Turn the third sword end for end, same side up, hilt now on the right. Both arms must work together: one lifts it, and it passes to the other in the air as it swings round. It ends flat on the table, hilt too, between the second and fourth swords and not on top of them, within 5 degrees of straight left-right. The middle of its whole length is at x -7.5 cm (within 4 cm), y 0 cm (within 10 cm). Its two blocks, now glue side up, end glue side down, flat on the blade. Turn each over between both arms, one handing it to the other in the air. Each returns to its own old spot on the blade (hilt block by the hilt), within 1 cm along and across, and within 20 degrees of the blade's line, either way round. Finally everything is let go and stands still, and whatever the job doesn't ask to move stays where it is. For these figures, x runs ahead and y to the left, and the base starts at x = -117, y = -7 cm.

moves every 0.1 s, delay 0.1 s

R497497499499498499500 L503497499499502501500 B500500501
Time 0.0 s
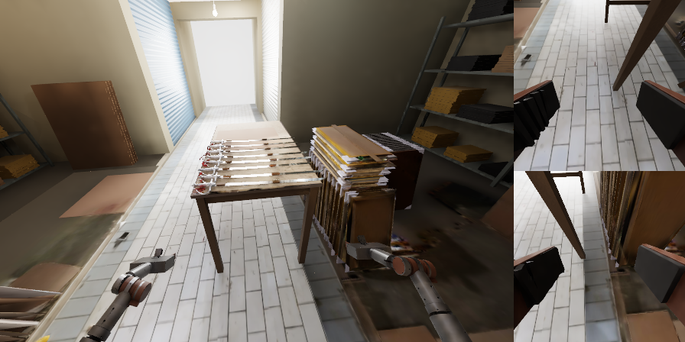C532 R610696390500566575600500501072e616653258 L378698381497567574600500504072e376652249 E500532

R491493500499497499500 L505493500499503502500
R484486500498493497500 L511485499498506503500
R477481498496489496500 L517480497496510504500
R472474498495487495500 L521474497495512505500
R469472498494486494500 L524471497495513506500
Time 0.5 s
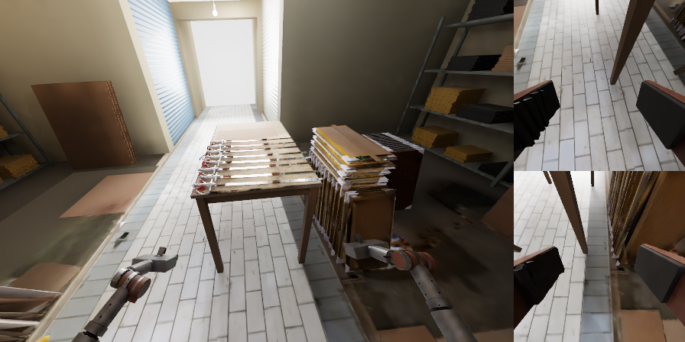C532 R602690387493572569598493517072e619651262 L385692378503574567599506490072e371651254 E500532

R468470499495485494500 L525470497495514506500
R468470498495485494500 L525470497495514506500
R468470498495485494500 L526469498495514506500
R467469499495485494500 L526469497495514506500
R468469499495485494500 L525469498495514506500
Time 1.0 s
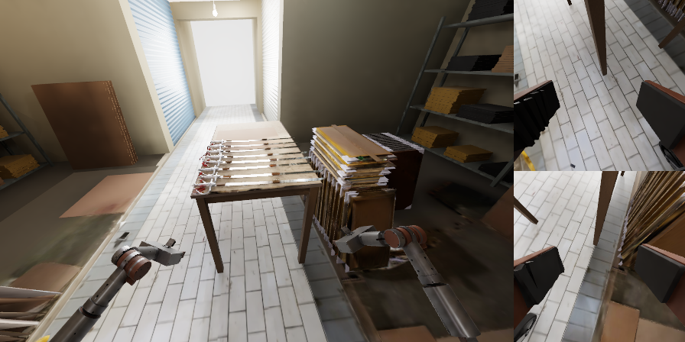C532 R585676384485582556587485546072e622648278 L400677375511583555591513462072e365647269 E500532

R468470498495485494500 L525470498495514506500
R467469499495485494500 L526469498495514505500
R466469499495485494500 L527469498495514505500
R467469499495485494500 L527469499495514506500
R467469498495485494500 L527470498495514506500
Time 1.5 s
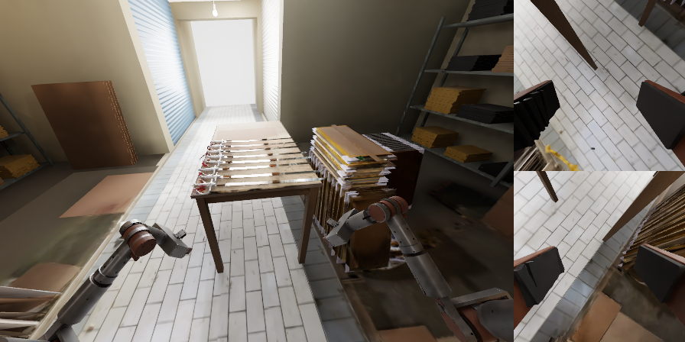C532 R568661381482590540567481572072e617640299 L414662372514591540575516436072e367640290 E500532

R467468498495485494500 L526469498495514505500
R466468498495484494500 L527469498495514505500
R466468498495485494500 L528469498495514505500e529479536
R466468498494485494500 L528469497494514505500e531477534
R466469497494484494500 L528469498494513505500
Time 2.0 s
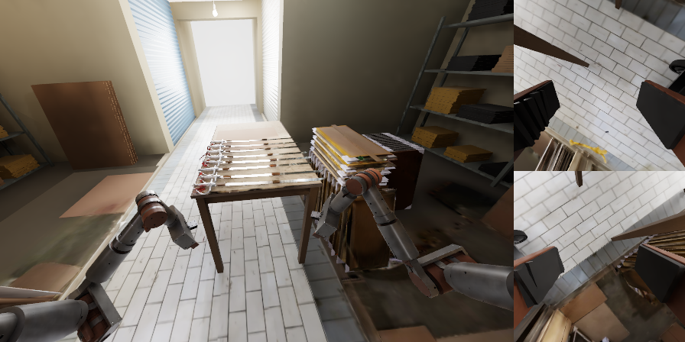C532 R552647377485596523541484590072e605626318 L428647369512596524553514417072e378628311 E500532

R466468497495485494500 L528469498495514505500
R466468496495485494500 L528469497495514505500
R466469496495485494500e473460526 L528470496494514505500
R466468496494485494500e473457524 L528470496494514505500e520461528
R468468496494484494500 L528470496495514505500e517458526
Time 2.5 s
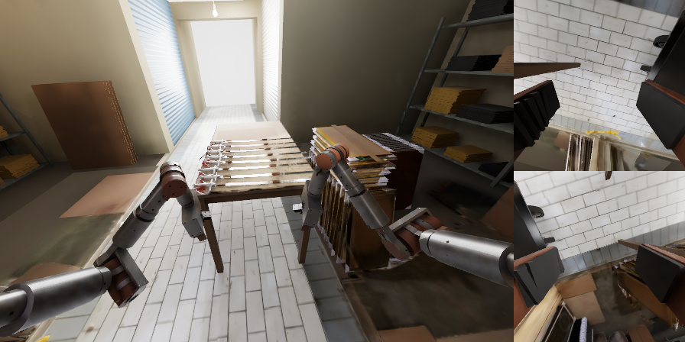C532 R535633374493599508511493599072e590608331 L442632365505600508527506404072e392612326 E500532

R470471496495486495500 L524473498496512505500
R473474496496488495500 L522476498496511504500
R481481498498492497500 L516482498497508502500e507472513
R488487498499496499500 L511489499498504500500e497477511
R494494499e499488504 L503494502
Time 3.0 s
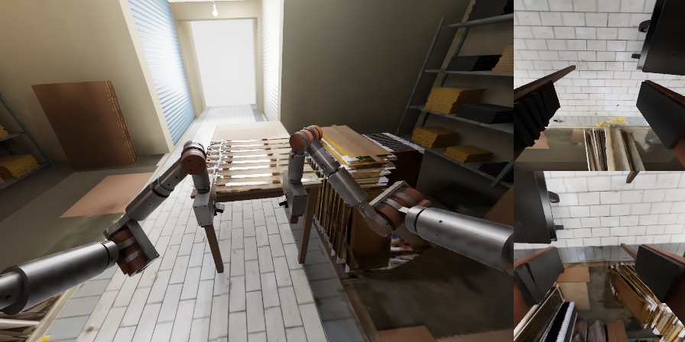C532 R524623372500600499492501600072e578593336 L451622364499600499510499400072e398597335 E500532

R496497499e503493503 L502497501
R499496500 L502499501
R498497500
R498498500
R498498499
R499498500
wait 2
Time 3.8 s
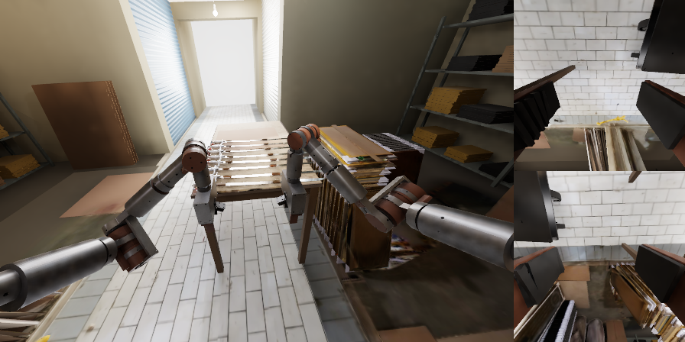C532 R523622372500600499491501600072e578591337 L452622364499600499510499400072e398595336 E500532

B505500500
B510501500
B515501500
B518501500
B519501500
B519501500
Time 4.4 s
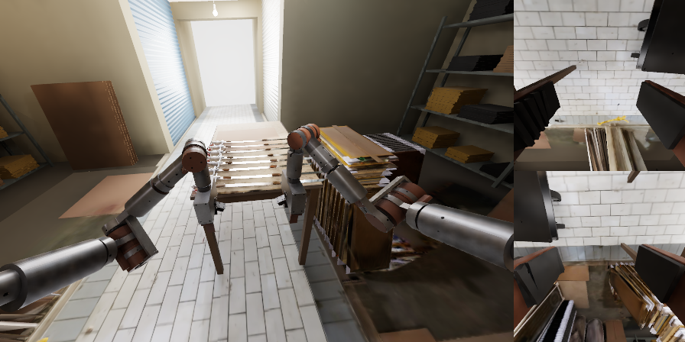C532 R527622368500600499489501599072e582591334 L455622358499600499512499401072e402595329 E500532

B519502500
B519502500
B519502500
B519502500
B519502500
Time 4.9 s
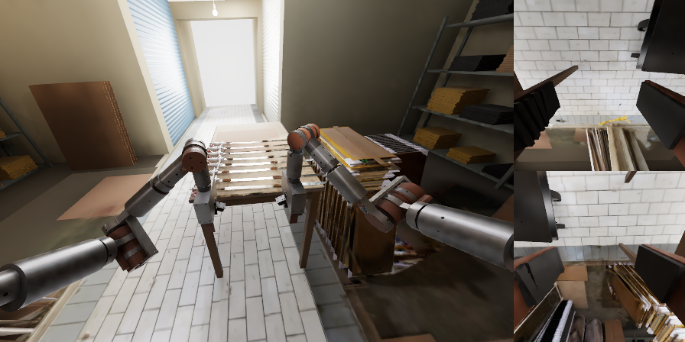C532 R527624367500600499490501599072e582592332 L456624358499600499511499401072e402596329 E500532

B520502500
B520502500
B520502500
B520502500
B519501500
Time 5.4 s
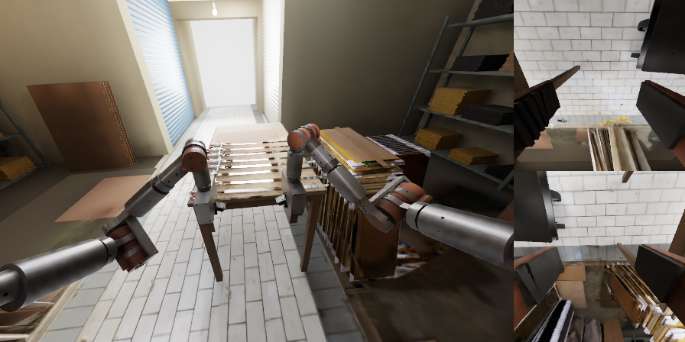C532 R528622369500600499490501600072e583591334 L457622361499600499510499401072e403595332 E500532

B519501500
B519502500
B519502500
B519502500
B519502500
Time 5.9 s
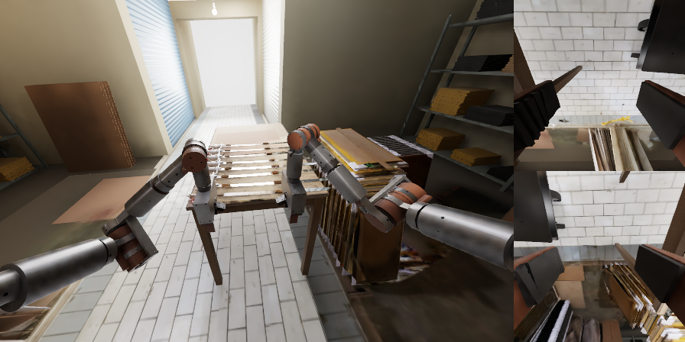C532 R525621368500600499490501599072e580589334 L453621359499600499511499401072e400594330 E500532

B519502500
B520502500
B520502500
B520502500
B520502500
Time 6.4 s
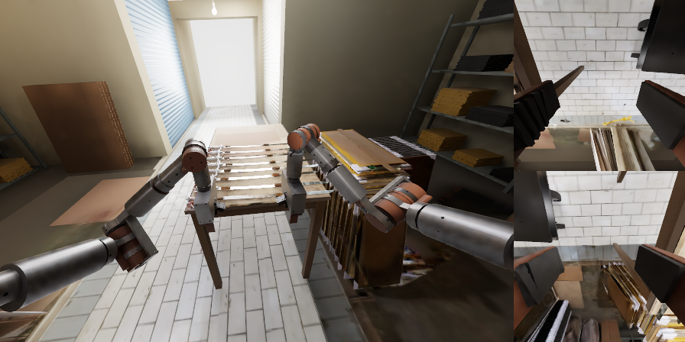C533 R526629368500600499490501600072e581598333 L455629360499600499510499401072e401602331 E500532

B519501500
B519501501
B519501500
B519502500
B519502500
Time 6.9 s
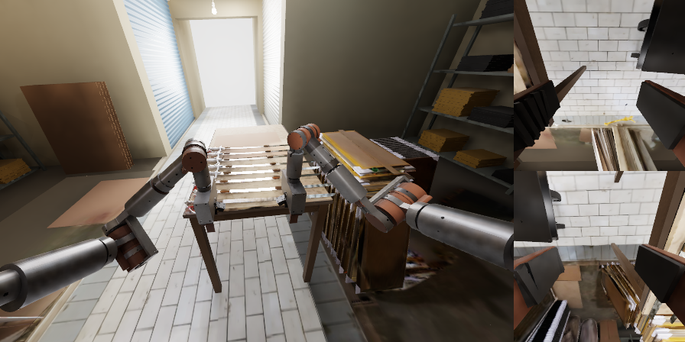C531 R526621370500600499490501599072e581590336 L455621362499600499511499401072e401594333 E500532

B520502500
B520502500
B520502500
B519502500
B519502500
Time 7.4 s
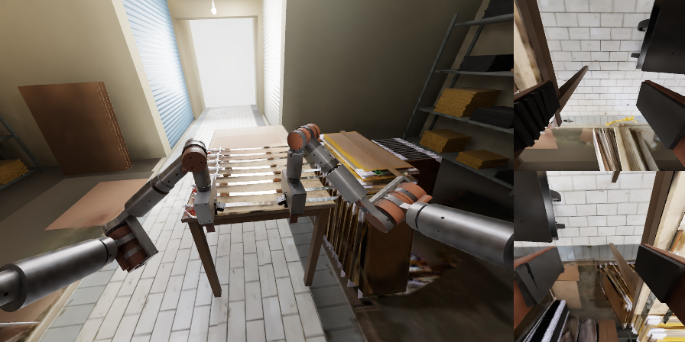C532 R529623371500600499491501600072e584592336 L457623363499600499510499400072e404596335 E500532

B519502500
B519502500
B520502500
B520502500
B520502500
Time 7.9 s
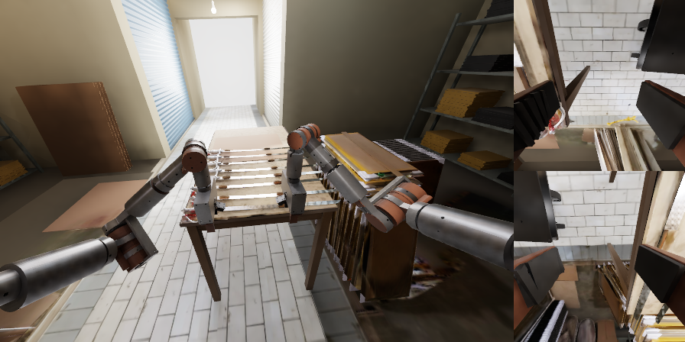C532 R526625367500600499490501600072e581594333 L455625359499600499510499401072e401598330 E500532

B519502500
B519501500
B519501500
B519501500
B519502500
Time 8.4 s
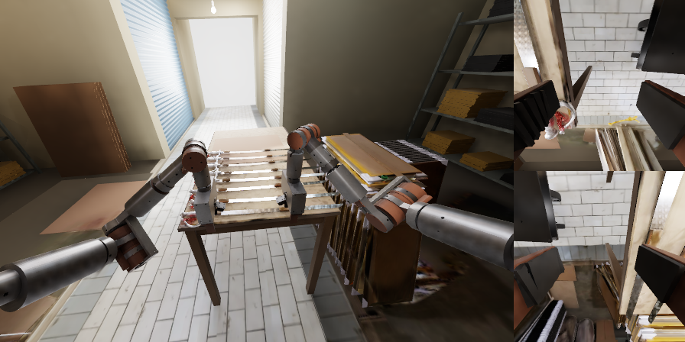C532 R527626370500600499490501600072e582594336 L455626362499600499510499401072e402598333 E500532

B519502500
B520502500
B520502500
B520502500
B520502500
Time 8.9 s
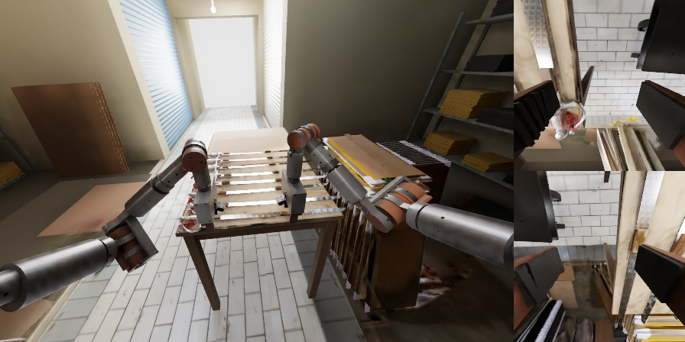C532 R526626365500600499490501600072e581595331 L454626358499600499510499401072e401599329 E500532

B519502500
B519502500
B519502500
B519502500
B519502500
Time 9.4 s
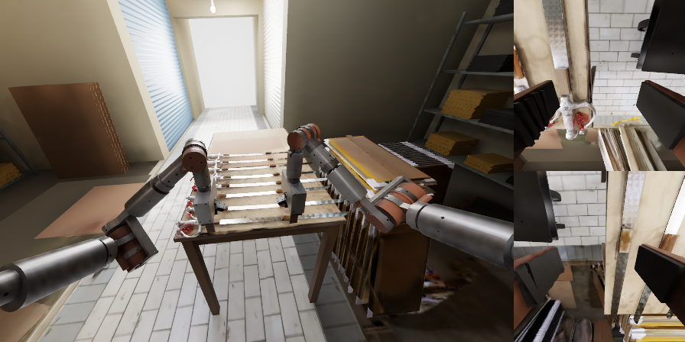C532 R528625371500600499490501600072e583593336 L456625363499600499510499401072e403598334 E500532

B519502500
B519501500
B520501500
B520501500
B520502500
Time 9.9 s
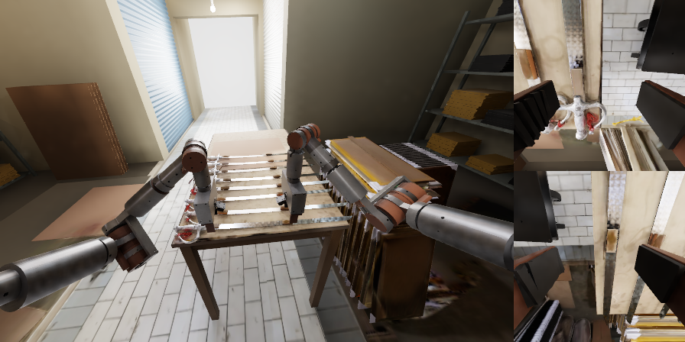C532 R527622370500600499491501600072e582591336 L455622363499600499510499400072e401595334 E500532

B520502500
B519502500
B519502500
B519502500
B519502500
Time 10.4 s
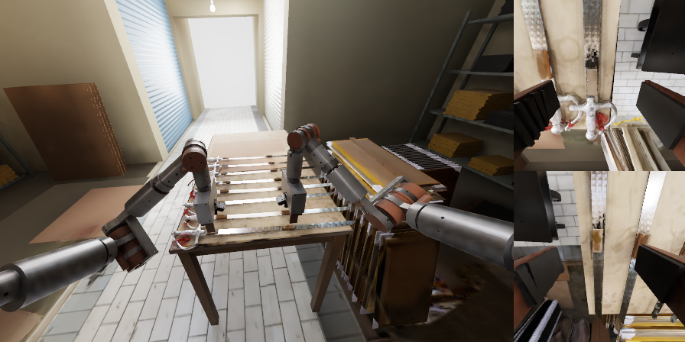C532 R524620366500600499491501600072e578588332 L452620359499600499510499400072e398592331 E500532

B519502500
B520502500
B520502500
B520502500
B519502500
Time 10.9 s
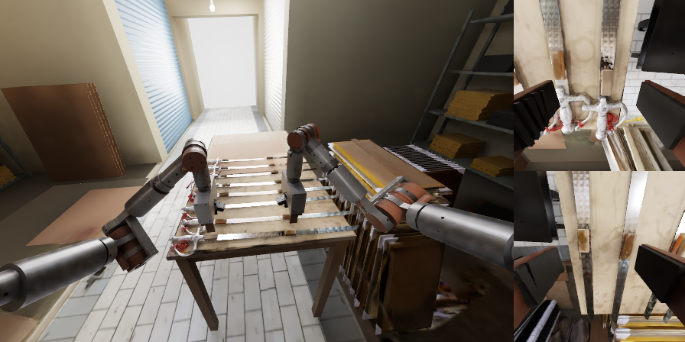C532 R528626370500600499491501600072e582595335 L456626362499600499509499400072e402599334 E500532

B519502500
B519502500
B519501500
B520501500
B520501500
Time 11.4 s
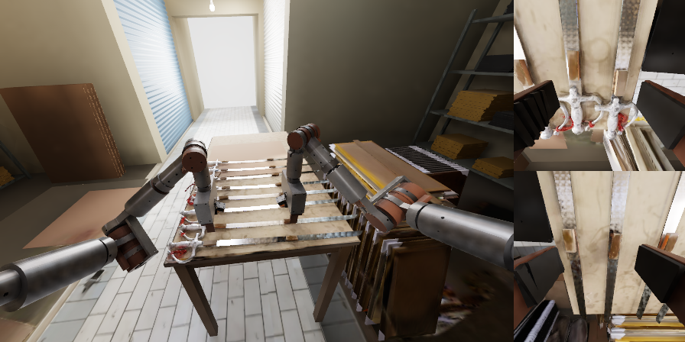C531 R527622371500600499490501600072e582590336 L456622363499600499510499401072e402594334 E500532

B520502500
B519502500
B519502500
B519502500
B519502500
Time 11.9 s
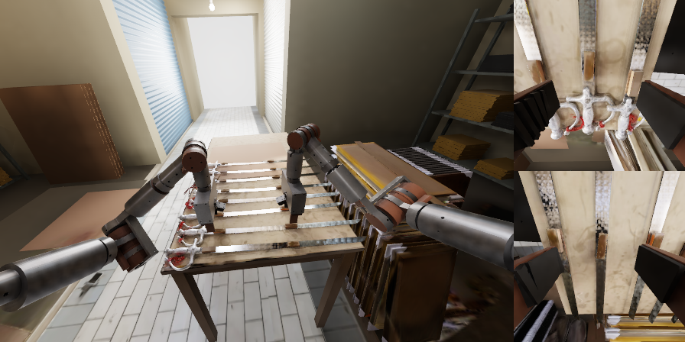C532 R526624369500600499491501600072e580592334 L454624361499600499510499400072e400596333 E500532

B519502500
B519502500
B519502500
B520502500
B520502500
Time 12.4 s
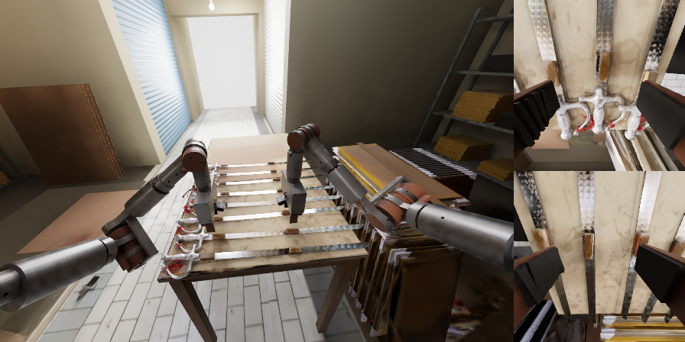C532 R526626367500600499490501599072e581595333 L455626359499600499511499401072e401599330 E500532

B520502500
B520502500
B519502500
B519501500
B519501500
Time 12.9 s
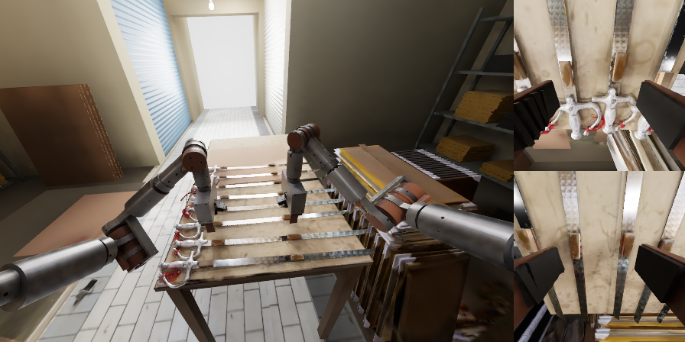C532 R523623369500600499491501600072e577592334 L451623361499600499509499400072e397596333 E500532

B519501500
B519502500
B519502500
B520502500
B520502500
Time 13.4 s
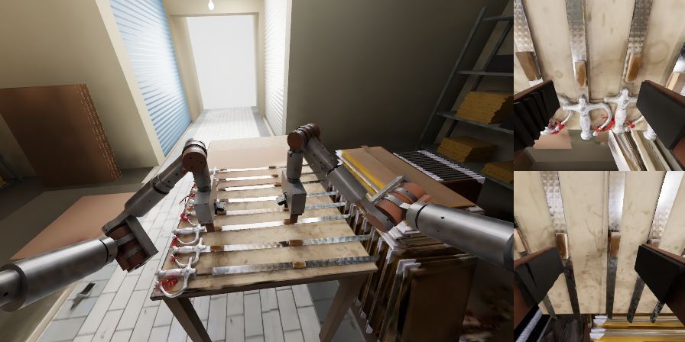C532 R525624369500600499490501599072e580593335 L454624361499600499511499401072e400597331 E500532

B515502500
B510501500
hold
hold
hold
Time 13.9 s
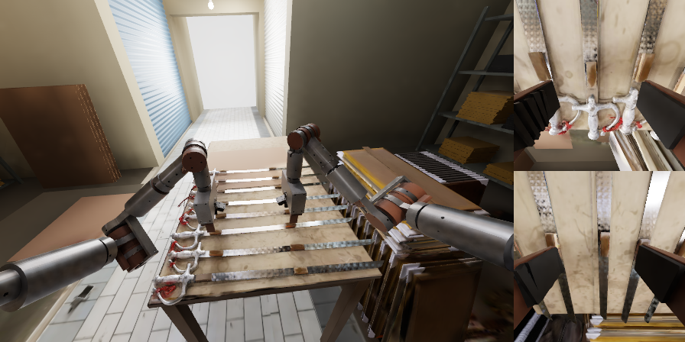C531 R527622370500600499490501600072e582590335 L456622362499600499510499401072e402594333 E500532

hold
hold
R500504501500500500468 L499503501500500500468
R500508502500500500468 L499507502500500500468
R501507502500500500489 L499507502500501500489
R501507501 L499506502e489494504
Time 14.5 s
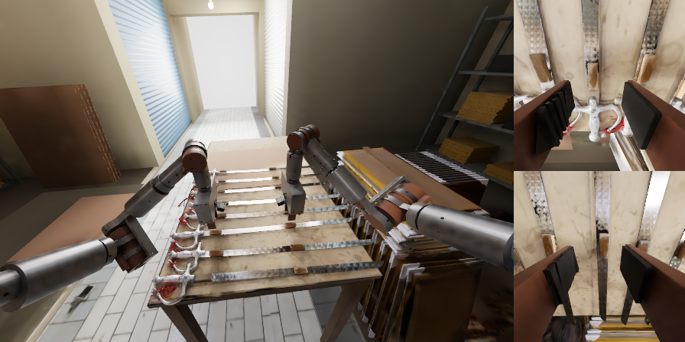C531 R527623370499600499490501600041e583591335 L456623362500600500509500400043e401594333 E500532

R501507501 L499506502e488492505
R501506501500501499500e507497502 L497505503
R500504501e507496503 L499503502
R501503502 L499503501
R501504501 L499504501
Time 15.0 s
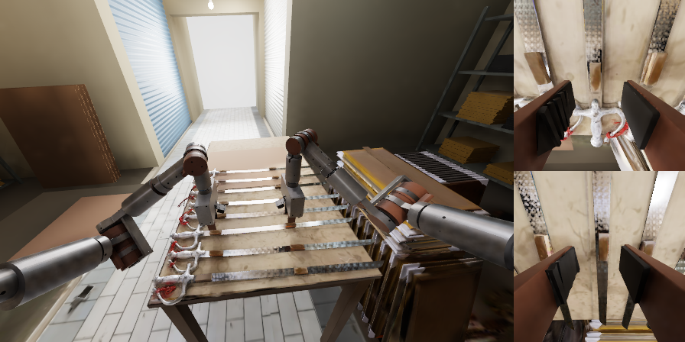C531 R527626371501600499491501600041e584591335 L456625363500600500509500400042e398593334 E500532

R501505501 L499504501e495496502
R500504501 L500503501e494495502
R500503501 L499503501
R500503501 L499502501
R500503500e506498502 L499502501
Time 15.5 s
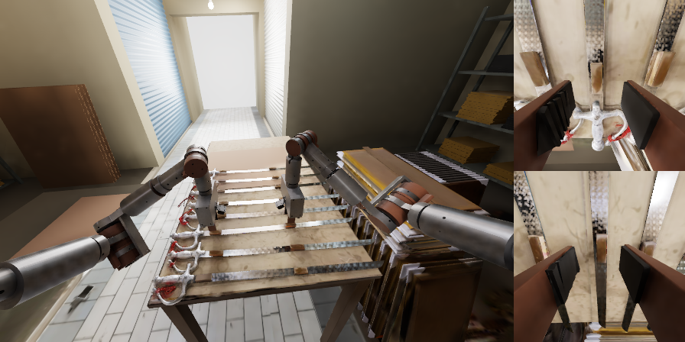C531 R527628371500600499491501600041e585591335 L455627364500600500509500400042e396593334 E500532

R501503500e507497503 L500502501500501501500
R502502501 L500502501
R500502501 L500502500
R500502501 L499502500
R500502500 L499502501
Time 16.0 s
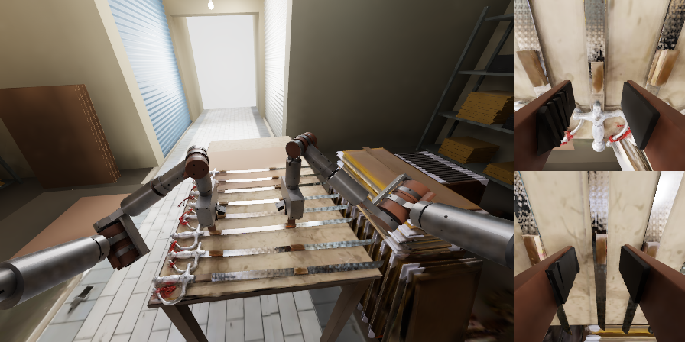C531 R528630371501600499491501600041e586591336 L455628364499600499508499400042e396593334 E500532

R500503500 L500502501
R501503501500501500500 L500502501
R500502501 L500502501
R500502500 L500502501
R500502500 L499502500
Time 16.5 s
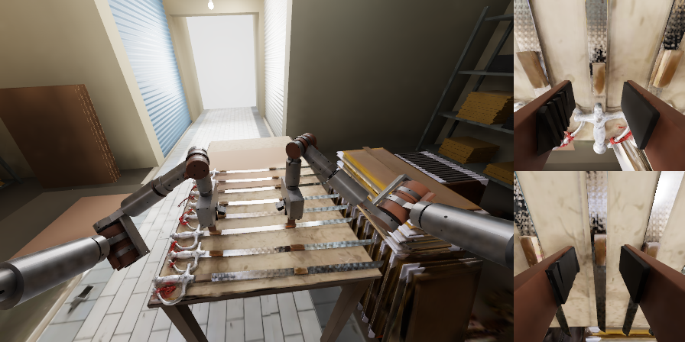C531 R528630372500600499492501600041e586591336 L455629365499600500508500400042e396593334 E500532

Re505497502
Re505497502
hold
hold
hold
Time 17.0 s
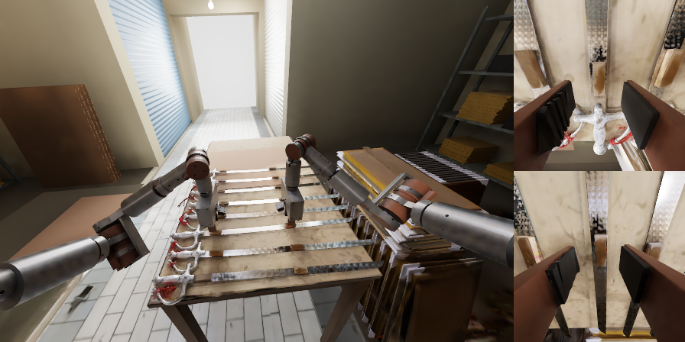C531 R528631371501600499492501600041e587591336 L455629365499600499508499400042e396594334 E500532

R501504500500500500495 L500504500500500500495
R501507501500500500495 L501508500500500499495
R502509501 L500510500500499499495
R502510501500499500500 L500510500
R501509501 L501509499
R501507501 L500508499
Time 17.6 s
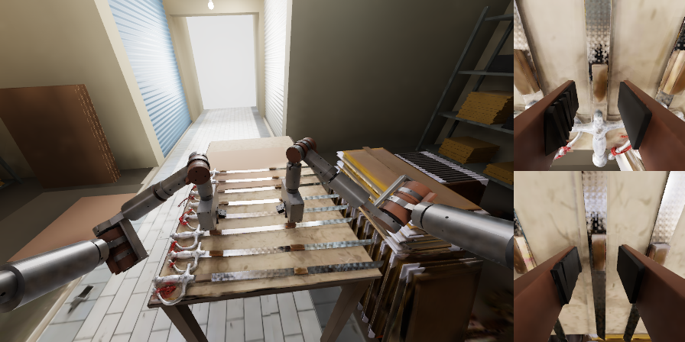C531 R528635372500600500491500600036e588593335 L455634365500600499509499400036e395596333 E500532

R501507501 L500507500
R501507500 L500507500
R501506500 L500506500
R500504500 L500504500
R500504500 L500504500
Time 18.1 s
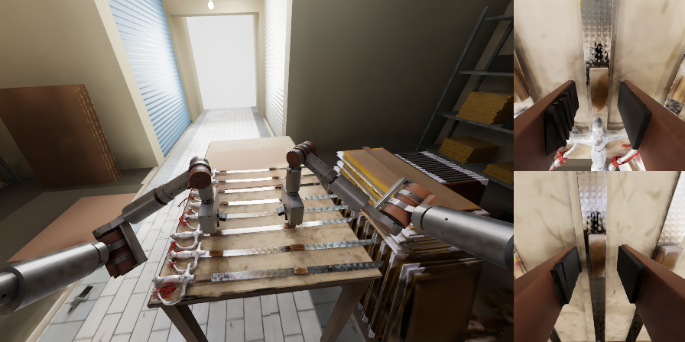C531 R528638373500600499491501600036e589594335 L455637365500600499509499400036e394598332 E500532

R500502500 L500502500
L499501500
R500500500500499501474 L500500500500499500475
R500500500500499501474 L500500500500499500475
R501501500500500500493 L500500500500500500493
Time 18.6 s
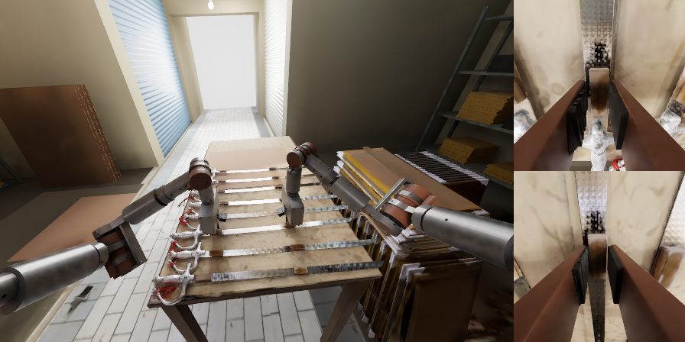C531 R529639373500600499491501600016e589595335 L455638365500600500510500400016e394598332 E500532

R500501500500500500494 L500500500500500500495
R500500500500500500494 L500500499500500500495
R500500500500500500495 L500500500500500500495
R500495500500500500505 L500495500500500500505
R500490500 L500490500
R500489500 L500489500
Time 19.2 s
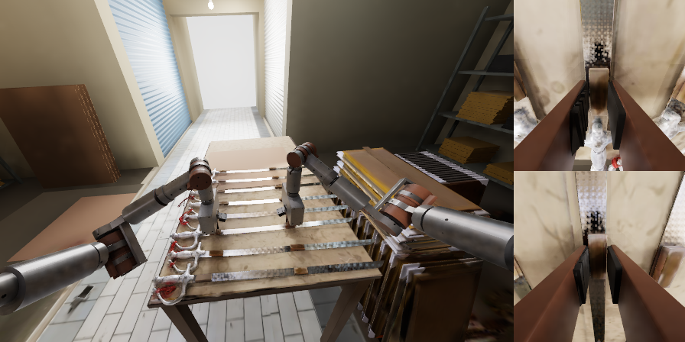C531 R529638373500600500491501600016e589594335 L455636365499600500510500400016e394598332 E500532

R500488500 L500489500
R500493501 L501493500
hold
hold
hold
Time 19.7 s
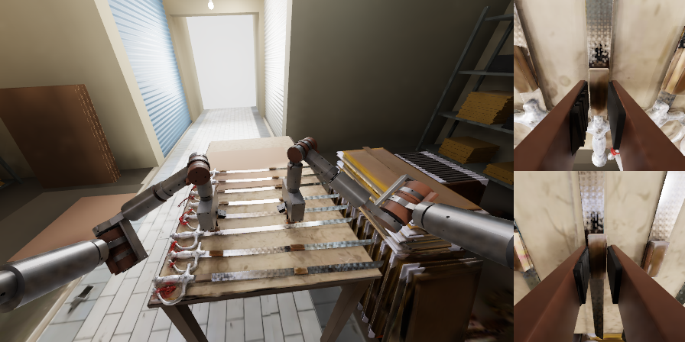C531 R529634373500600500491500600016e588592336 L454634365499600499510500401016e395595333 E500532

R498501501 L502501502
R496501502 L504501503
R492501504500501500500 L507502506500501500500
R490502506 L510502508
R492501504 L508501506500501500500
R492501504500501500500 L508502506
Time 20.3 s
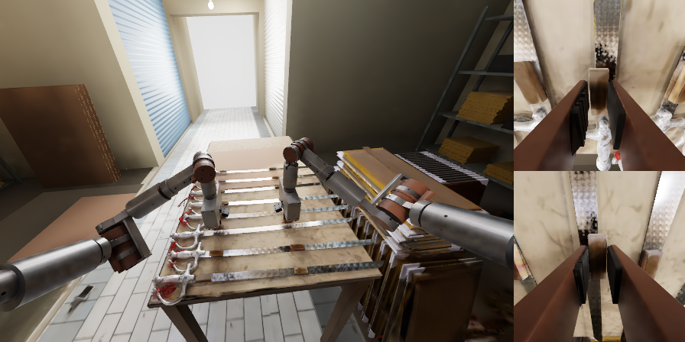C531 R525635375500600499492501600016e585590335 L458634368500600499509499400016e398594334 E500532

R490501506 L509502508500502500500
R490501505500501500500 L509502507
R490501505 L509502507
R489501506500501500500 L510502508500501500500
R490501505 L509502507e514500498
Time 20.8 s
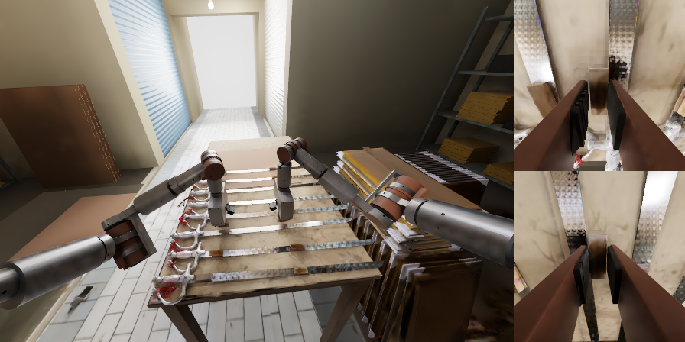C531 R520636378500600499495501600016e579586335 L464635373500600500506500400016e404591334 E500532

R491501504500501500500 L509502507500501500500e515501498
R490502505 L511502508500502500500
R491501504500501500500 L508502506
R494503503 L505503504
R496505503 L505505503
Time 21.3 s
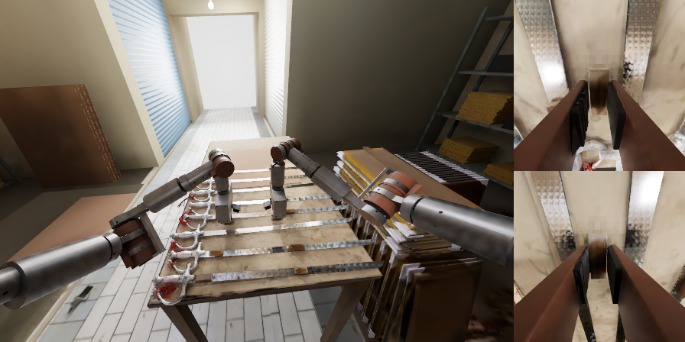C531 R516637380500600500496501600016e575584334 L467637376500600499505499400016e408590334 E500532

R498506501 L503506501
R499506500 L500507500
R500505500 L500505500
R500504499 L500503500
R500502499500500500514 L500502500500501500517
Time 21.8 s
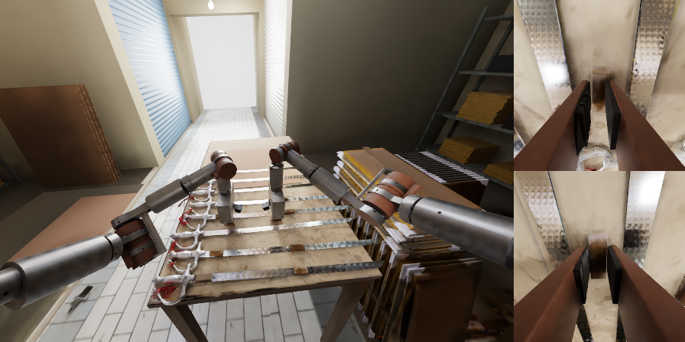C531 R515639381500600500496500600016e574584334 L468638377500600501505501400012e409590334 E500532

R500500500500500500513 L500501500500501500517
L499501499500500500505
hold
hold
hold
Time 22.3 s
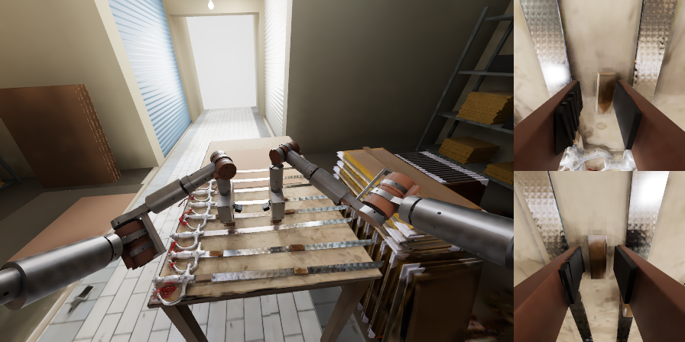C531 R515639380500600500496501600029e573584334 L468638377500600501504501400029e409591334 E500532

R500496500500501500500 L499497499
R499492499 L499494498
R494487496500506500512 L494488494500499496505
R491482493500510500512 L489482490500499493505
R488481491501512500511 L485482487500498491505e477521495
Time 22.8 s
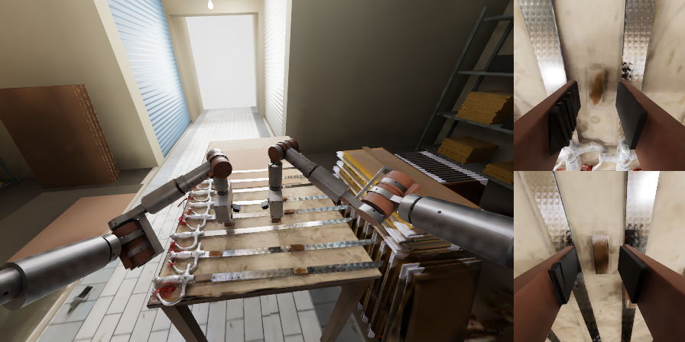C532 R510636379500600499505501600041e568583333 L463635374505600500504500400033e401595333 E500532

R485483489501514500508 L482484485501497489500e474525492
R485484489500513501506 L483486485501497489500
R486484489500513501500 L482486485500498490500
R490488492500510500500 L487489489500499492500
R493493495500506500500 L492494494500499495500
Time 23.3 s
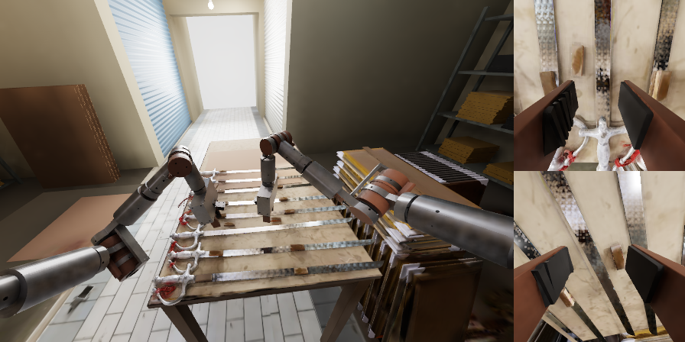C531 R506626373500600500529500596053e567579332 L458625366523597502509500400037e393602330 E500532

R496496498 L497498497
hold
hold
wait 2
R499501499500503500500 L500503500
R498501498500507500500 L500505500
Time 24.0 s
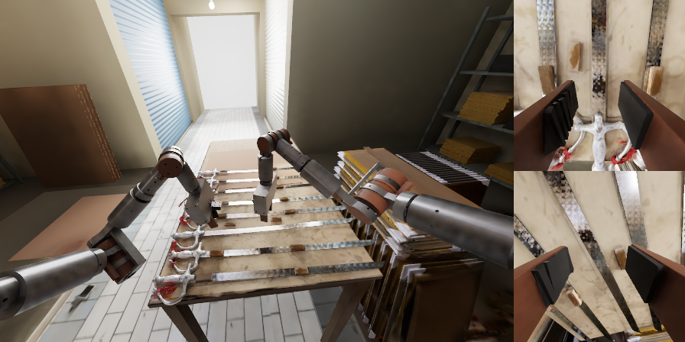C531 R505625373500600500534500594053e565578331 L457625365525597502509500400037e390604329 E500532

R496501497500511500500 L499509500
R495502496500514500500 L499512500
R495502496500515500500 L500514499
R495502496499515500500 L500514499
R495502495499515500500 L499513500
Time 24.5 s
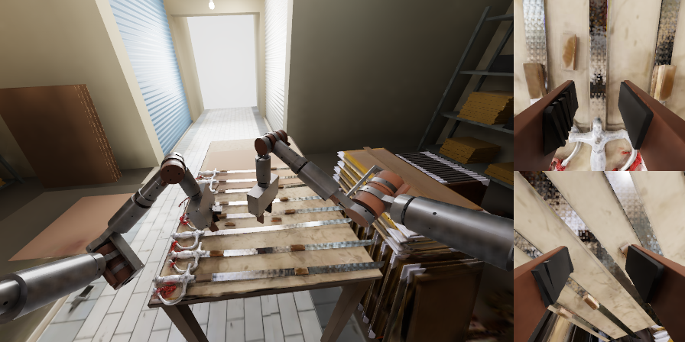C531 R503626371500600500558500582053e563579330 L457631365526597502510499400037e389607327 E500532

R495502495500516500500 L500513500
R495502496500516500500 L500513499
R494501496500515500500 L499513499
R495501496500514500500e499498500 L499512500
R496501496500514500500e500498500 L500510500
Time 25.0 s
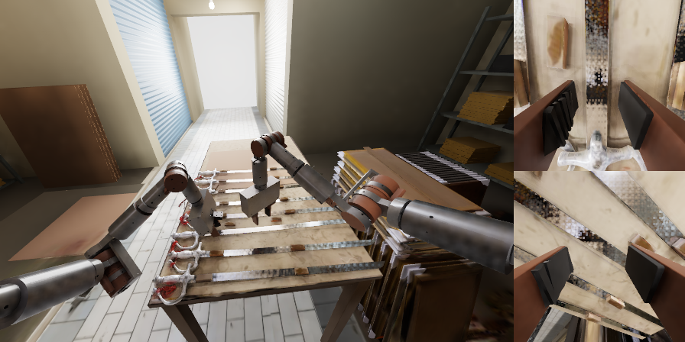C531 R500627368500600499580500560053e560580328 L457638365526597502509500400037e388611325 E500532

R498501498500511500500 L500507500
R498501498500508500500 L500505500
R499500499500504500500 L500502500
hold
L500500500500500501463
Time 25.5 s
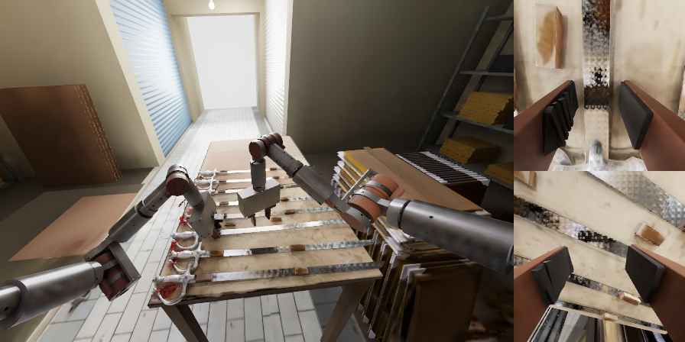C531 R500627368500600500587500549053e560580328 L457640364526597502509500400037e387612324 E500532

L499501500500500501463
L500501500500500500477
L500500500500500500477
L500500500500500500477
R499499500500503500500 L500498500
R499497499500505500500 L500495500
R498493498500510500500 L500490500
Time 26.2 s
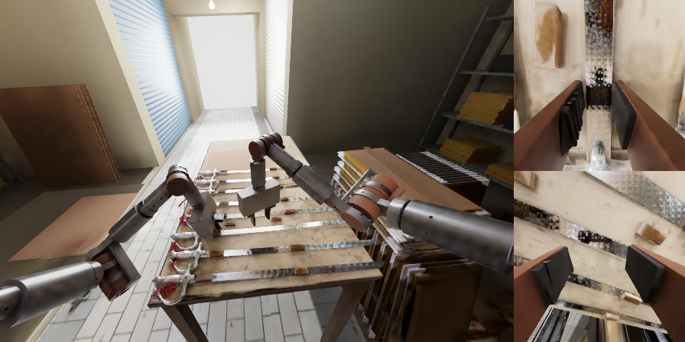C531 R499626367500600500589500546053e559579328 L457639364525597502510500400024e388611324 E500532

R496491497500515500500 L500486500
R495490497500517500500 L500485500
R495489497500517500500e498490501 L501484500
R495489496500516500500e499490501 L501484501
R497489498501516500500 L500484501
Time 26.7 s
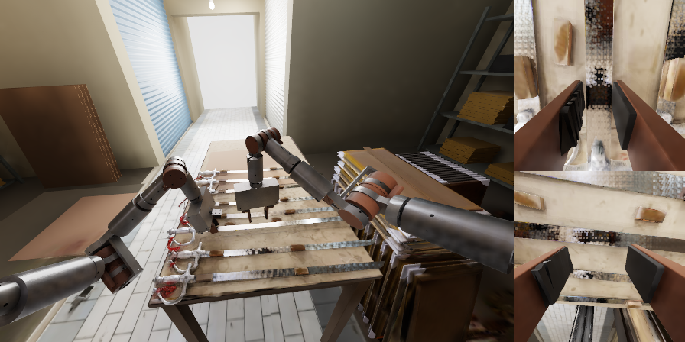C531 R497621366500600500599500515053e557577327 L456632365524597502510499400024e389608326 E500532

R497492498500511500500 L500489500
R498495499500506500500 L501493500
R499498499500503500500 L501497500
L500499501
hold
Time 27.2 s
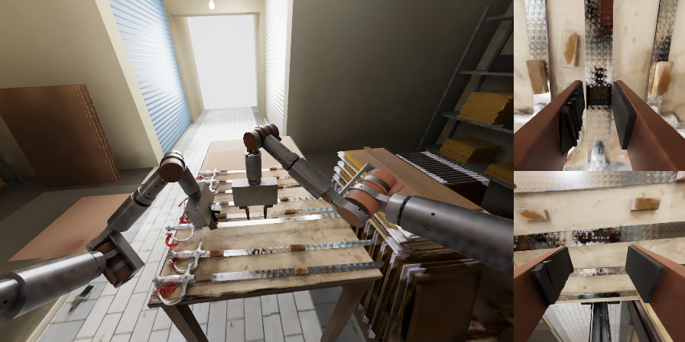C531 R496619365500600500600500503053e556575327 L456629365524597502510499400024e390606328 E500532

hold
L502500497500498500490
L503500495500496500490
L505500492500494500490
L507500489500491500490
L507500489500492500490
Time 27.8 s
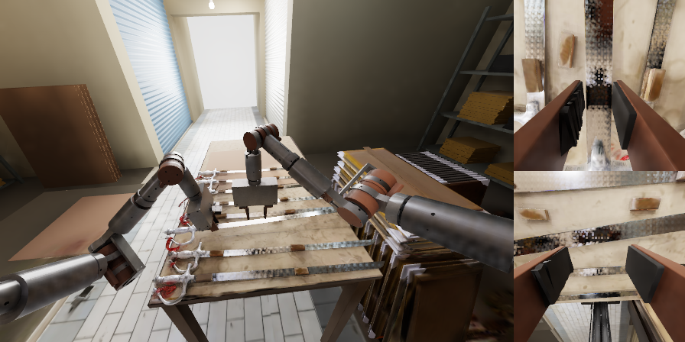C531 R496619365500600500600500503053e556575327 L458628361524597504520499402024e392607327 E500532

L507500489500492500490
L507500488500491500490
L507500488500491500490
L507500489500492500490
L507500489500492499490e502502499
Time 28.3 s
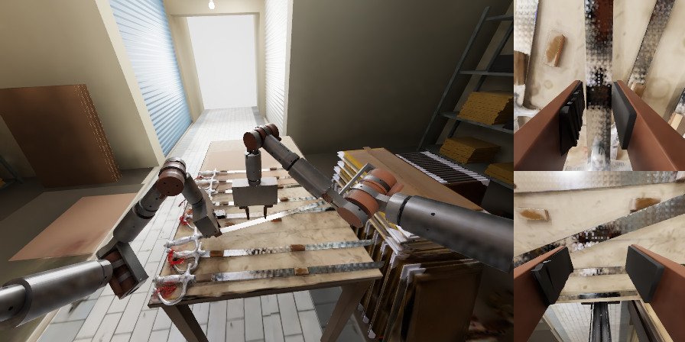C531 R496619365500600500600500503053e556575327 L462628355522597508536499407024e396611325 E500532

L507500488500491499490e501501500
L506500488500491500490
L506500490500492500490
L508500490500492500490
L508500489500490500490e505498501
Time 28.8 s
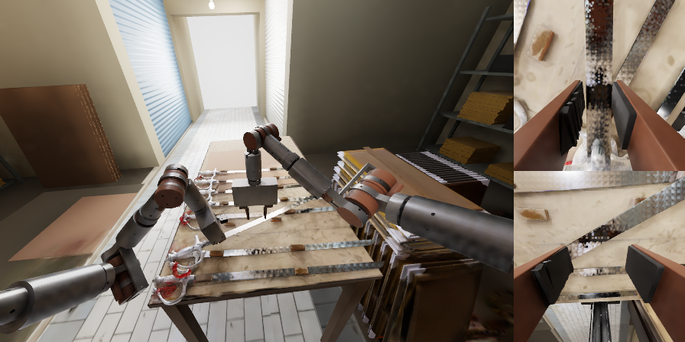C531 R496619365500600500600500503053e556575327 L465628350521597512553499415024e400613324 E500532

L508499488500490500490e503497502
L506499491501493501490
L508500493500492500490
L510500492500489500490
L511500492500488500490e507495503
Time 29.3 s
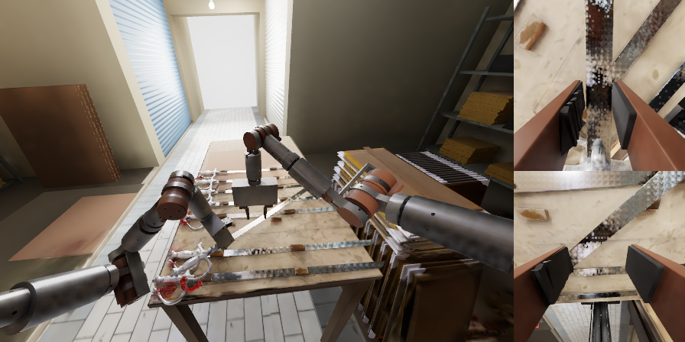C531 R496619365500600500600500503053e556575327 L470628345517597517568500427024e405612323 E500532

L512500493500488500490e506492504
L511500496501488500490
L512500497500489500490
L512500496500489500490
L513500495500488500490e511493502
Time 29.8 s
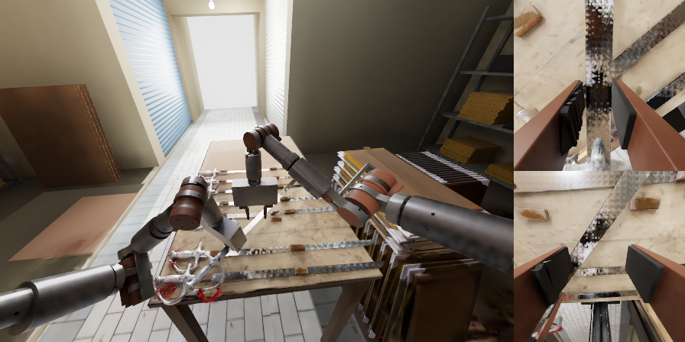C531 R496619365500600500600500503053e556575327 L476628343513597521584501445024e412611323 E500532

L511500496500489500490e507491504
L510499498501489500490
L513500497500488500490
L513500497500489500490
L513499499500489500490e510490503
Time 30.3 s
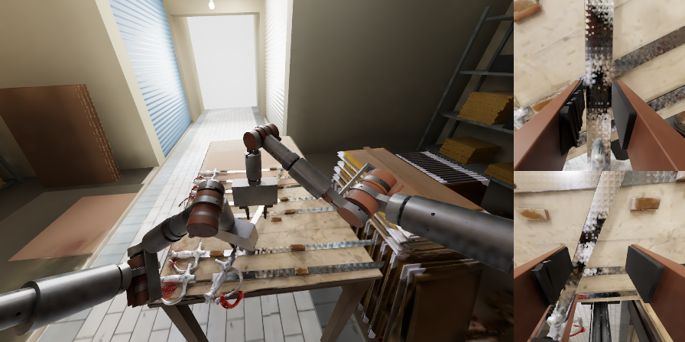C531 R496619365500600500600500503053e556575327 L483628341508597524594501465024e419608323 E500532

L513500500500489500490e509487505
L513499502501489500490
L509499501500494500490
L508500501500494500490
L511500503500490500490e509489503
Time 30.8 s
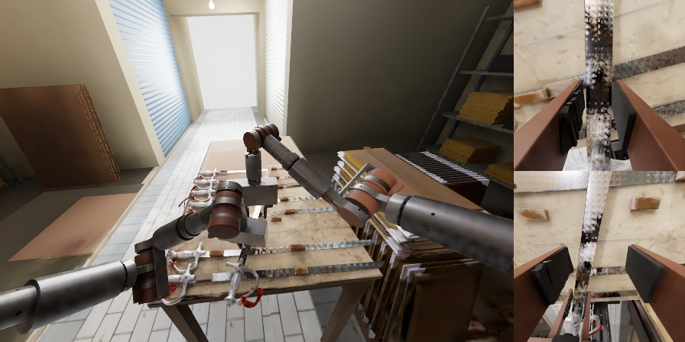C531 R496619365500600500600500503053e556575327 L488628342503597525599501483024e425604323 E500532

L514499502500490500490e510486504
L509499503501493500490
L510496502500493500490
L512492503500491500490
L509486502500494500490
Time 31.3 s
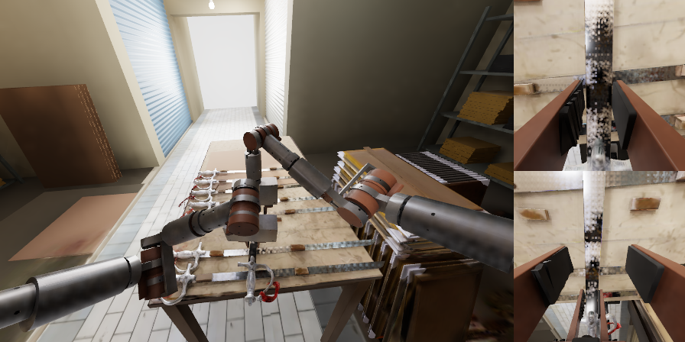C531 R496619365500600500600500503053e556575327 L495626343499597525600501500024e431598324 E500532

L504482501e504479508
L502482500e499478510
L500483501
L500489501
L501493501
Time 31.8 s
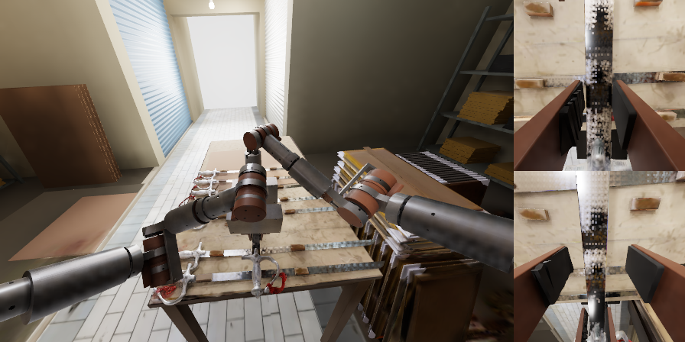C531 R496619365500600500600500503053e556575327 L495618344498597525600502502024e433591326 E500532

L500497500e497493504
Le496495504
hold
hold
hold
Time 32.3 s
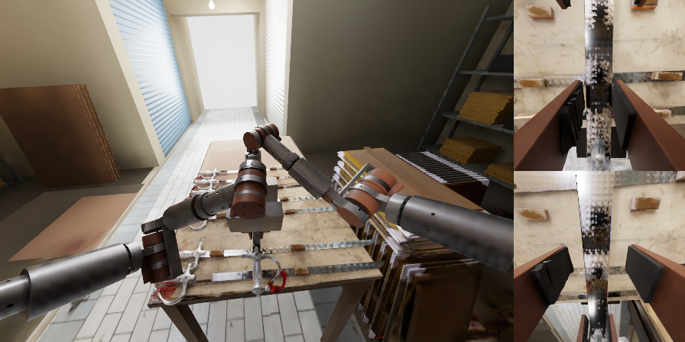C531 R496619365500600500600500503053e556575327 L496617343498597525600501502024e433589327 E500532

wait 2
R500500500500500500460
R500500500500500500460
R500500500500500500468
R500500500500499500476
R500500500500499500476
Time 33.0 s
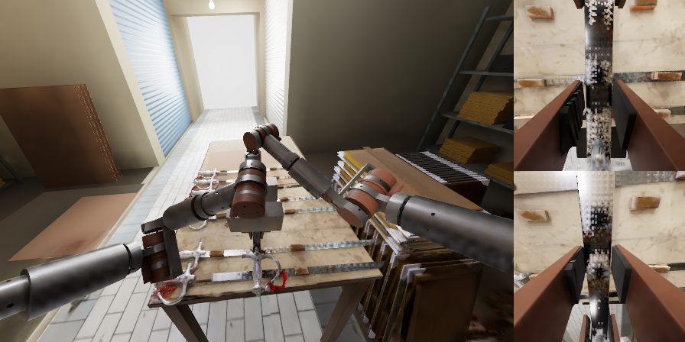C531 R496619365500600500600500502024e556575327 L496617343498597525600501502024e433589327 E500532

R500500500500499500476
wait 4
L500500500500499500515
L500500500500499500515
L500500500500500500507
hold
hold
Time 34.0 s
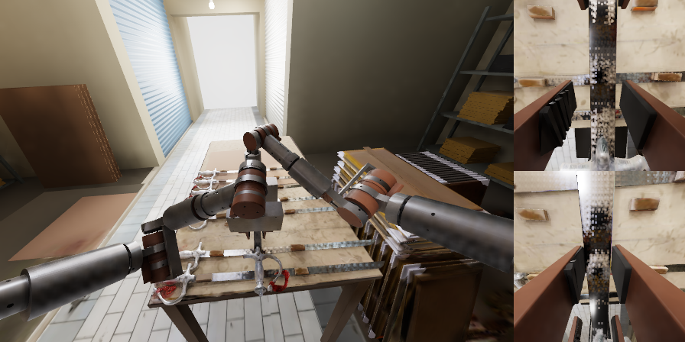C531 R496619365501600500600499503024e556575327 L496617343498597525600501503040e433589327 E500532

hold
R500502500 L500498498
R500503500 L499496497
R501505500500499500490 L495495495
R502506500500498500490 L492493493500501500500
R502505500500498500490 L492493494e491493507
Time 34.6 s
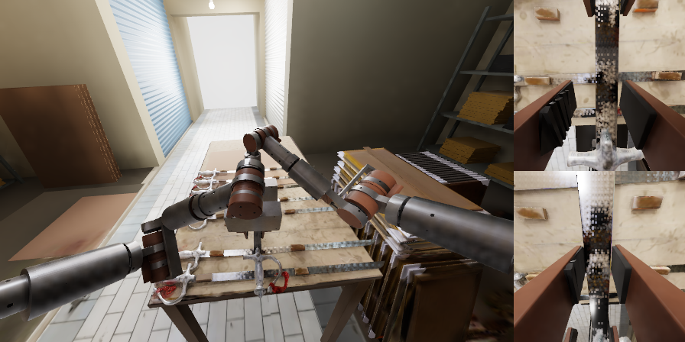C531 R496620365500600500600500504024e557576327 L494614341498597526600502502040e432588327 E500532

R503504500500496500490 L490496496499502500500e487493509
R504504500500495500490e509501505 L487497499499503500500
R504504501500495500490e510500506 L487498498
R505502502501495500490 L487499498499502500500
R505502500500496500490 L487499498499503500500e485497507
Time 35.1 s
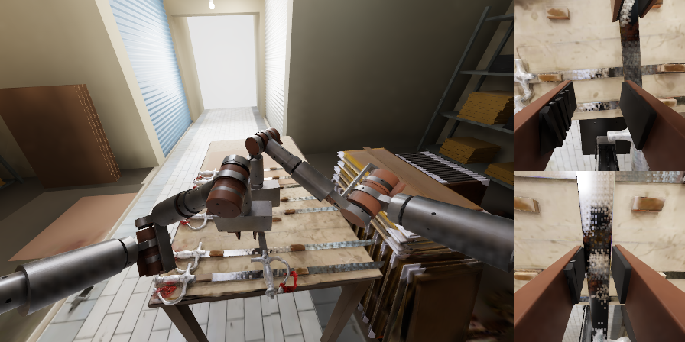C531 R498622365500600500599500514024e560577328 L488612340499597524600501498040e427587330 E500532

R503502500 L492499499e488494507
R502502501500496500490 L491499500500502500500
R504502500500494500490 L487500499499503500500
R505502500500494500490 L486501500499503500500
R504502500500494500490 L486501500499504500500
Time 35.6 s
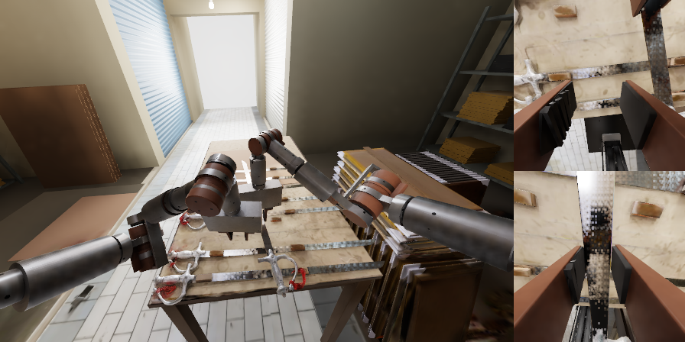C531 R500623365500600500597500522024e562578329 L482612339501597523600501493040e421587332 E500532

R504502500500494500490 L486500500498504500500
R503501500500495500490e508498504 L490500500e487497505
R503501501500493500490e508497505 L490501501499505501500e485496505
R504501502501489500490 L487501503499509501500
R503502500501488500490 L486501503498509500500
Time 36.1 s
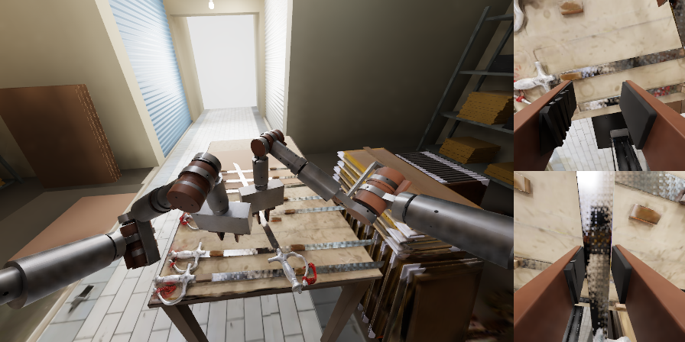C531 R502624365500600500593500537024e565578331 L475613339502598520598502482040e413587334 E500532

R502501500500486500490 L488501505498513501500
R501500500500484500490 L490501507498516501500
R500500500500484500490 L489502508498516501500
R500501500500483500490 L489502508498516502500
R501501500500483500490 L490501507497516502500
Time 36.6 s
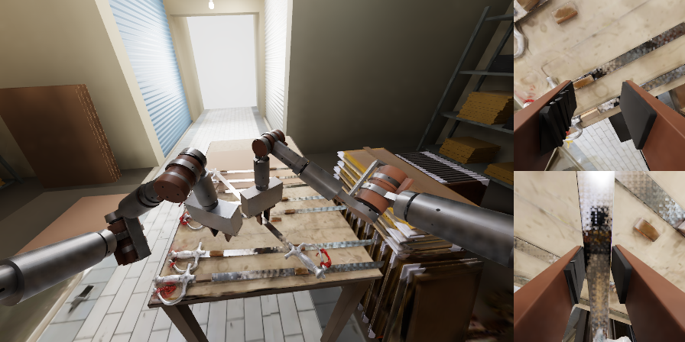C531 R502624365499600500577501564024e566578332 L469613341505599514588502453040e404587335 E500532

R501501501500483499490 L490501507497516501500e490504500
R501501501500483499490 L491502507498516501500e492504499
R501501500500483500490 L493502506498516501500
R502501500500483500490 L494502507498515502500
R503502500500484500490 L495502507498515503500
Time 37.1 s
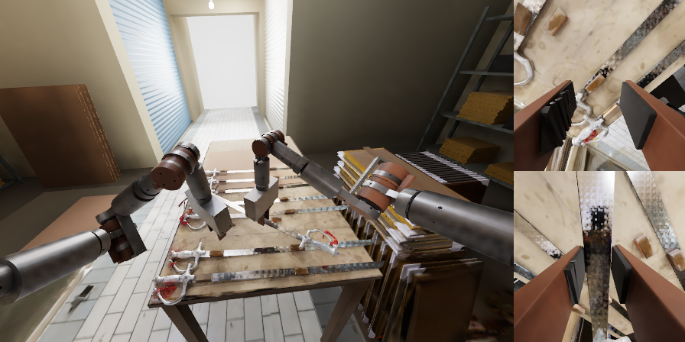C531 R502624365500600499551501586024e568577333 L465614345506600507569501427040e399587336 E500532

R504503500500484500490 L496502506498515503500
R505504500500483500490 L497502506499515502500
R505504501500483500490 L497502506499515502500e502501499
R504503501500483500490 L497502506498514503500e505502499
R504503500500483500490 L498502505498514502500
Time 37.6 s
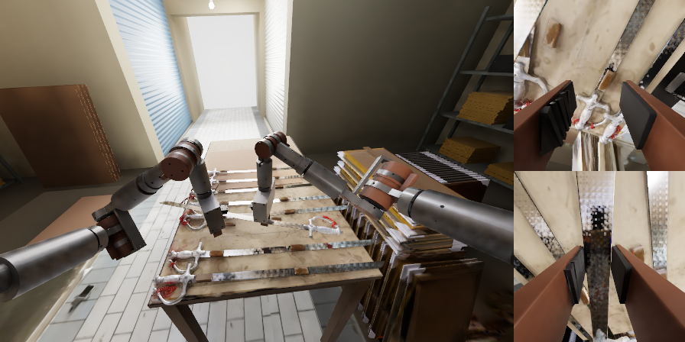C531 R504626365500600499520501598024e571578334 L463615348502600502544501410040e398585337 E500532

R504504500501484500490 L498502505499515502500
R504507500500487500490 L498501506499514502500
R503510500500490500490 L498501506499512502500
R502512501500495500490 L499502505500509501500e504503499
R501514500500498500490 L500502503500507500500e504506498
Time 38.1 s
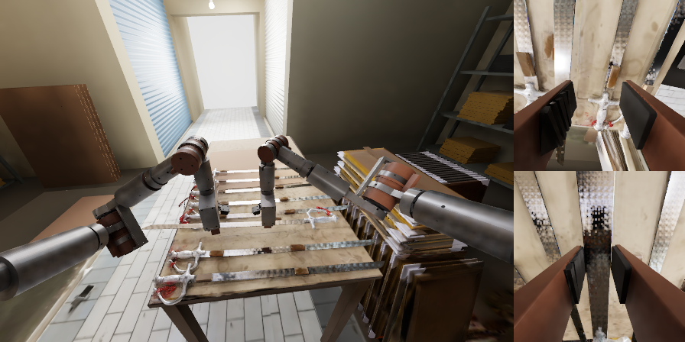C531 R506630364500600500497500600024e573580334 L461616351499600500520500402040e398583337 E500532

R501512500 L501502502500506500500
R501512500 L500501503500505500500
R500514500 L500501502500505500500
R500512500 L500501502500504500500
R501511499 L500501502500503500500
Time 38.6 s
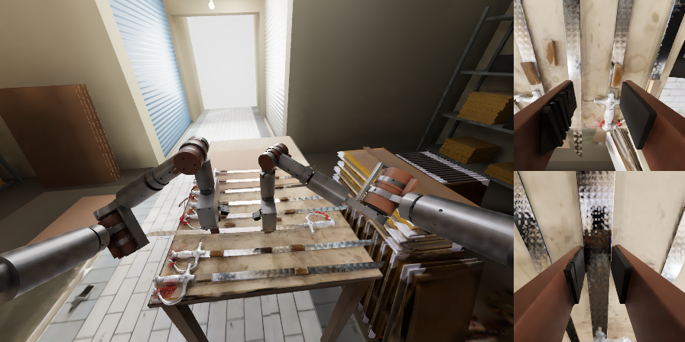C531 R506637365499600500497500600024e574583334 L462617352500600500510500401040e399584337 E500532

R501511500 L499501502500503500500
R500509500 Le503505498
R500506500 Le504505498
R500504500
R500503500
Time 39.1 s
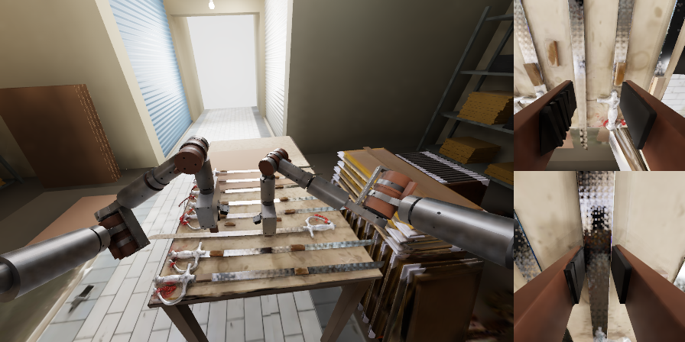C531 R506640364499600499497501600024e575585333 L461617353499600500508500400040e399585337 E500532

R500502500500500500514
R501500500500500500512
R501500500500500500505
hold
hold
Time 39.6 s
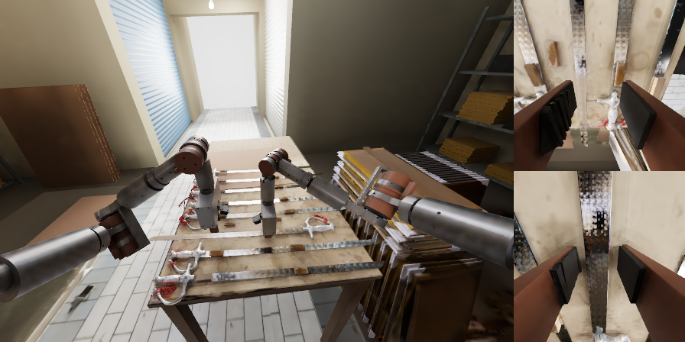C531 R506640364499600500496500600036e575585334 L461616353500600500508500400040e399584337 E500532

hold
R500497501 L500497500
R501493501 L501495500
R505487506 L501490500
R509483511 L500486500
R512482516 L500485500
R514483519 L500485500
R515483519 L500485500
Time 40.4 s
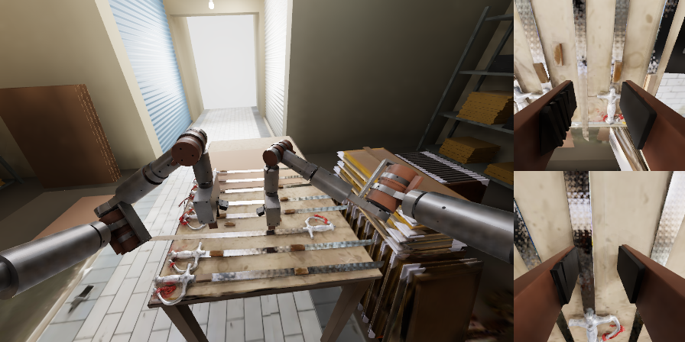C531 R511632371500600500496500600036e577580336 L461610353499600500507500400040e401580337 E500532

R515483518 L500484500
R515484518 L501485501
R514485517 L501486501
R510489513 L500490500
R506492508 L500493500
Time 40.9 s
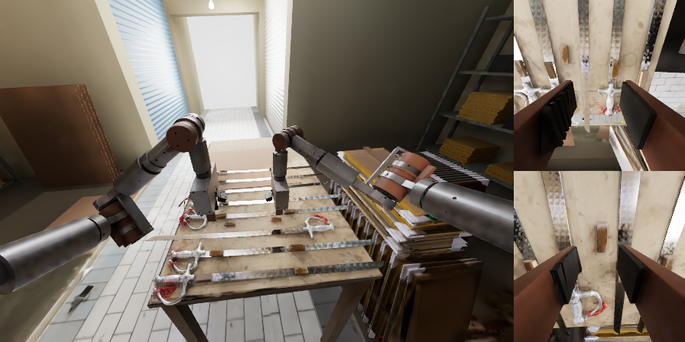C531 R518625380500600500496500600036e580573338 L461602353500600500507500400040e402576338 E500532

R502496503 L500497500e498494501
Le497495501
hold
hold
hold
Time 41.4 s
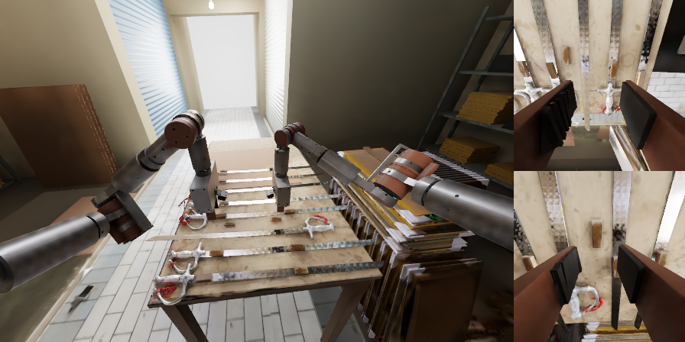C531 R519624381500600500496500600036e580573338 L462601353500600500507500400040e402574339 E500532

R500503500
R500506500
R500509500
R501512500
R501513499
R501513499
R501513499
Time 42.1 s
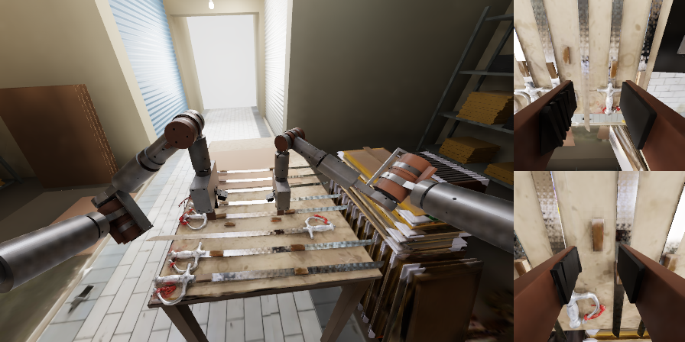C531 R519629381499600500496500600036e581576338 L462601353500600500507500400040e402574339 E500532

R500513499
R500513499
R500513499
R501512499500500499500
R501512499
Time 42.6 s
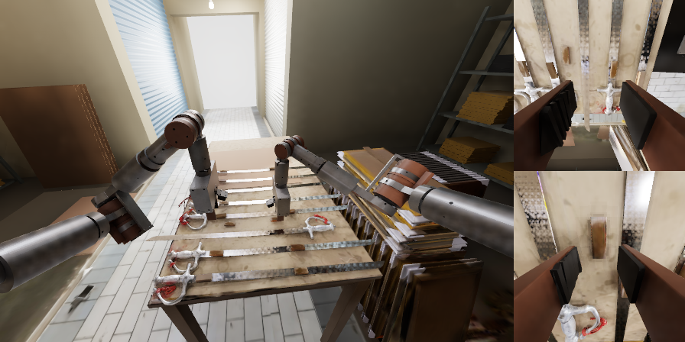C531 R519636380500600500496500600036e581579337 L462601353500600500507500400040e402574339 E500532

R500510500
R500508500
R500506500
R500504500
R500502500
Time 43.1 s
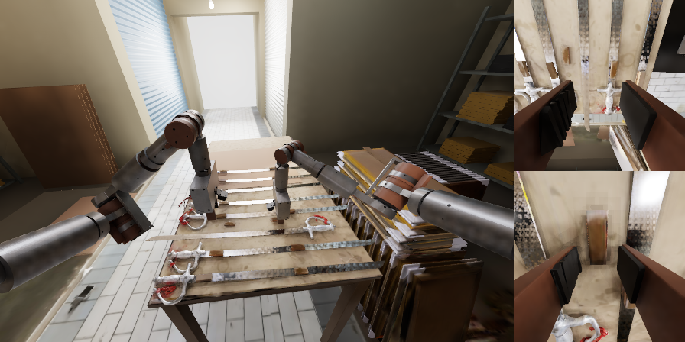C531 R519640381500600500497500600036e582581337 L462601353500600500507500400040e402574339 E500532

hold
R500500499500500500474
R500500500500500500474
R500501500500500500493
R500500500500500500494
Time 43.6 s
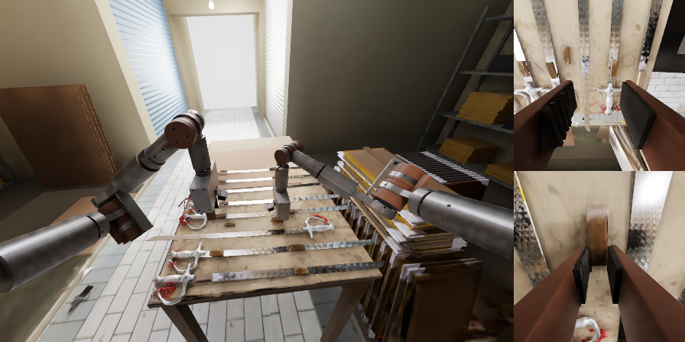C531 R519640380500600500496500600016e582581337 L462601353500600500507500400040e402573339 E500532

R500500500500500500494
R500500500500500500494
R500498500500500500504 L500499500
R500495500 L500497500
R499490500500500501500 L501494501500501499500
R497485501500500503500 L502491503500500497500
R494480504500500508500 L504487507500500492500
R492477505500500511500 L506485511500500489500
R490477506500500514500 L507484514500500486500
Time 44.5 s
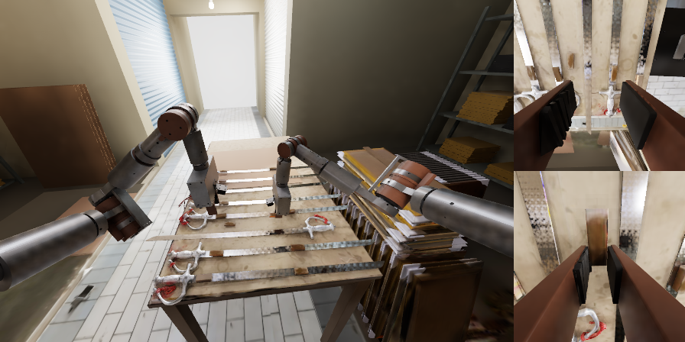C531 R517631381490600499496500600016e585580338 L464596356510599500507499400040e399573339 E500532

R487477507500500517500 L509484516501501483500
R487477507499501518500 L509484517501500482500
R487477506499501518500 L509484517500500482500e496518497
R488477507500500518500 L508483517500500482500e500520496
R488477507500500518500 L510484516500500482500
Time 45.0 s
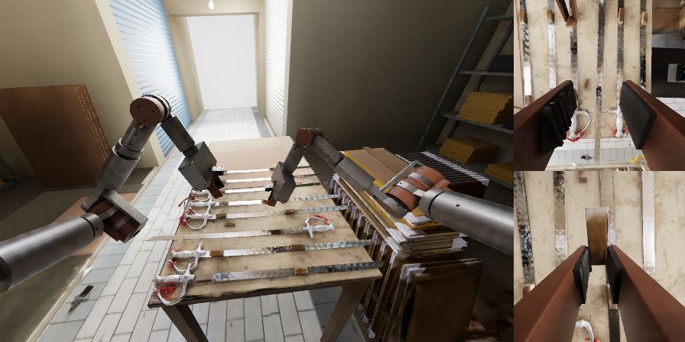C531 R509618385457590498496500600016e592584339 L469586365543590502506499400040e394578338 E500532

R488477506500500518500e504516497 L509484516500500483504
R488477506500500518500e502516496 L509483516500500483500
R487478506499501517500 L508483517500500482500
R487478507499500517500 L508484517500500482500e504517494
R487477507500500518500 L509484517500500482500e507517494
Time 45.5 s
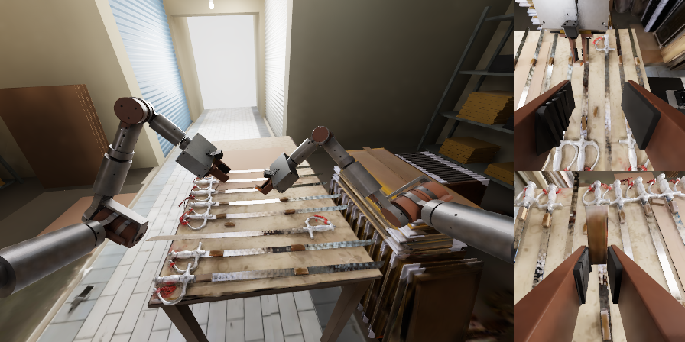C531 R501604388429570497496500600016e595592337 L474576374571570503505500400043e393586336 E500532

R487477506499500518500 L510483516500501482500
R487477506499500518500 L509484516500501483500
R487477507500501518500 L508483516499500482500
R487477506500500517500 L508483516499500482500
R487477505499500517500 L509484516500500482500
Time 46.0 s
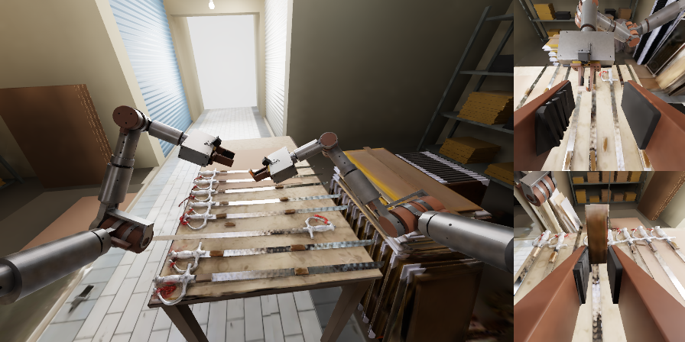C531 R494591392409542497497499600016e592598335 L479567384591541503504499400043e396593333 E500532

R487476506499500518500 L509483516500501482500
R487477506499500518500 L508483516500501483500
R487476505499500517500 L508483516500500483500
R488475505500500516500 L508483515500500484500
R491472504500500513500 L507483511500501488500
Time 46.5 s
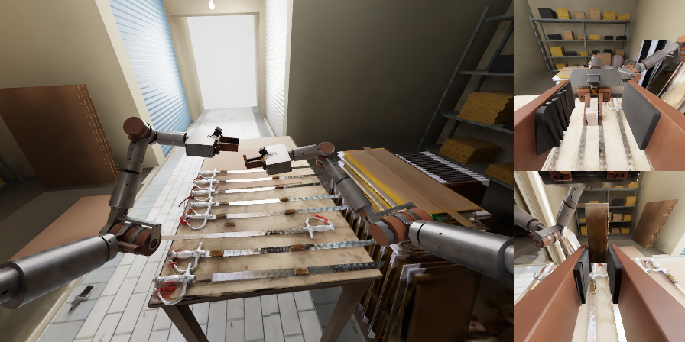C531 R487576395400510497497500600016e585601332 L484557393600509503503500400043e401596331 E500532

R493470502499500509500 L505482507500501491500
R496467501500500505500 L502481504500500495500
R499465501 L501482501
R500468501 L500483500
R500471500 L500485500
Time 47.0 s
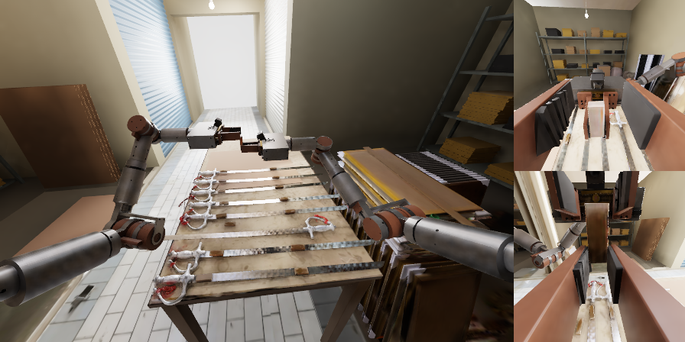C531 R485559396400500497497500600016e581596333 L485548395600501502502500400043e404593332 E500532

R500481500e494488503 L500490500
R500488500e494492501 L500494500e494496502
R499493500 L500497500e494499502
hold
hold
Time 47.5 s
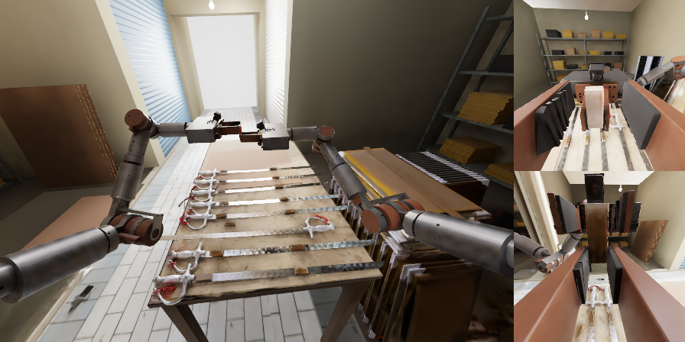C531 R485554396400500498498500600016e579592334 L485545395600501502502500400043e403591333 E500532

hold
L500500501
L501500502
L501500502
hold
hold
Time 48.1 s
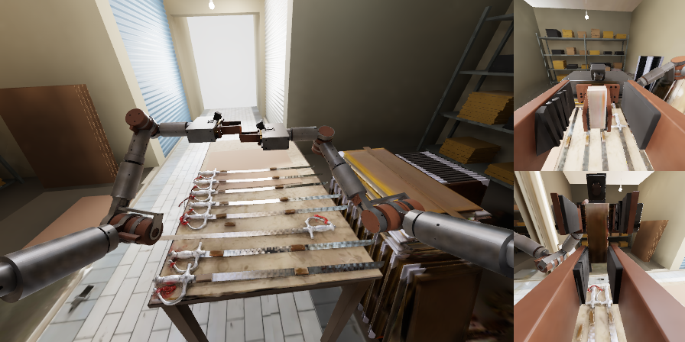C531 R485554396400500498498500600016e579592334 L485545396600501502502500400043e403590333 E500532

hold
L500500500500500500468
L500500500500500500468
L500500500500500500488
L500500500500500500495
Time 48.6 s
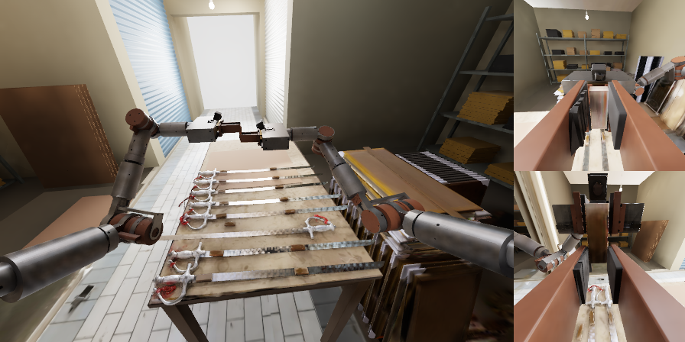C531 R485553396400501497497500600016e579592334 L485545396600501502502500400016e403590333 E500532

L500500500500500500495
L500500500500500500495
L500500500500500500505
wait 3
R500501500500500500518
R500501500500500500518
R500500500500500500505
hold
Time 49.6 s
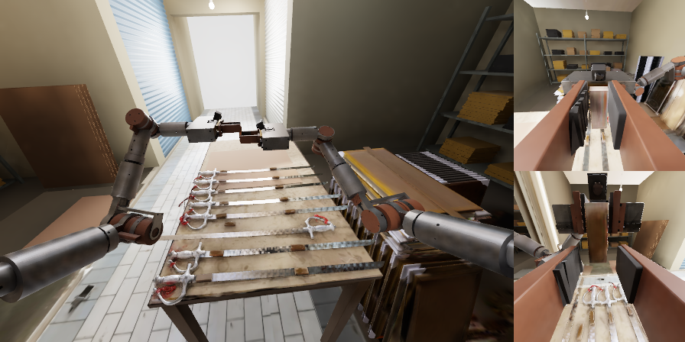C531 R485553396400501497497500600034e579592334 L485545396600501502502500400016e403590333 E500532

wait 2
R505497500
R509494500
R517488500500500500507
R525482500500500500507
R529480501500500500505
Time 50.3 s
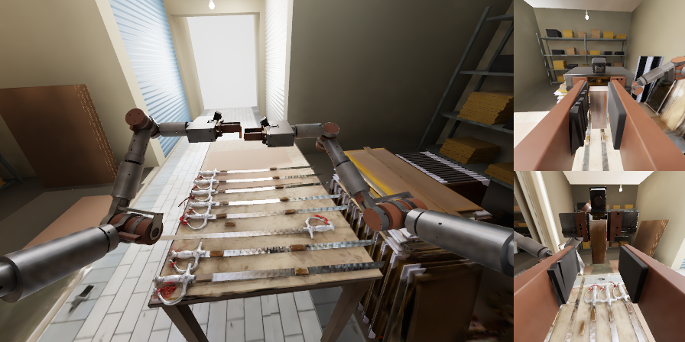C531 R491549396400501497497501600040e583590336 L485545396600501502502500400016e403590333 E500532

R530479501
R529479501
R528480501
R520486501
R512491501
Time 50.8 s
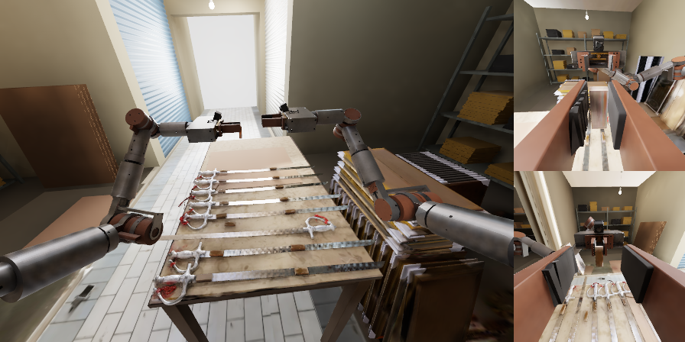C531 R506539397400501497497501600044e590587339 L485545396600501502502500400016e403590333 E500532

R506495500
R502499500
hold
hold
L503507496499501503500e500501500
L509527487499503511500e498501500
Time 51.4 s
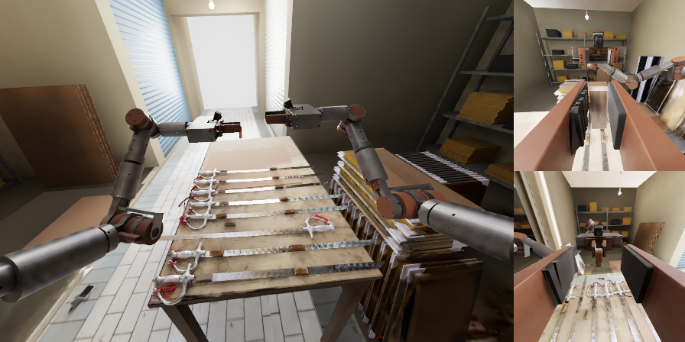C531 R507538397400501497497501600044e591586340 L486545395600502501501499400016e403590333 E500532

L515551476499505522500e496501501
L514574467498507532500e496501501
L505590462498507540500e495501502
L490598461499505544500e495502501
L474597464501502546500e495504501
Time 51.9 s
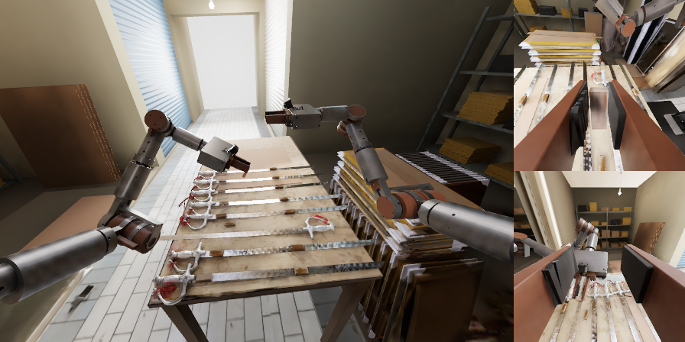C531 R507538397400501497497501600044e591586340 L489587377578562489493491401016e401590334 E500532

L462589469502500546500e496503501
L453575474504499544500e498502501
L451557481506498539500e498503500
L456541486507498531500e498504500
L466526491506498522500e498504499
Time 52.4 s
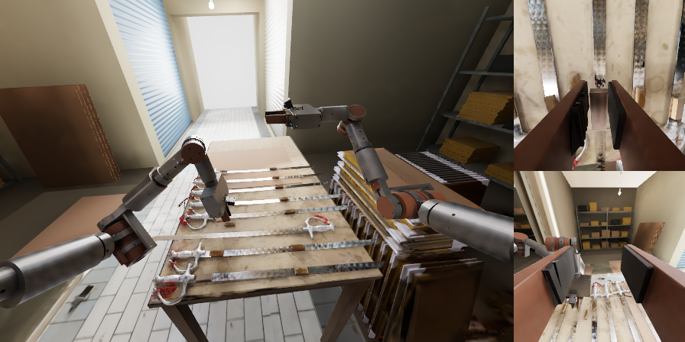C531 R507538397400501497497501600044e591586340 L465624364511599496503496400016e400592334 E500532

L480514495504499513500e499502500
L493505498502500505500e500501500
hold
hold
hold
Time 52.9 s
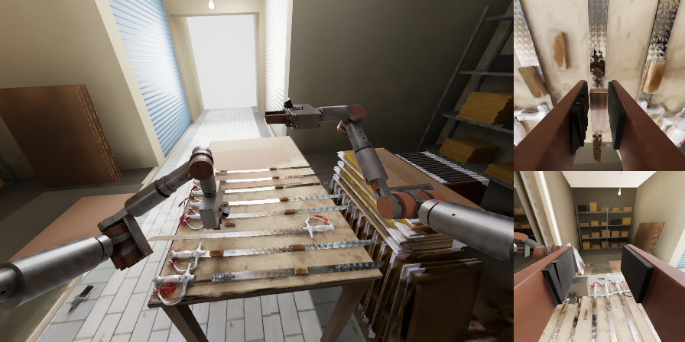C531 R507538397400501497497501600044e591586340 L459628362499600499504500400016e399593334 E500532

hold
L500503500
L500506500
L499509500
L499511500
L499511500
L500511500
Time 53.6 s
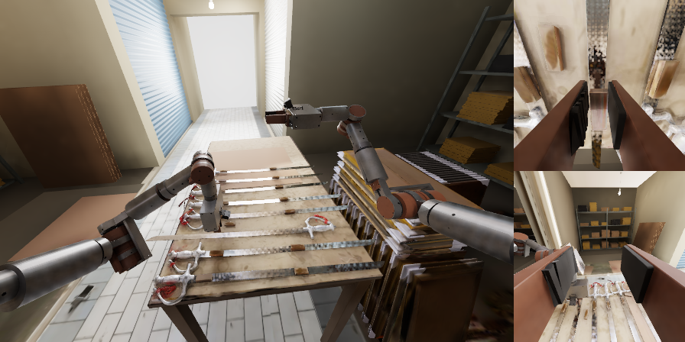C531 R507538397400501497497501600044e591586340 L459632362499600499505500400016e398595333 E500532

L500512500
L499512499
L499510499
L500509500
L500507500
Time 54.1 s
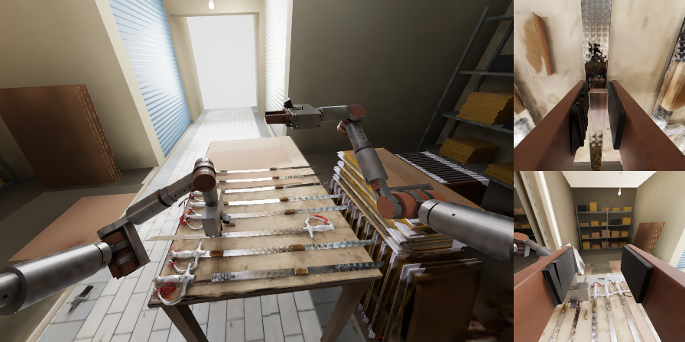C531 R507538397400501497497501600044e591586340 L459638362499600500505500400016e397598332 E500532

L500504500
L499502500500499500514
L499501500500499500514
hold
hold
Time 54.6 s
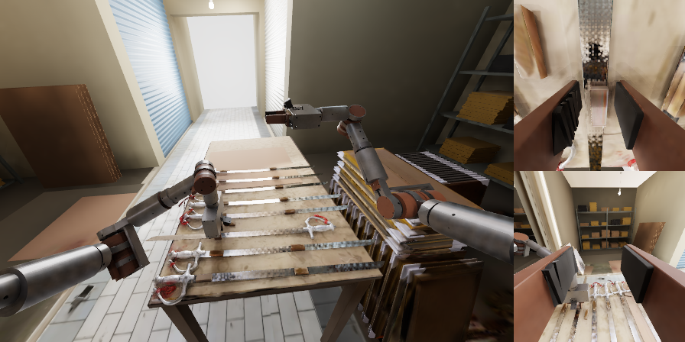C531 R507538397400501497497501600044e591586340 L459639362499600500505500400030e397598332 E500532

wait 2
L501496501
L501493501
L503488507
L505484512
L507483517500501499505
L508484520500501500505
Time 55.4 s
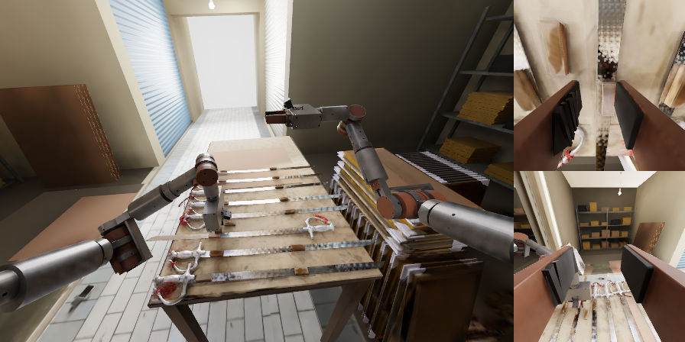C531 R507538397400501497497501600044e591586340 L460633367499600500505500400033e400593334 E500532

L508484520
L509484519
L506489514
L504493508e511498499
L502496504e508503498
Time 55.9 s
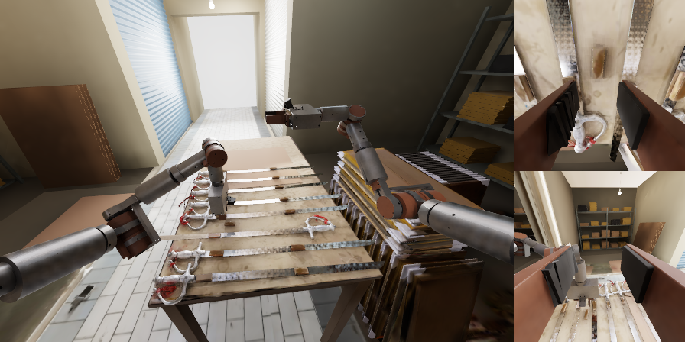C531 R507538397400501497497501600044e591586339 L463626376499600500504500400034e405584336 E500532

L502499500
hold
hold
L500503500
L500506500
L500510500500501500500
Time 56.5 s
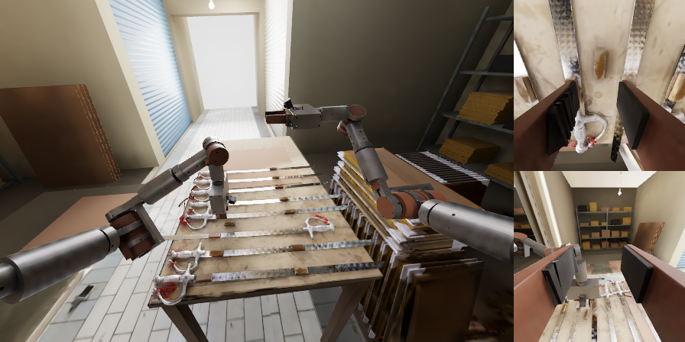C531 R507538397400501497497501600044e591586340 L464627376499600500505500400034e407586335 E500532

L500512500500502499500
L500513499
L499514499500501500500e503512495
L499513499500502501500e503512495
L500513499
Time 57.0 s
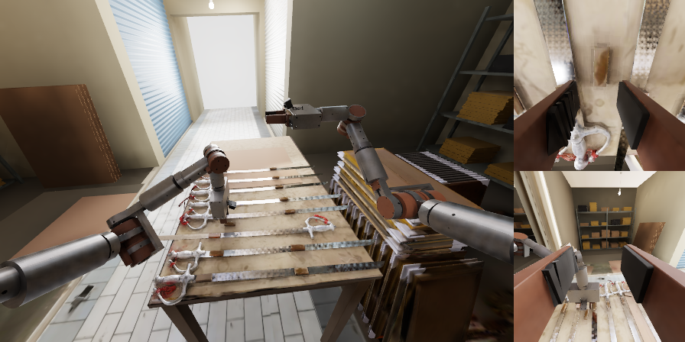C531 R507538397400501497497501600044e591586340 L463634376499600500502500400034e406590334 E500532

L500513500500501500500
L500513500500502500500
L500510499
L500508499
L500506500
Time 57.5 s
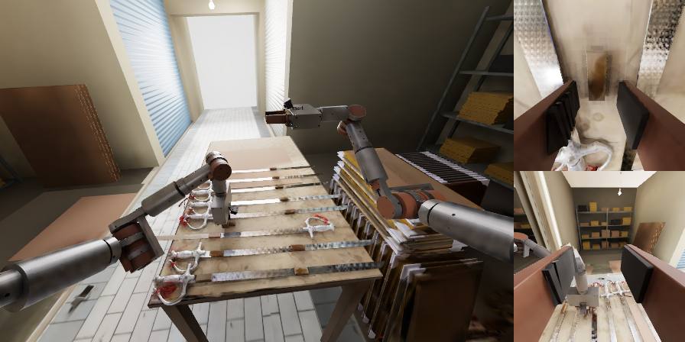C531 R507538397400501497497501600044e591586340 L464639375500600500499500400034e407594333 E500532

L499504500
L500502500
hold
L500500500500500500476
L500500500500500500476
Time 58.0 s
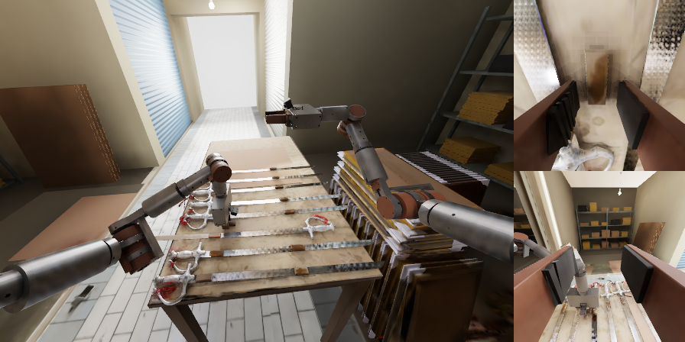C531 R507538397400501497497501600044e591586340 L464640376500600500499500400018e406594333 E500532

L500501500500500500493
L500501500500500500495
L500500500500500500495
L500500500499500500495
L500498500499500500505
L499495500
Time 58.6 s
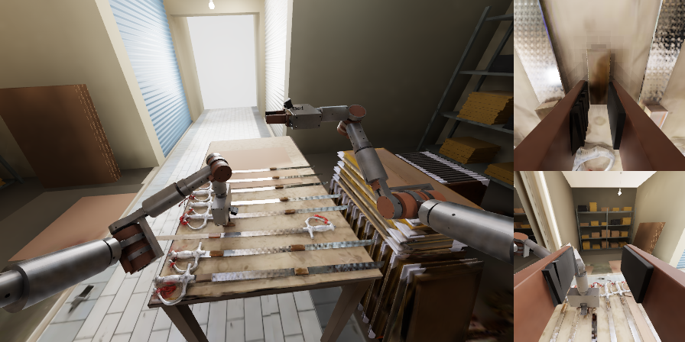C531 R507538397400501497497501600044e591586340 L464640376500600500499500400016e407594333 E500532

L501489500500500499500
L502484501500500498500
L506479503500500494500
L510475504500500490500e499498501
L513473506500499486500e498500500
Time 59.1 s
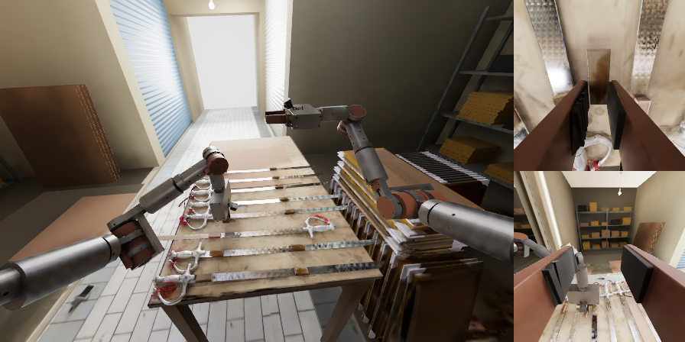C531 R507538397400501497497501600044e591586340 L466632377508600499500499400016e406592334 E500532

L517472507500499483500
L517471508499500483500
L517471508499500483500
L517471508500499482500
L517471507500499482500
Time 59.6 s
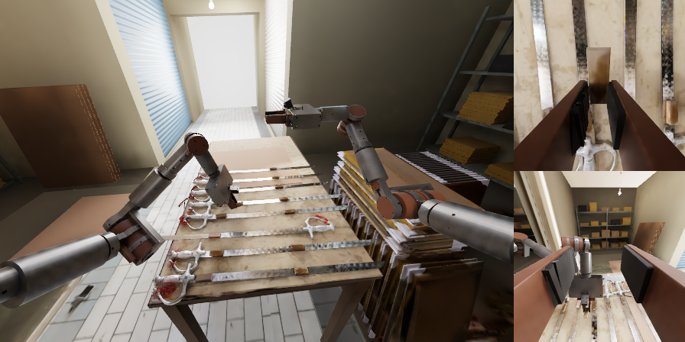C531 R507538397400501497497501600044e591586340 L476616381540592500501500400016e404592334 E500532

L516471507499500482500
L516471508499500482500
L517471508500500483500
L517471507500500483500
L516471507499499482500
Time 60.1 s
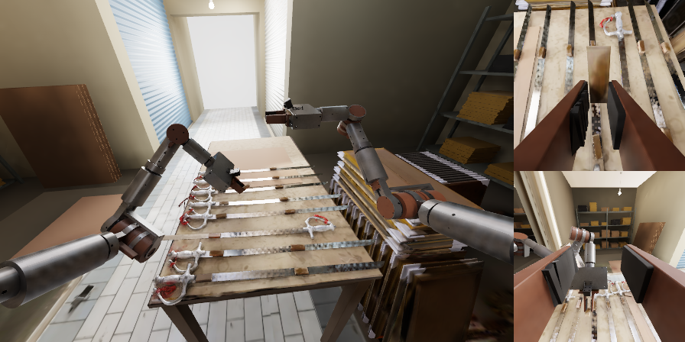C531 R507538397400501497497501600044e591586340 L485599386569573501501501400016e403593333 E500532

L517470508499499482500
L517471508499500483500
L516471507500500483500
L517471507500500482500
L517471507499500482500
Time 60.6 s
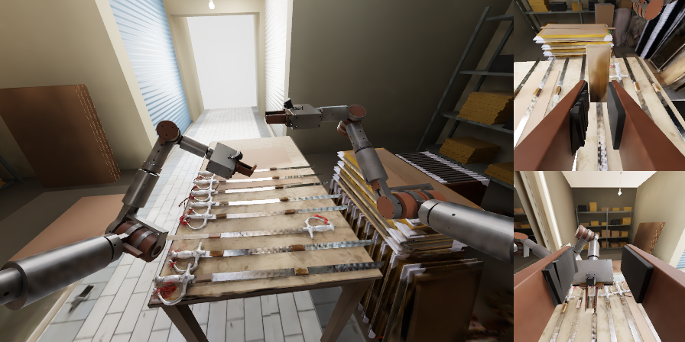C531 R507538397400501497497501600044e591586340 L494583390589545502502501400016e407595331 E500532

L516471507499500483500
L517470507499500483500
L517471506499500482500
L516471506500500482500e505502498
L514471506499500486500e501497501
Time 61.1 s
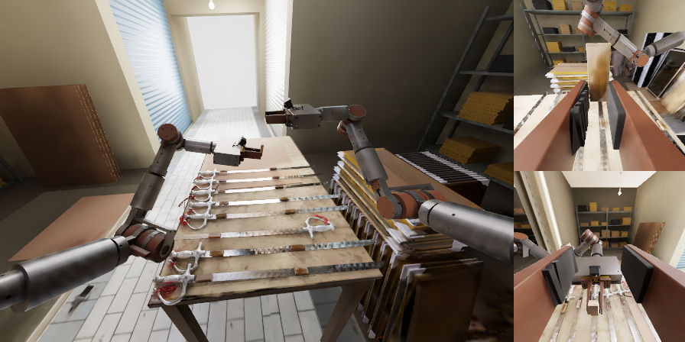C531 R507538397400501497497501600044e591586340 L504565394599511502502500400016e412596330 E500532

L511472505499500489500
L506470503500499493500
L503470501500500497500
L502472501e493483509
L501474500e490484509
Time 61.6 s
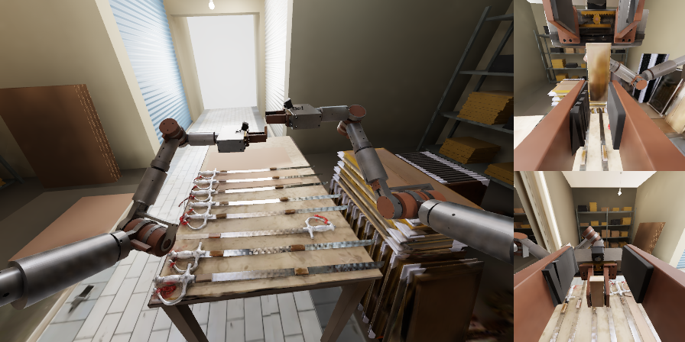C531 R507538397400501497497501600044e591586340 L507550396600500502502499400016e414592331 E500532

L499485500
L500490500
L500495500
hold
hold
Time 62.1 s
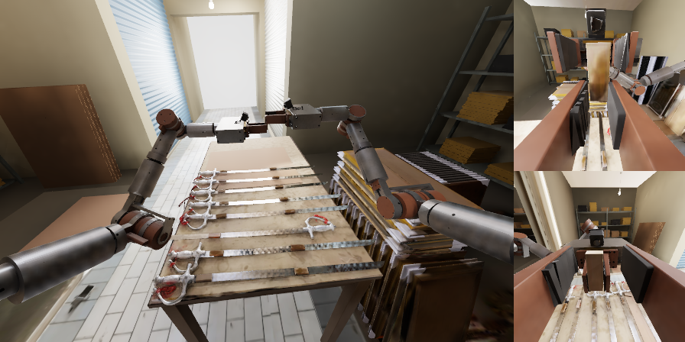C531 R507538397400501497497501600044e591586339 L507546396600501502502500400016e412587333 E500532

hold
R500500499
R499500498
R499500498
R499500498
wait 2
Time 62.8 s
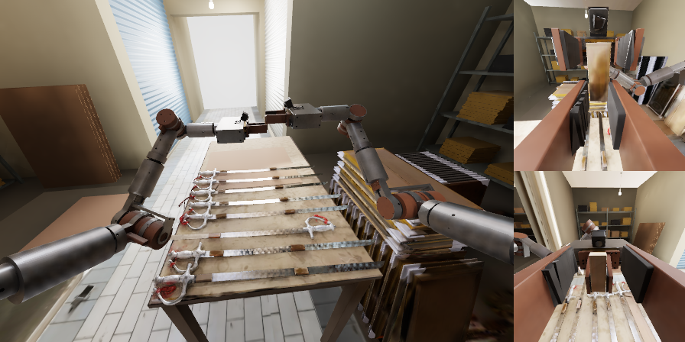C531 R507537396400501497497500600044e591586339 L507546396600501502502500400016e412587333 E500532

hold
R500500499500500500466
R500500499500500500466
R500500500500500500487
R500500500500500500494
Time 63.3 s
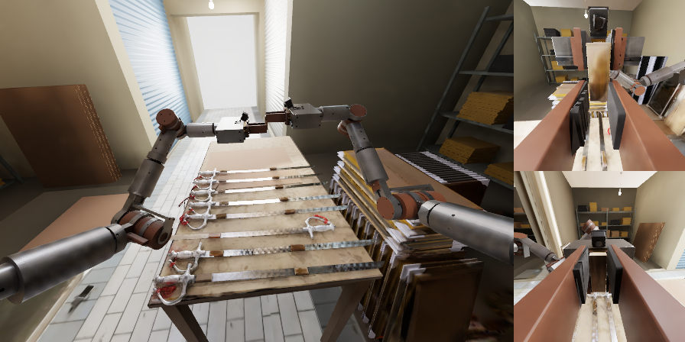C531 R507537396400501497497500600016e591586339 L507546396600501502502500400016e412587333 E500532

R500500500500500500494
R500500500500500500494
R500501500500500500504
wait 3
L500500500500500499519
L500500500500500500519
L500500500500500500505
hold
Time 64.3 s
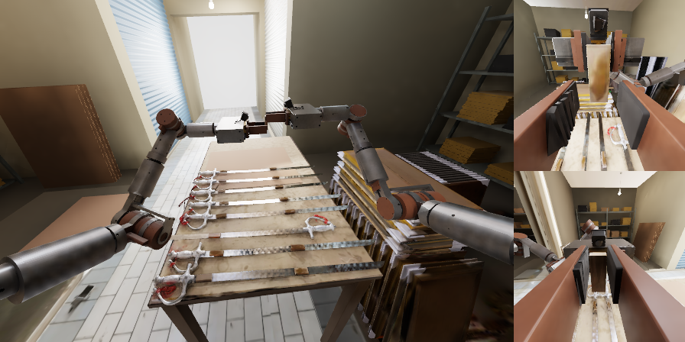C531 R507537396400501497497501600016e591586339 L507546396600500502502500400034e411587333 E500532

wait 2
L496497500
L492494500
L483487500500500500507
L475482500500500500507
L472479501500500500506e478490507
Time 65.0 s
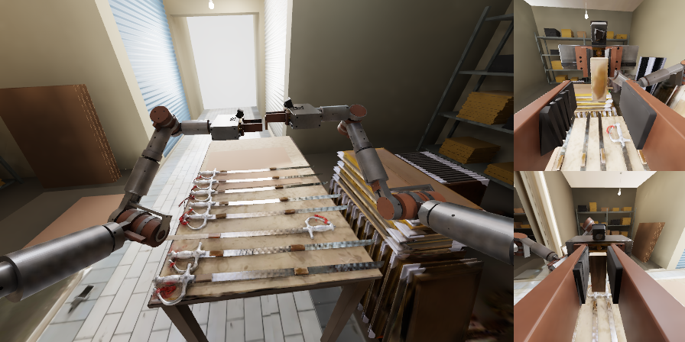C531 R507537396400501497497501600016e591586339 L501541395600501502502499400041e408585334 E500532

L471479501e477489507
L471480501
L473480501
L481485501
L488491501
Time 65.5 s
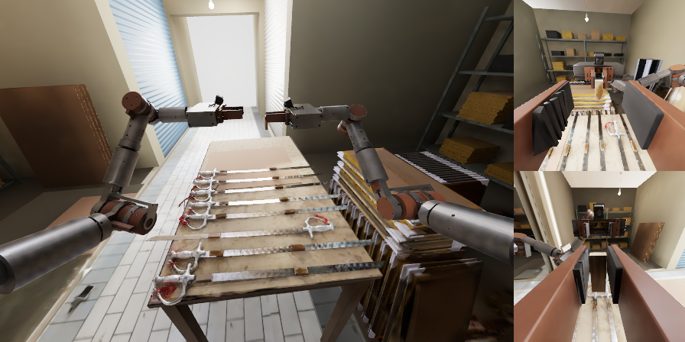C531 R507537396400501497497501600016e591586339 L487531395600500502502499400045e399581337 E500532

L494496500
L498499500
hold
hold
R497506497500500497500e500500500
R489523491500498491500e498501499
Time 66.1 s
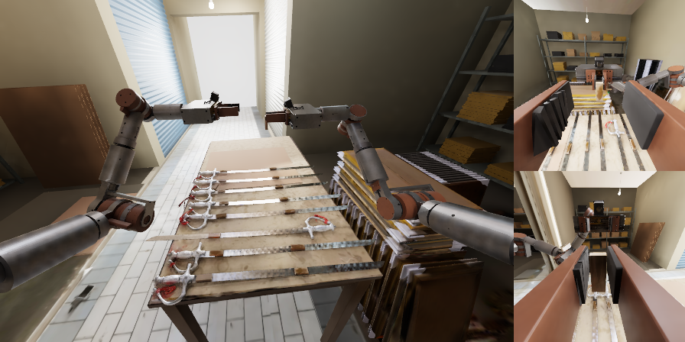C531 R507537395400502497497500600016e591587339 L485530396600500502502499400045e398579337 E500532

R479545482500496483500e496502498
R475564474500494475500e494503497
R479580469500494469500e493503497
R487589467500495465500e492505496
R499593467500495462500e491505496
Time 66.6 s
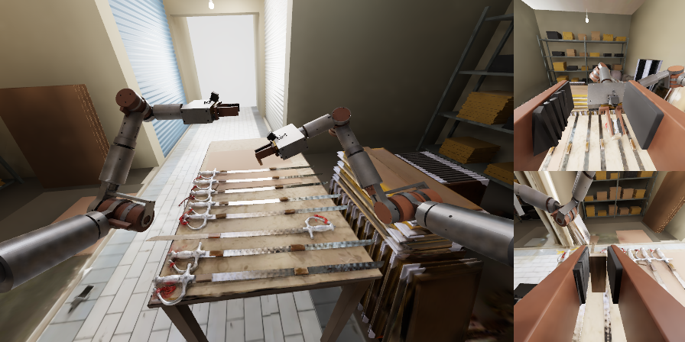C531 R497576381415551488488504599016e588588338 L485530395600500502502499400045e398579337 E500532

R513590470501497460500e491504496
R525581474503499460500e492505496
R533568479504501462500e492504496
R537554484504502466500e493504496
R537540489505503470500e494504496
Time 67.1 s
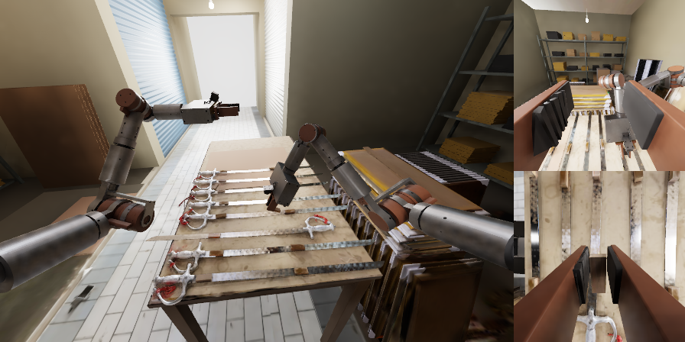C531 R512618368472596492492506599016e584591335 L485530395600500502502499400045e398579337 E500532

R532527492505504476500e495503497
R524517495504503483500e497502498
R514509497503501490500e498501499
R504503499501500496500e499500499
hold
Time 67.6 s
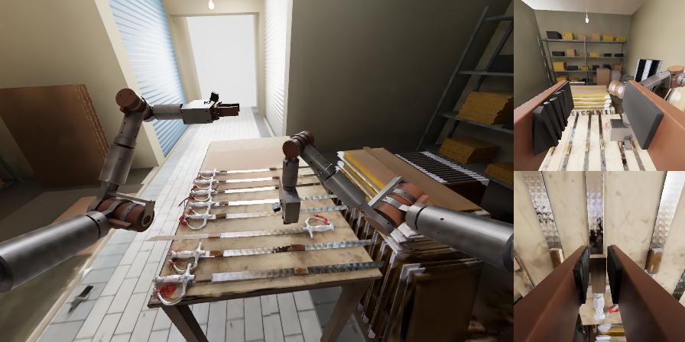C531 R523627365500600499497501600016e583592334 L485530395600500502502499400045e398579337 E500532

hold
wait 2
R500502500
R500505500
R500509500
R500511499
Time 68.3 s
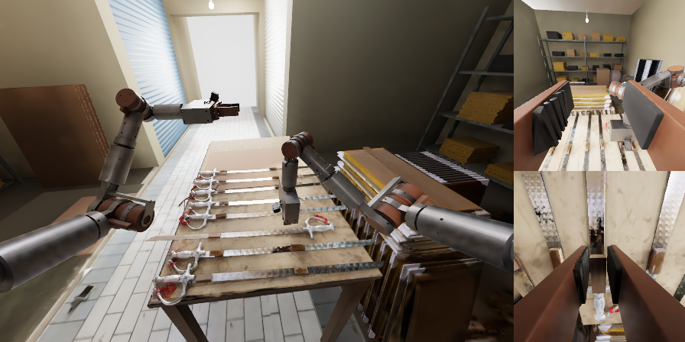C531 R523628365500600499497501600016e583593334 L485530395600500502502499400045e398579337 E500532

R499511499
R499512500e507503500
R500512500501500501500e508503501
R501511500
R500510500
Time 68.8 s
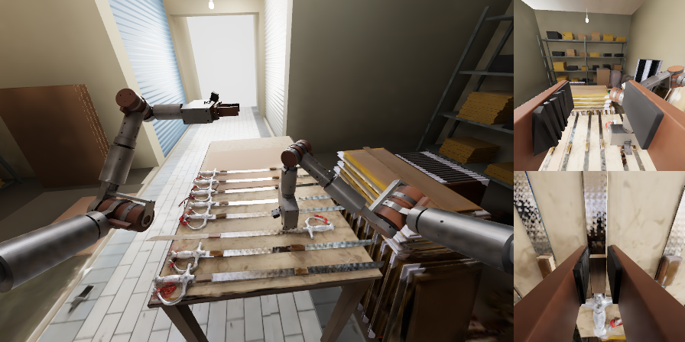C531 R523634365499600500496500600016e585595333 L485530395600500502502499400045e398579337 E500532

R500509500
R501506500
R501504500
R500502500500500500514
R500501500500500500513
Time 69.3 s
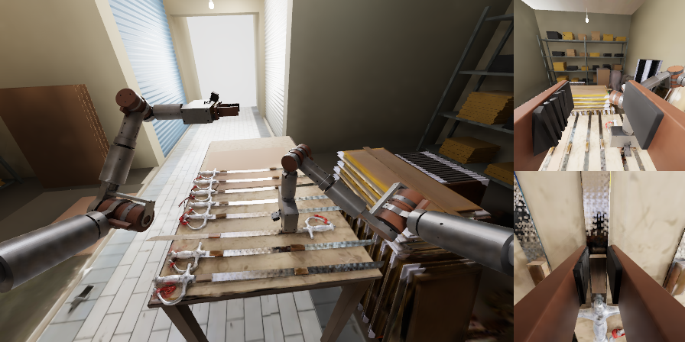C531 R523637365499600500497500600026e585597333 L485530395600500502502499400045e398579337 E500532

hold
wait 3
R500496500
R500491500
R500483500500500500508
R500475500500500500508
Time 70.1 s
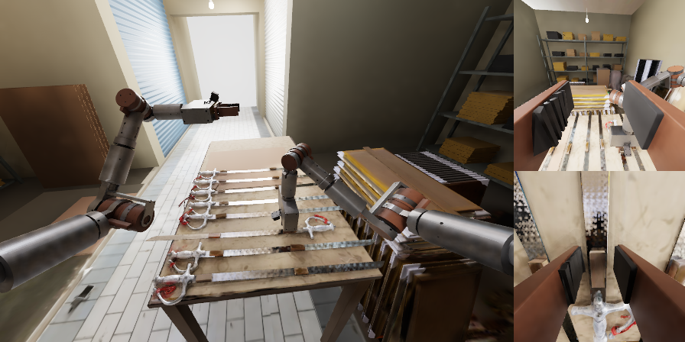C531 R524634365500600500497500600035e585595334 L485530395600500502502499400045e398579337 E500532

R499471500500501500507
R499471500500500500505e499476508
R500472501e501475508
R501472502
R500479501
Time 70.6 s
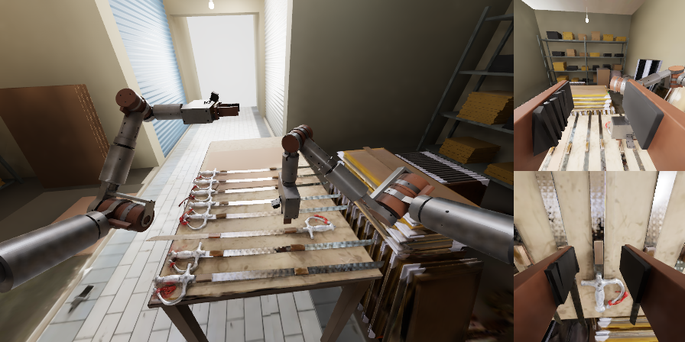C531 R523619365500600500496500600042e584585337 L485530395600500502502499400045e398579337 E500532

R499487500
R499494501
R500499500e503495502
Re504497502
hold
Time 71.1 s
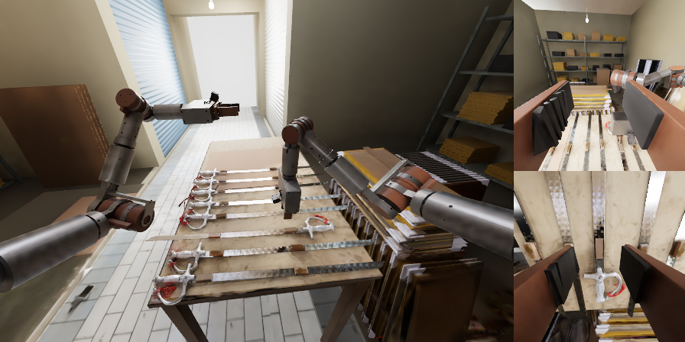C531 R523615364499600499496501600042e583582338 L485530395600500502502499400045e398579337 E500532

hold
hold
hold
hold
hold
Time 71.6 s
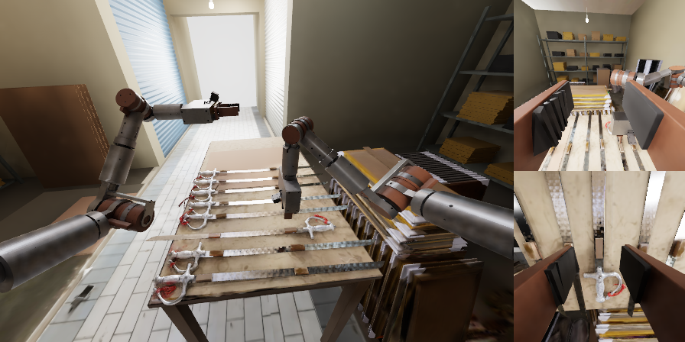C531 R523615365500600500496500600042e584581338 L485530395600500502502499400045e398579337 E500532

hold
hold
hold
hold
hold
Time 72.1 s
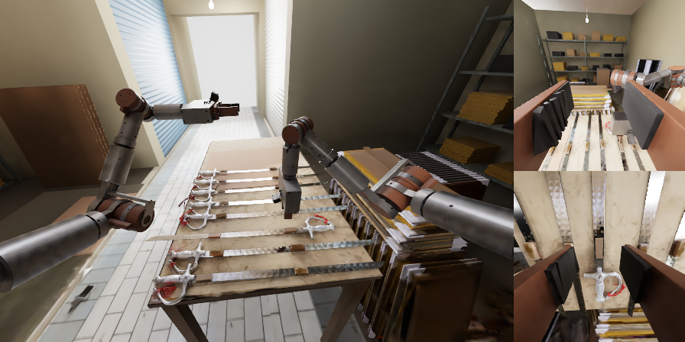C531 R523615365500600500496500600042e584581338 L485530395600500502502499400045e398579337 E500532

hold
hold
hold
hold
hold
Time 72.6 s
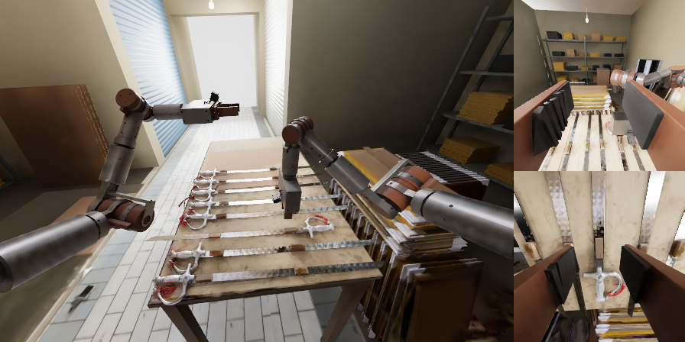C531 R523615365500600500496500600042e584581338 L485530395600500502502499400045e398579337 E500532

done
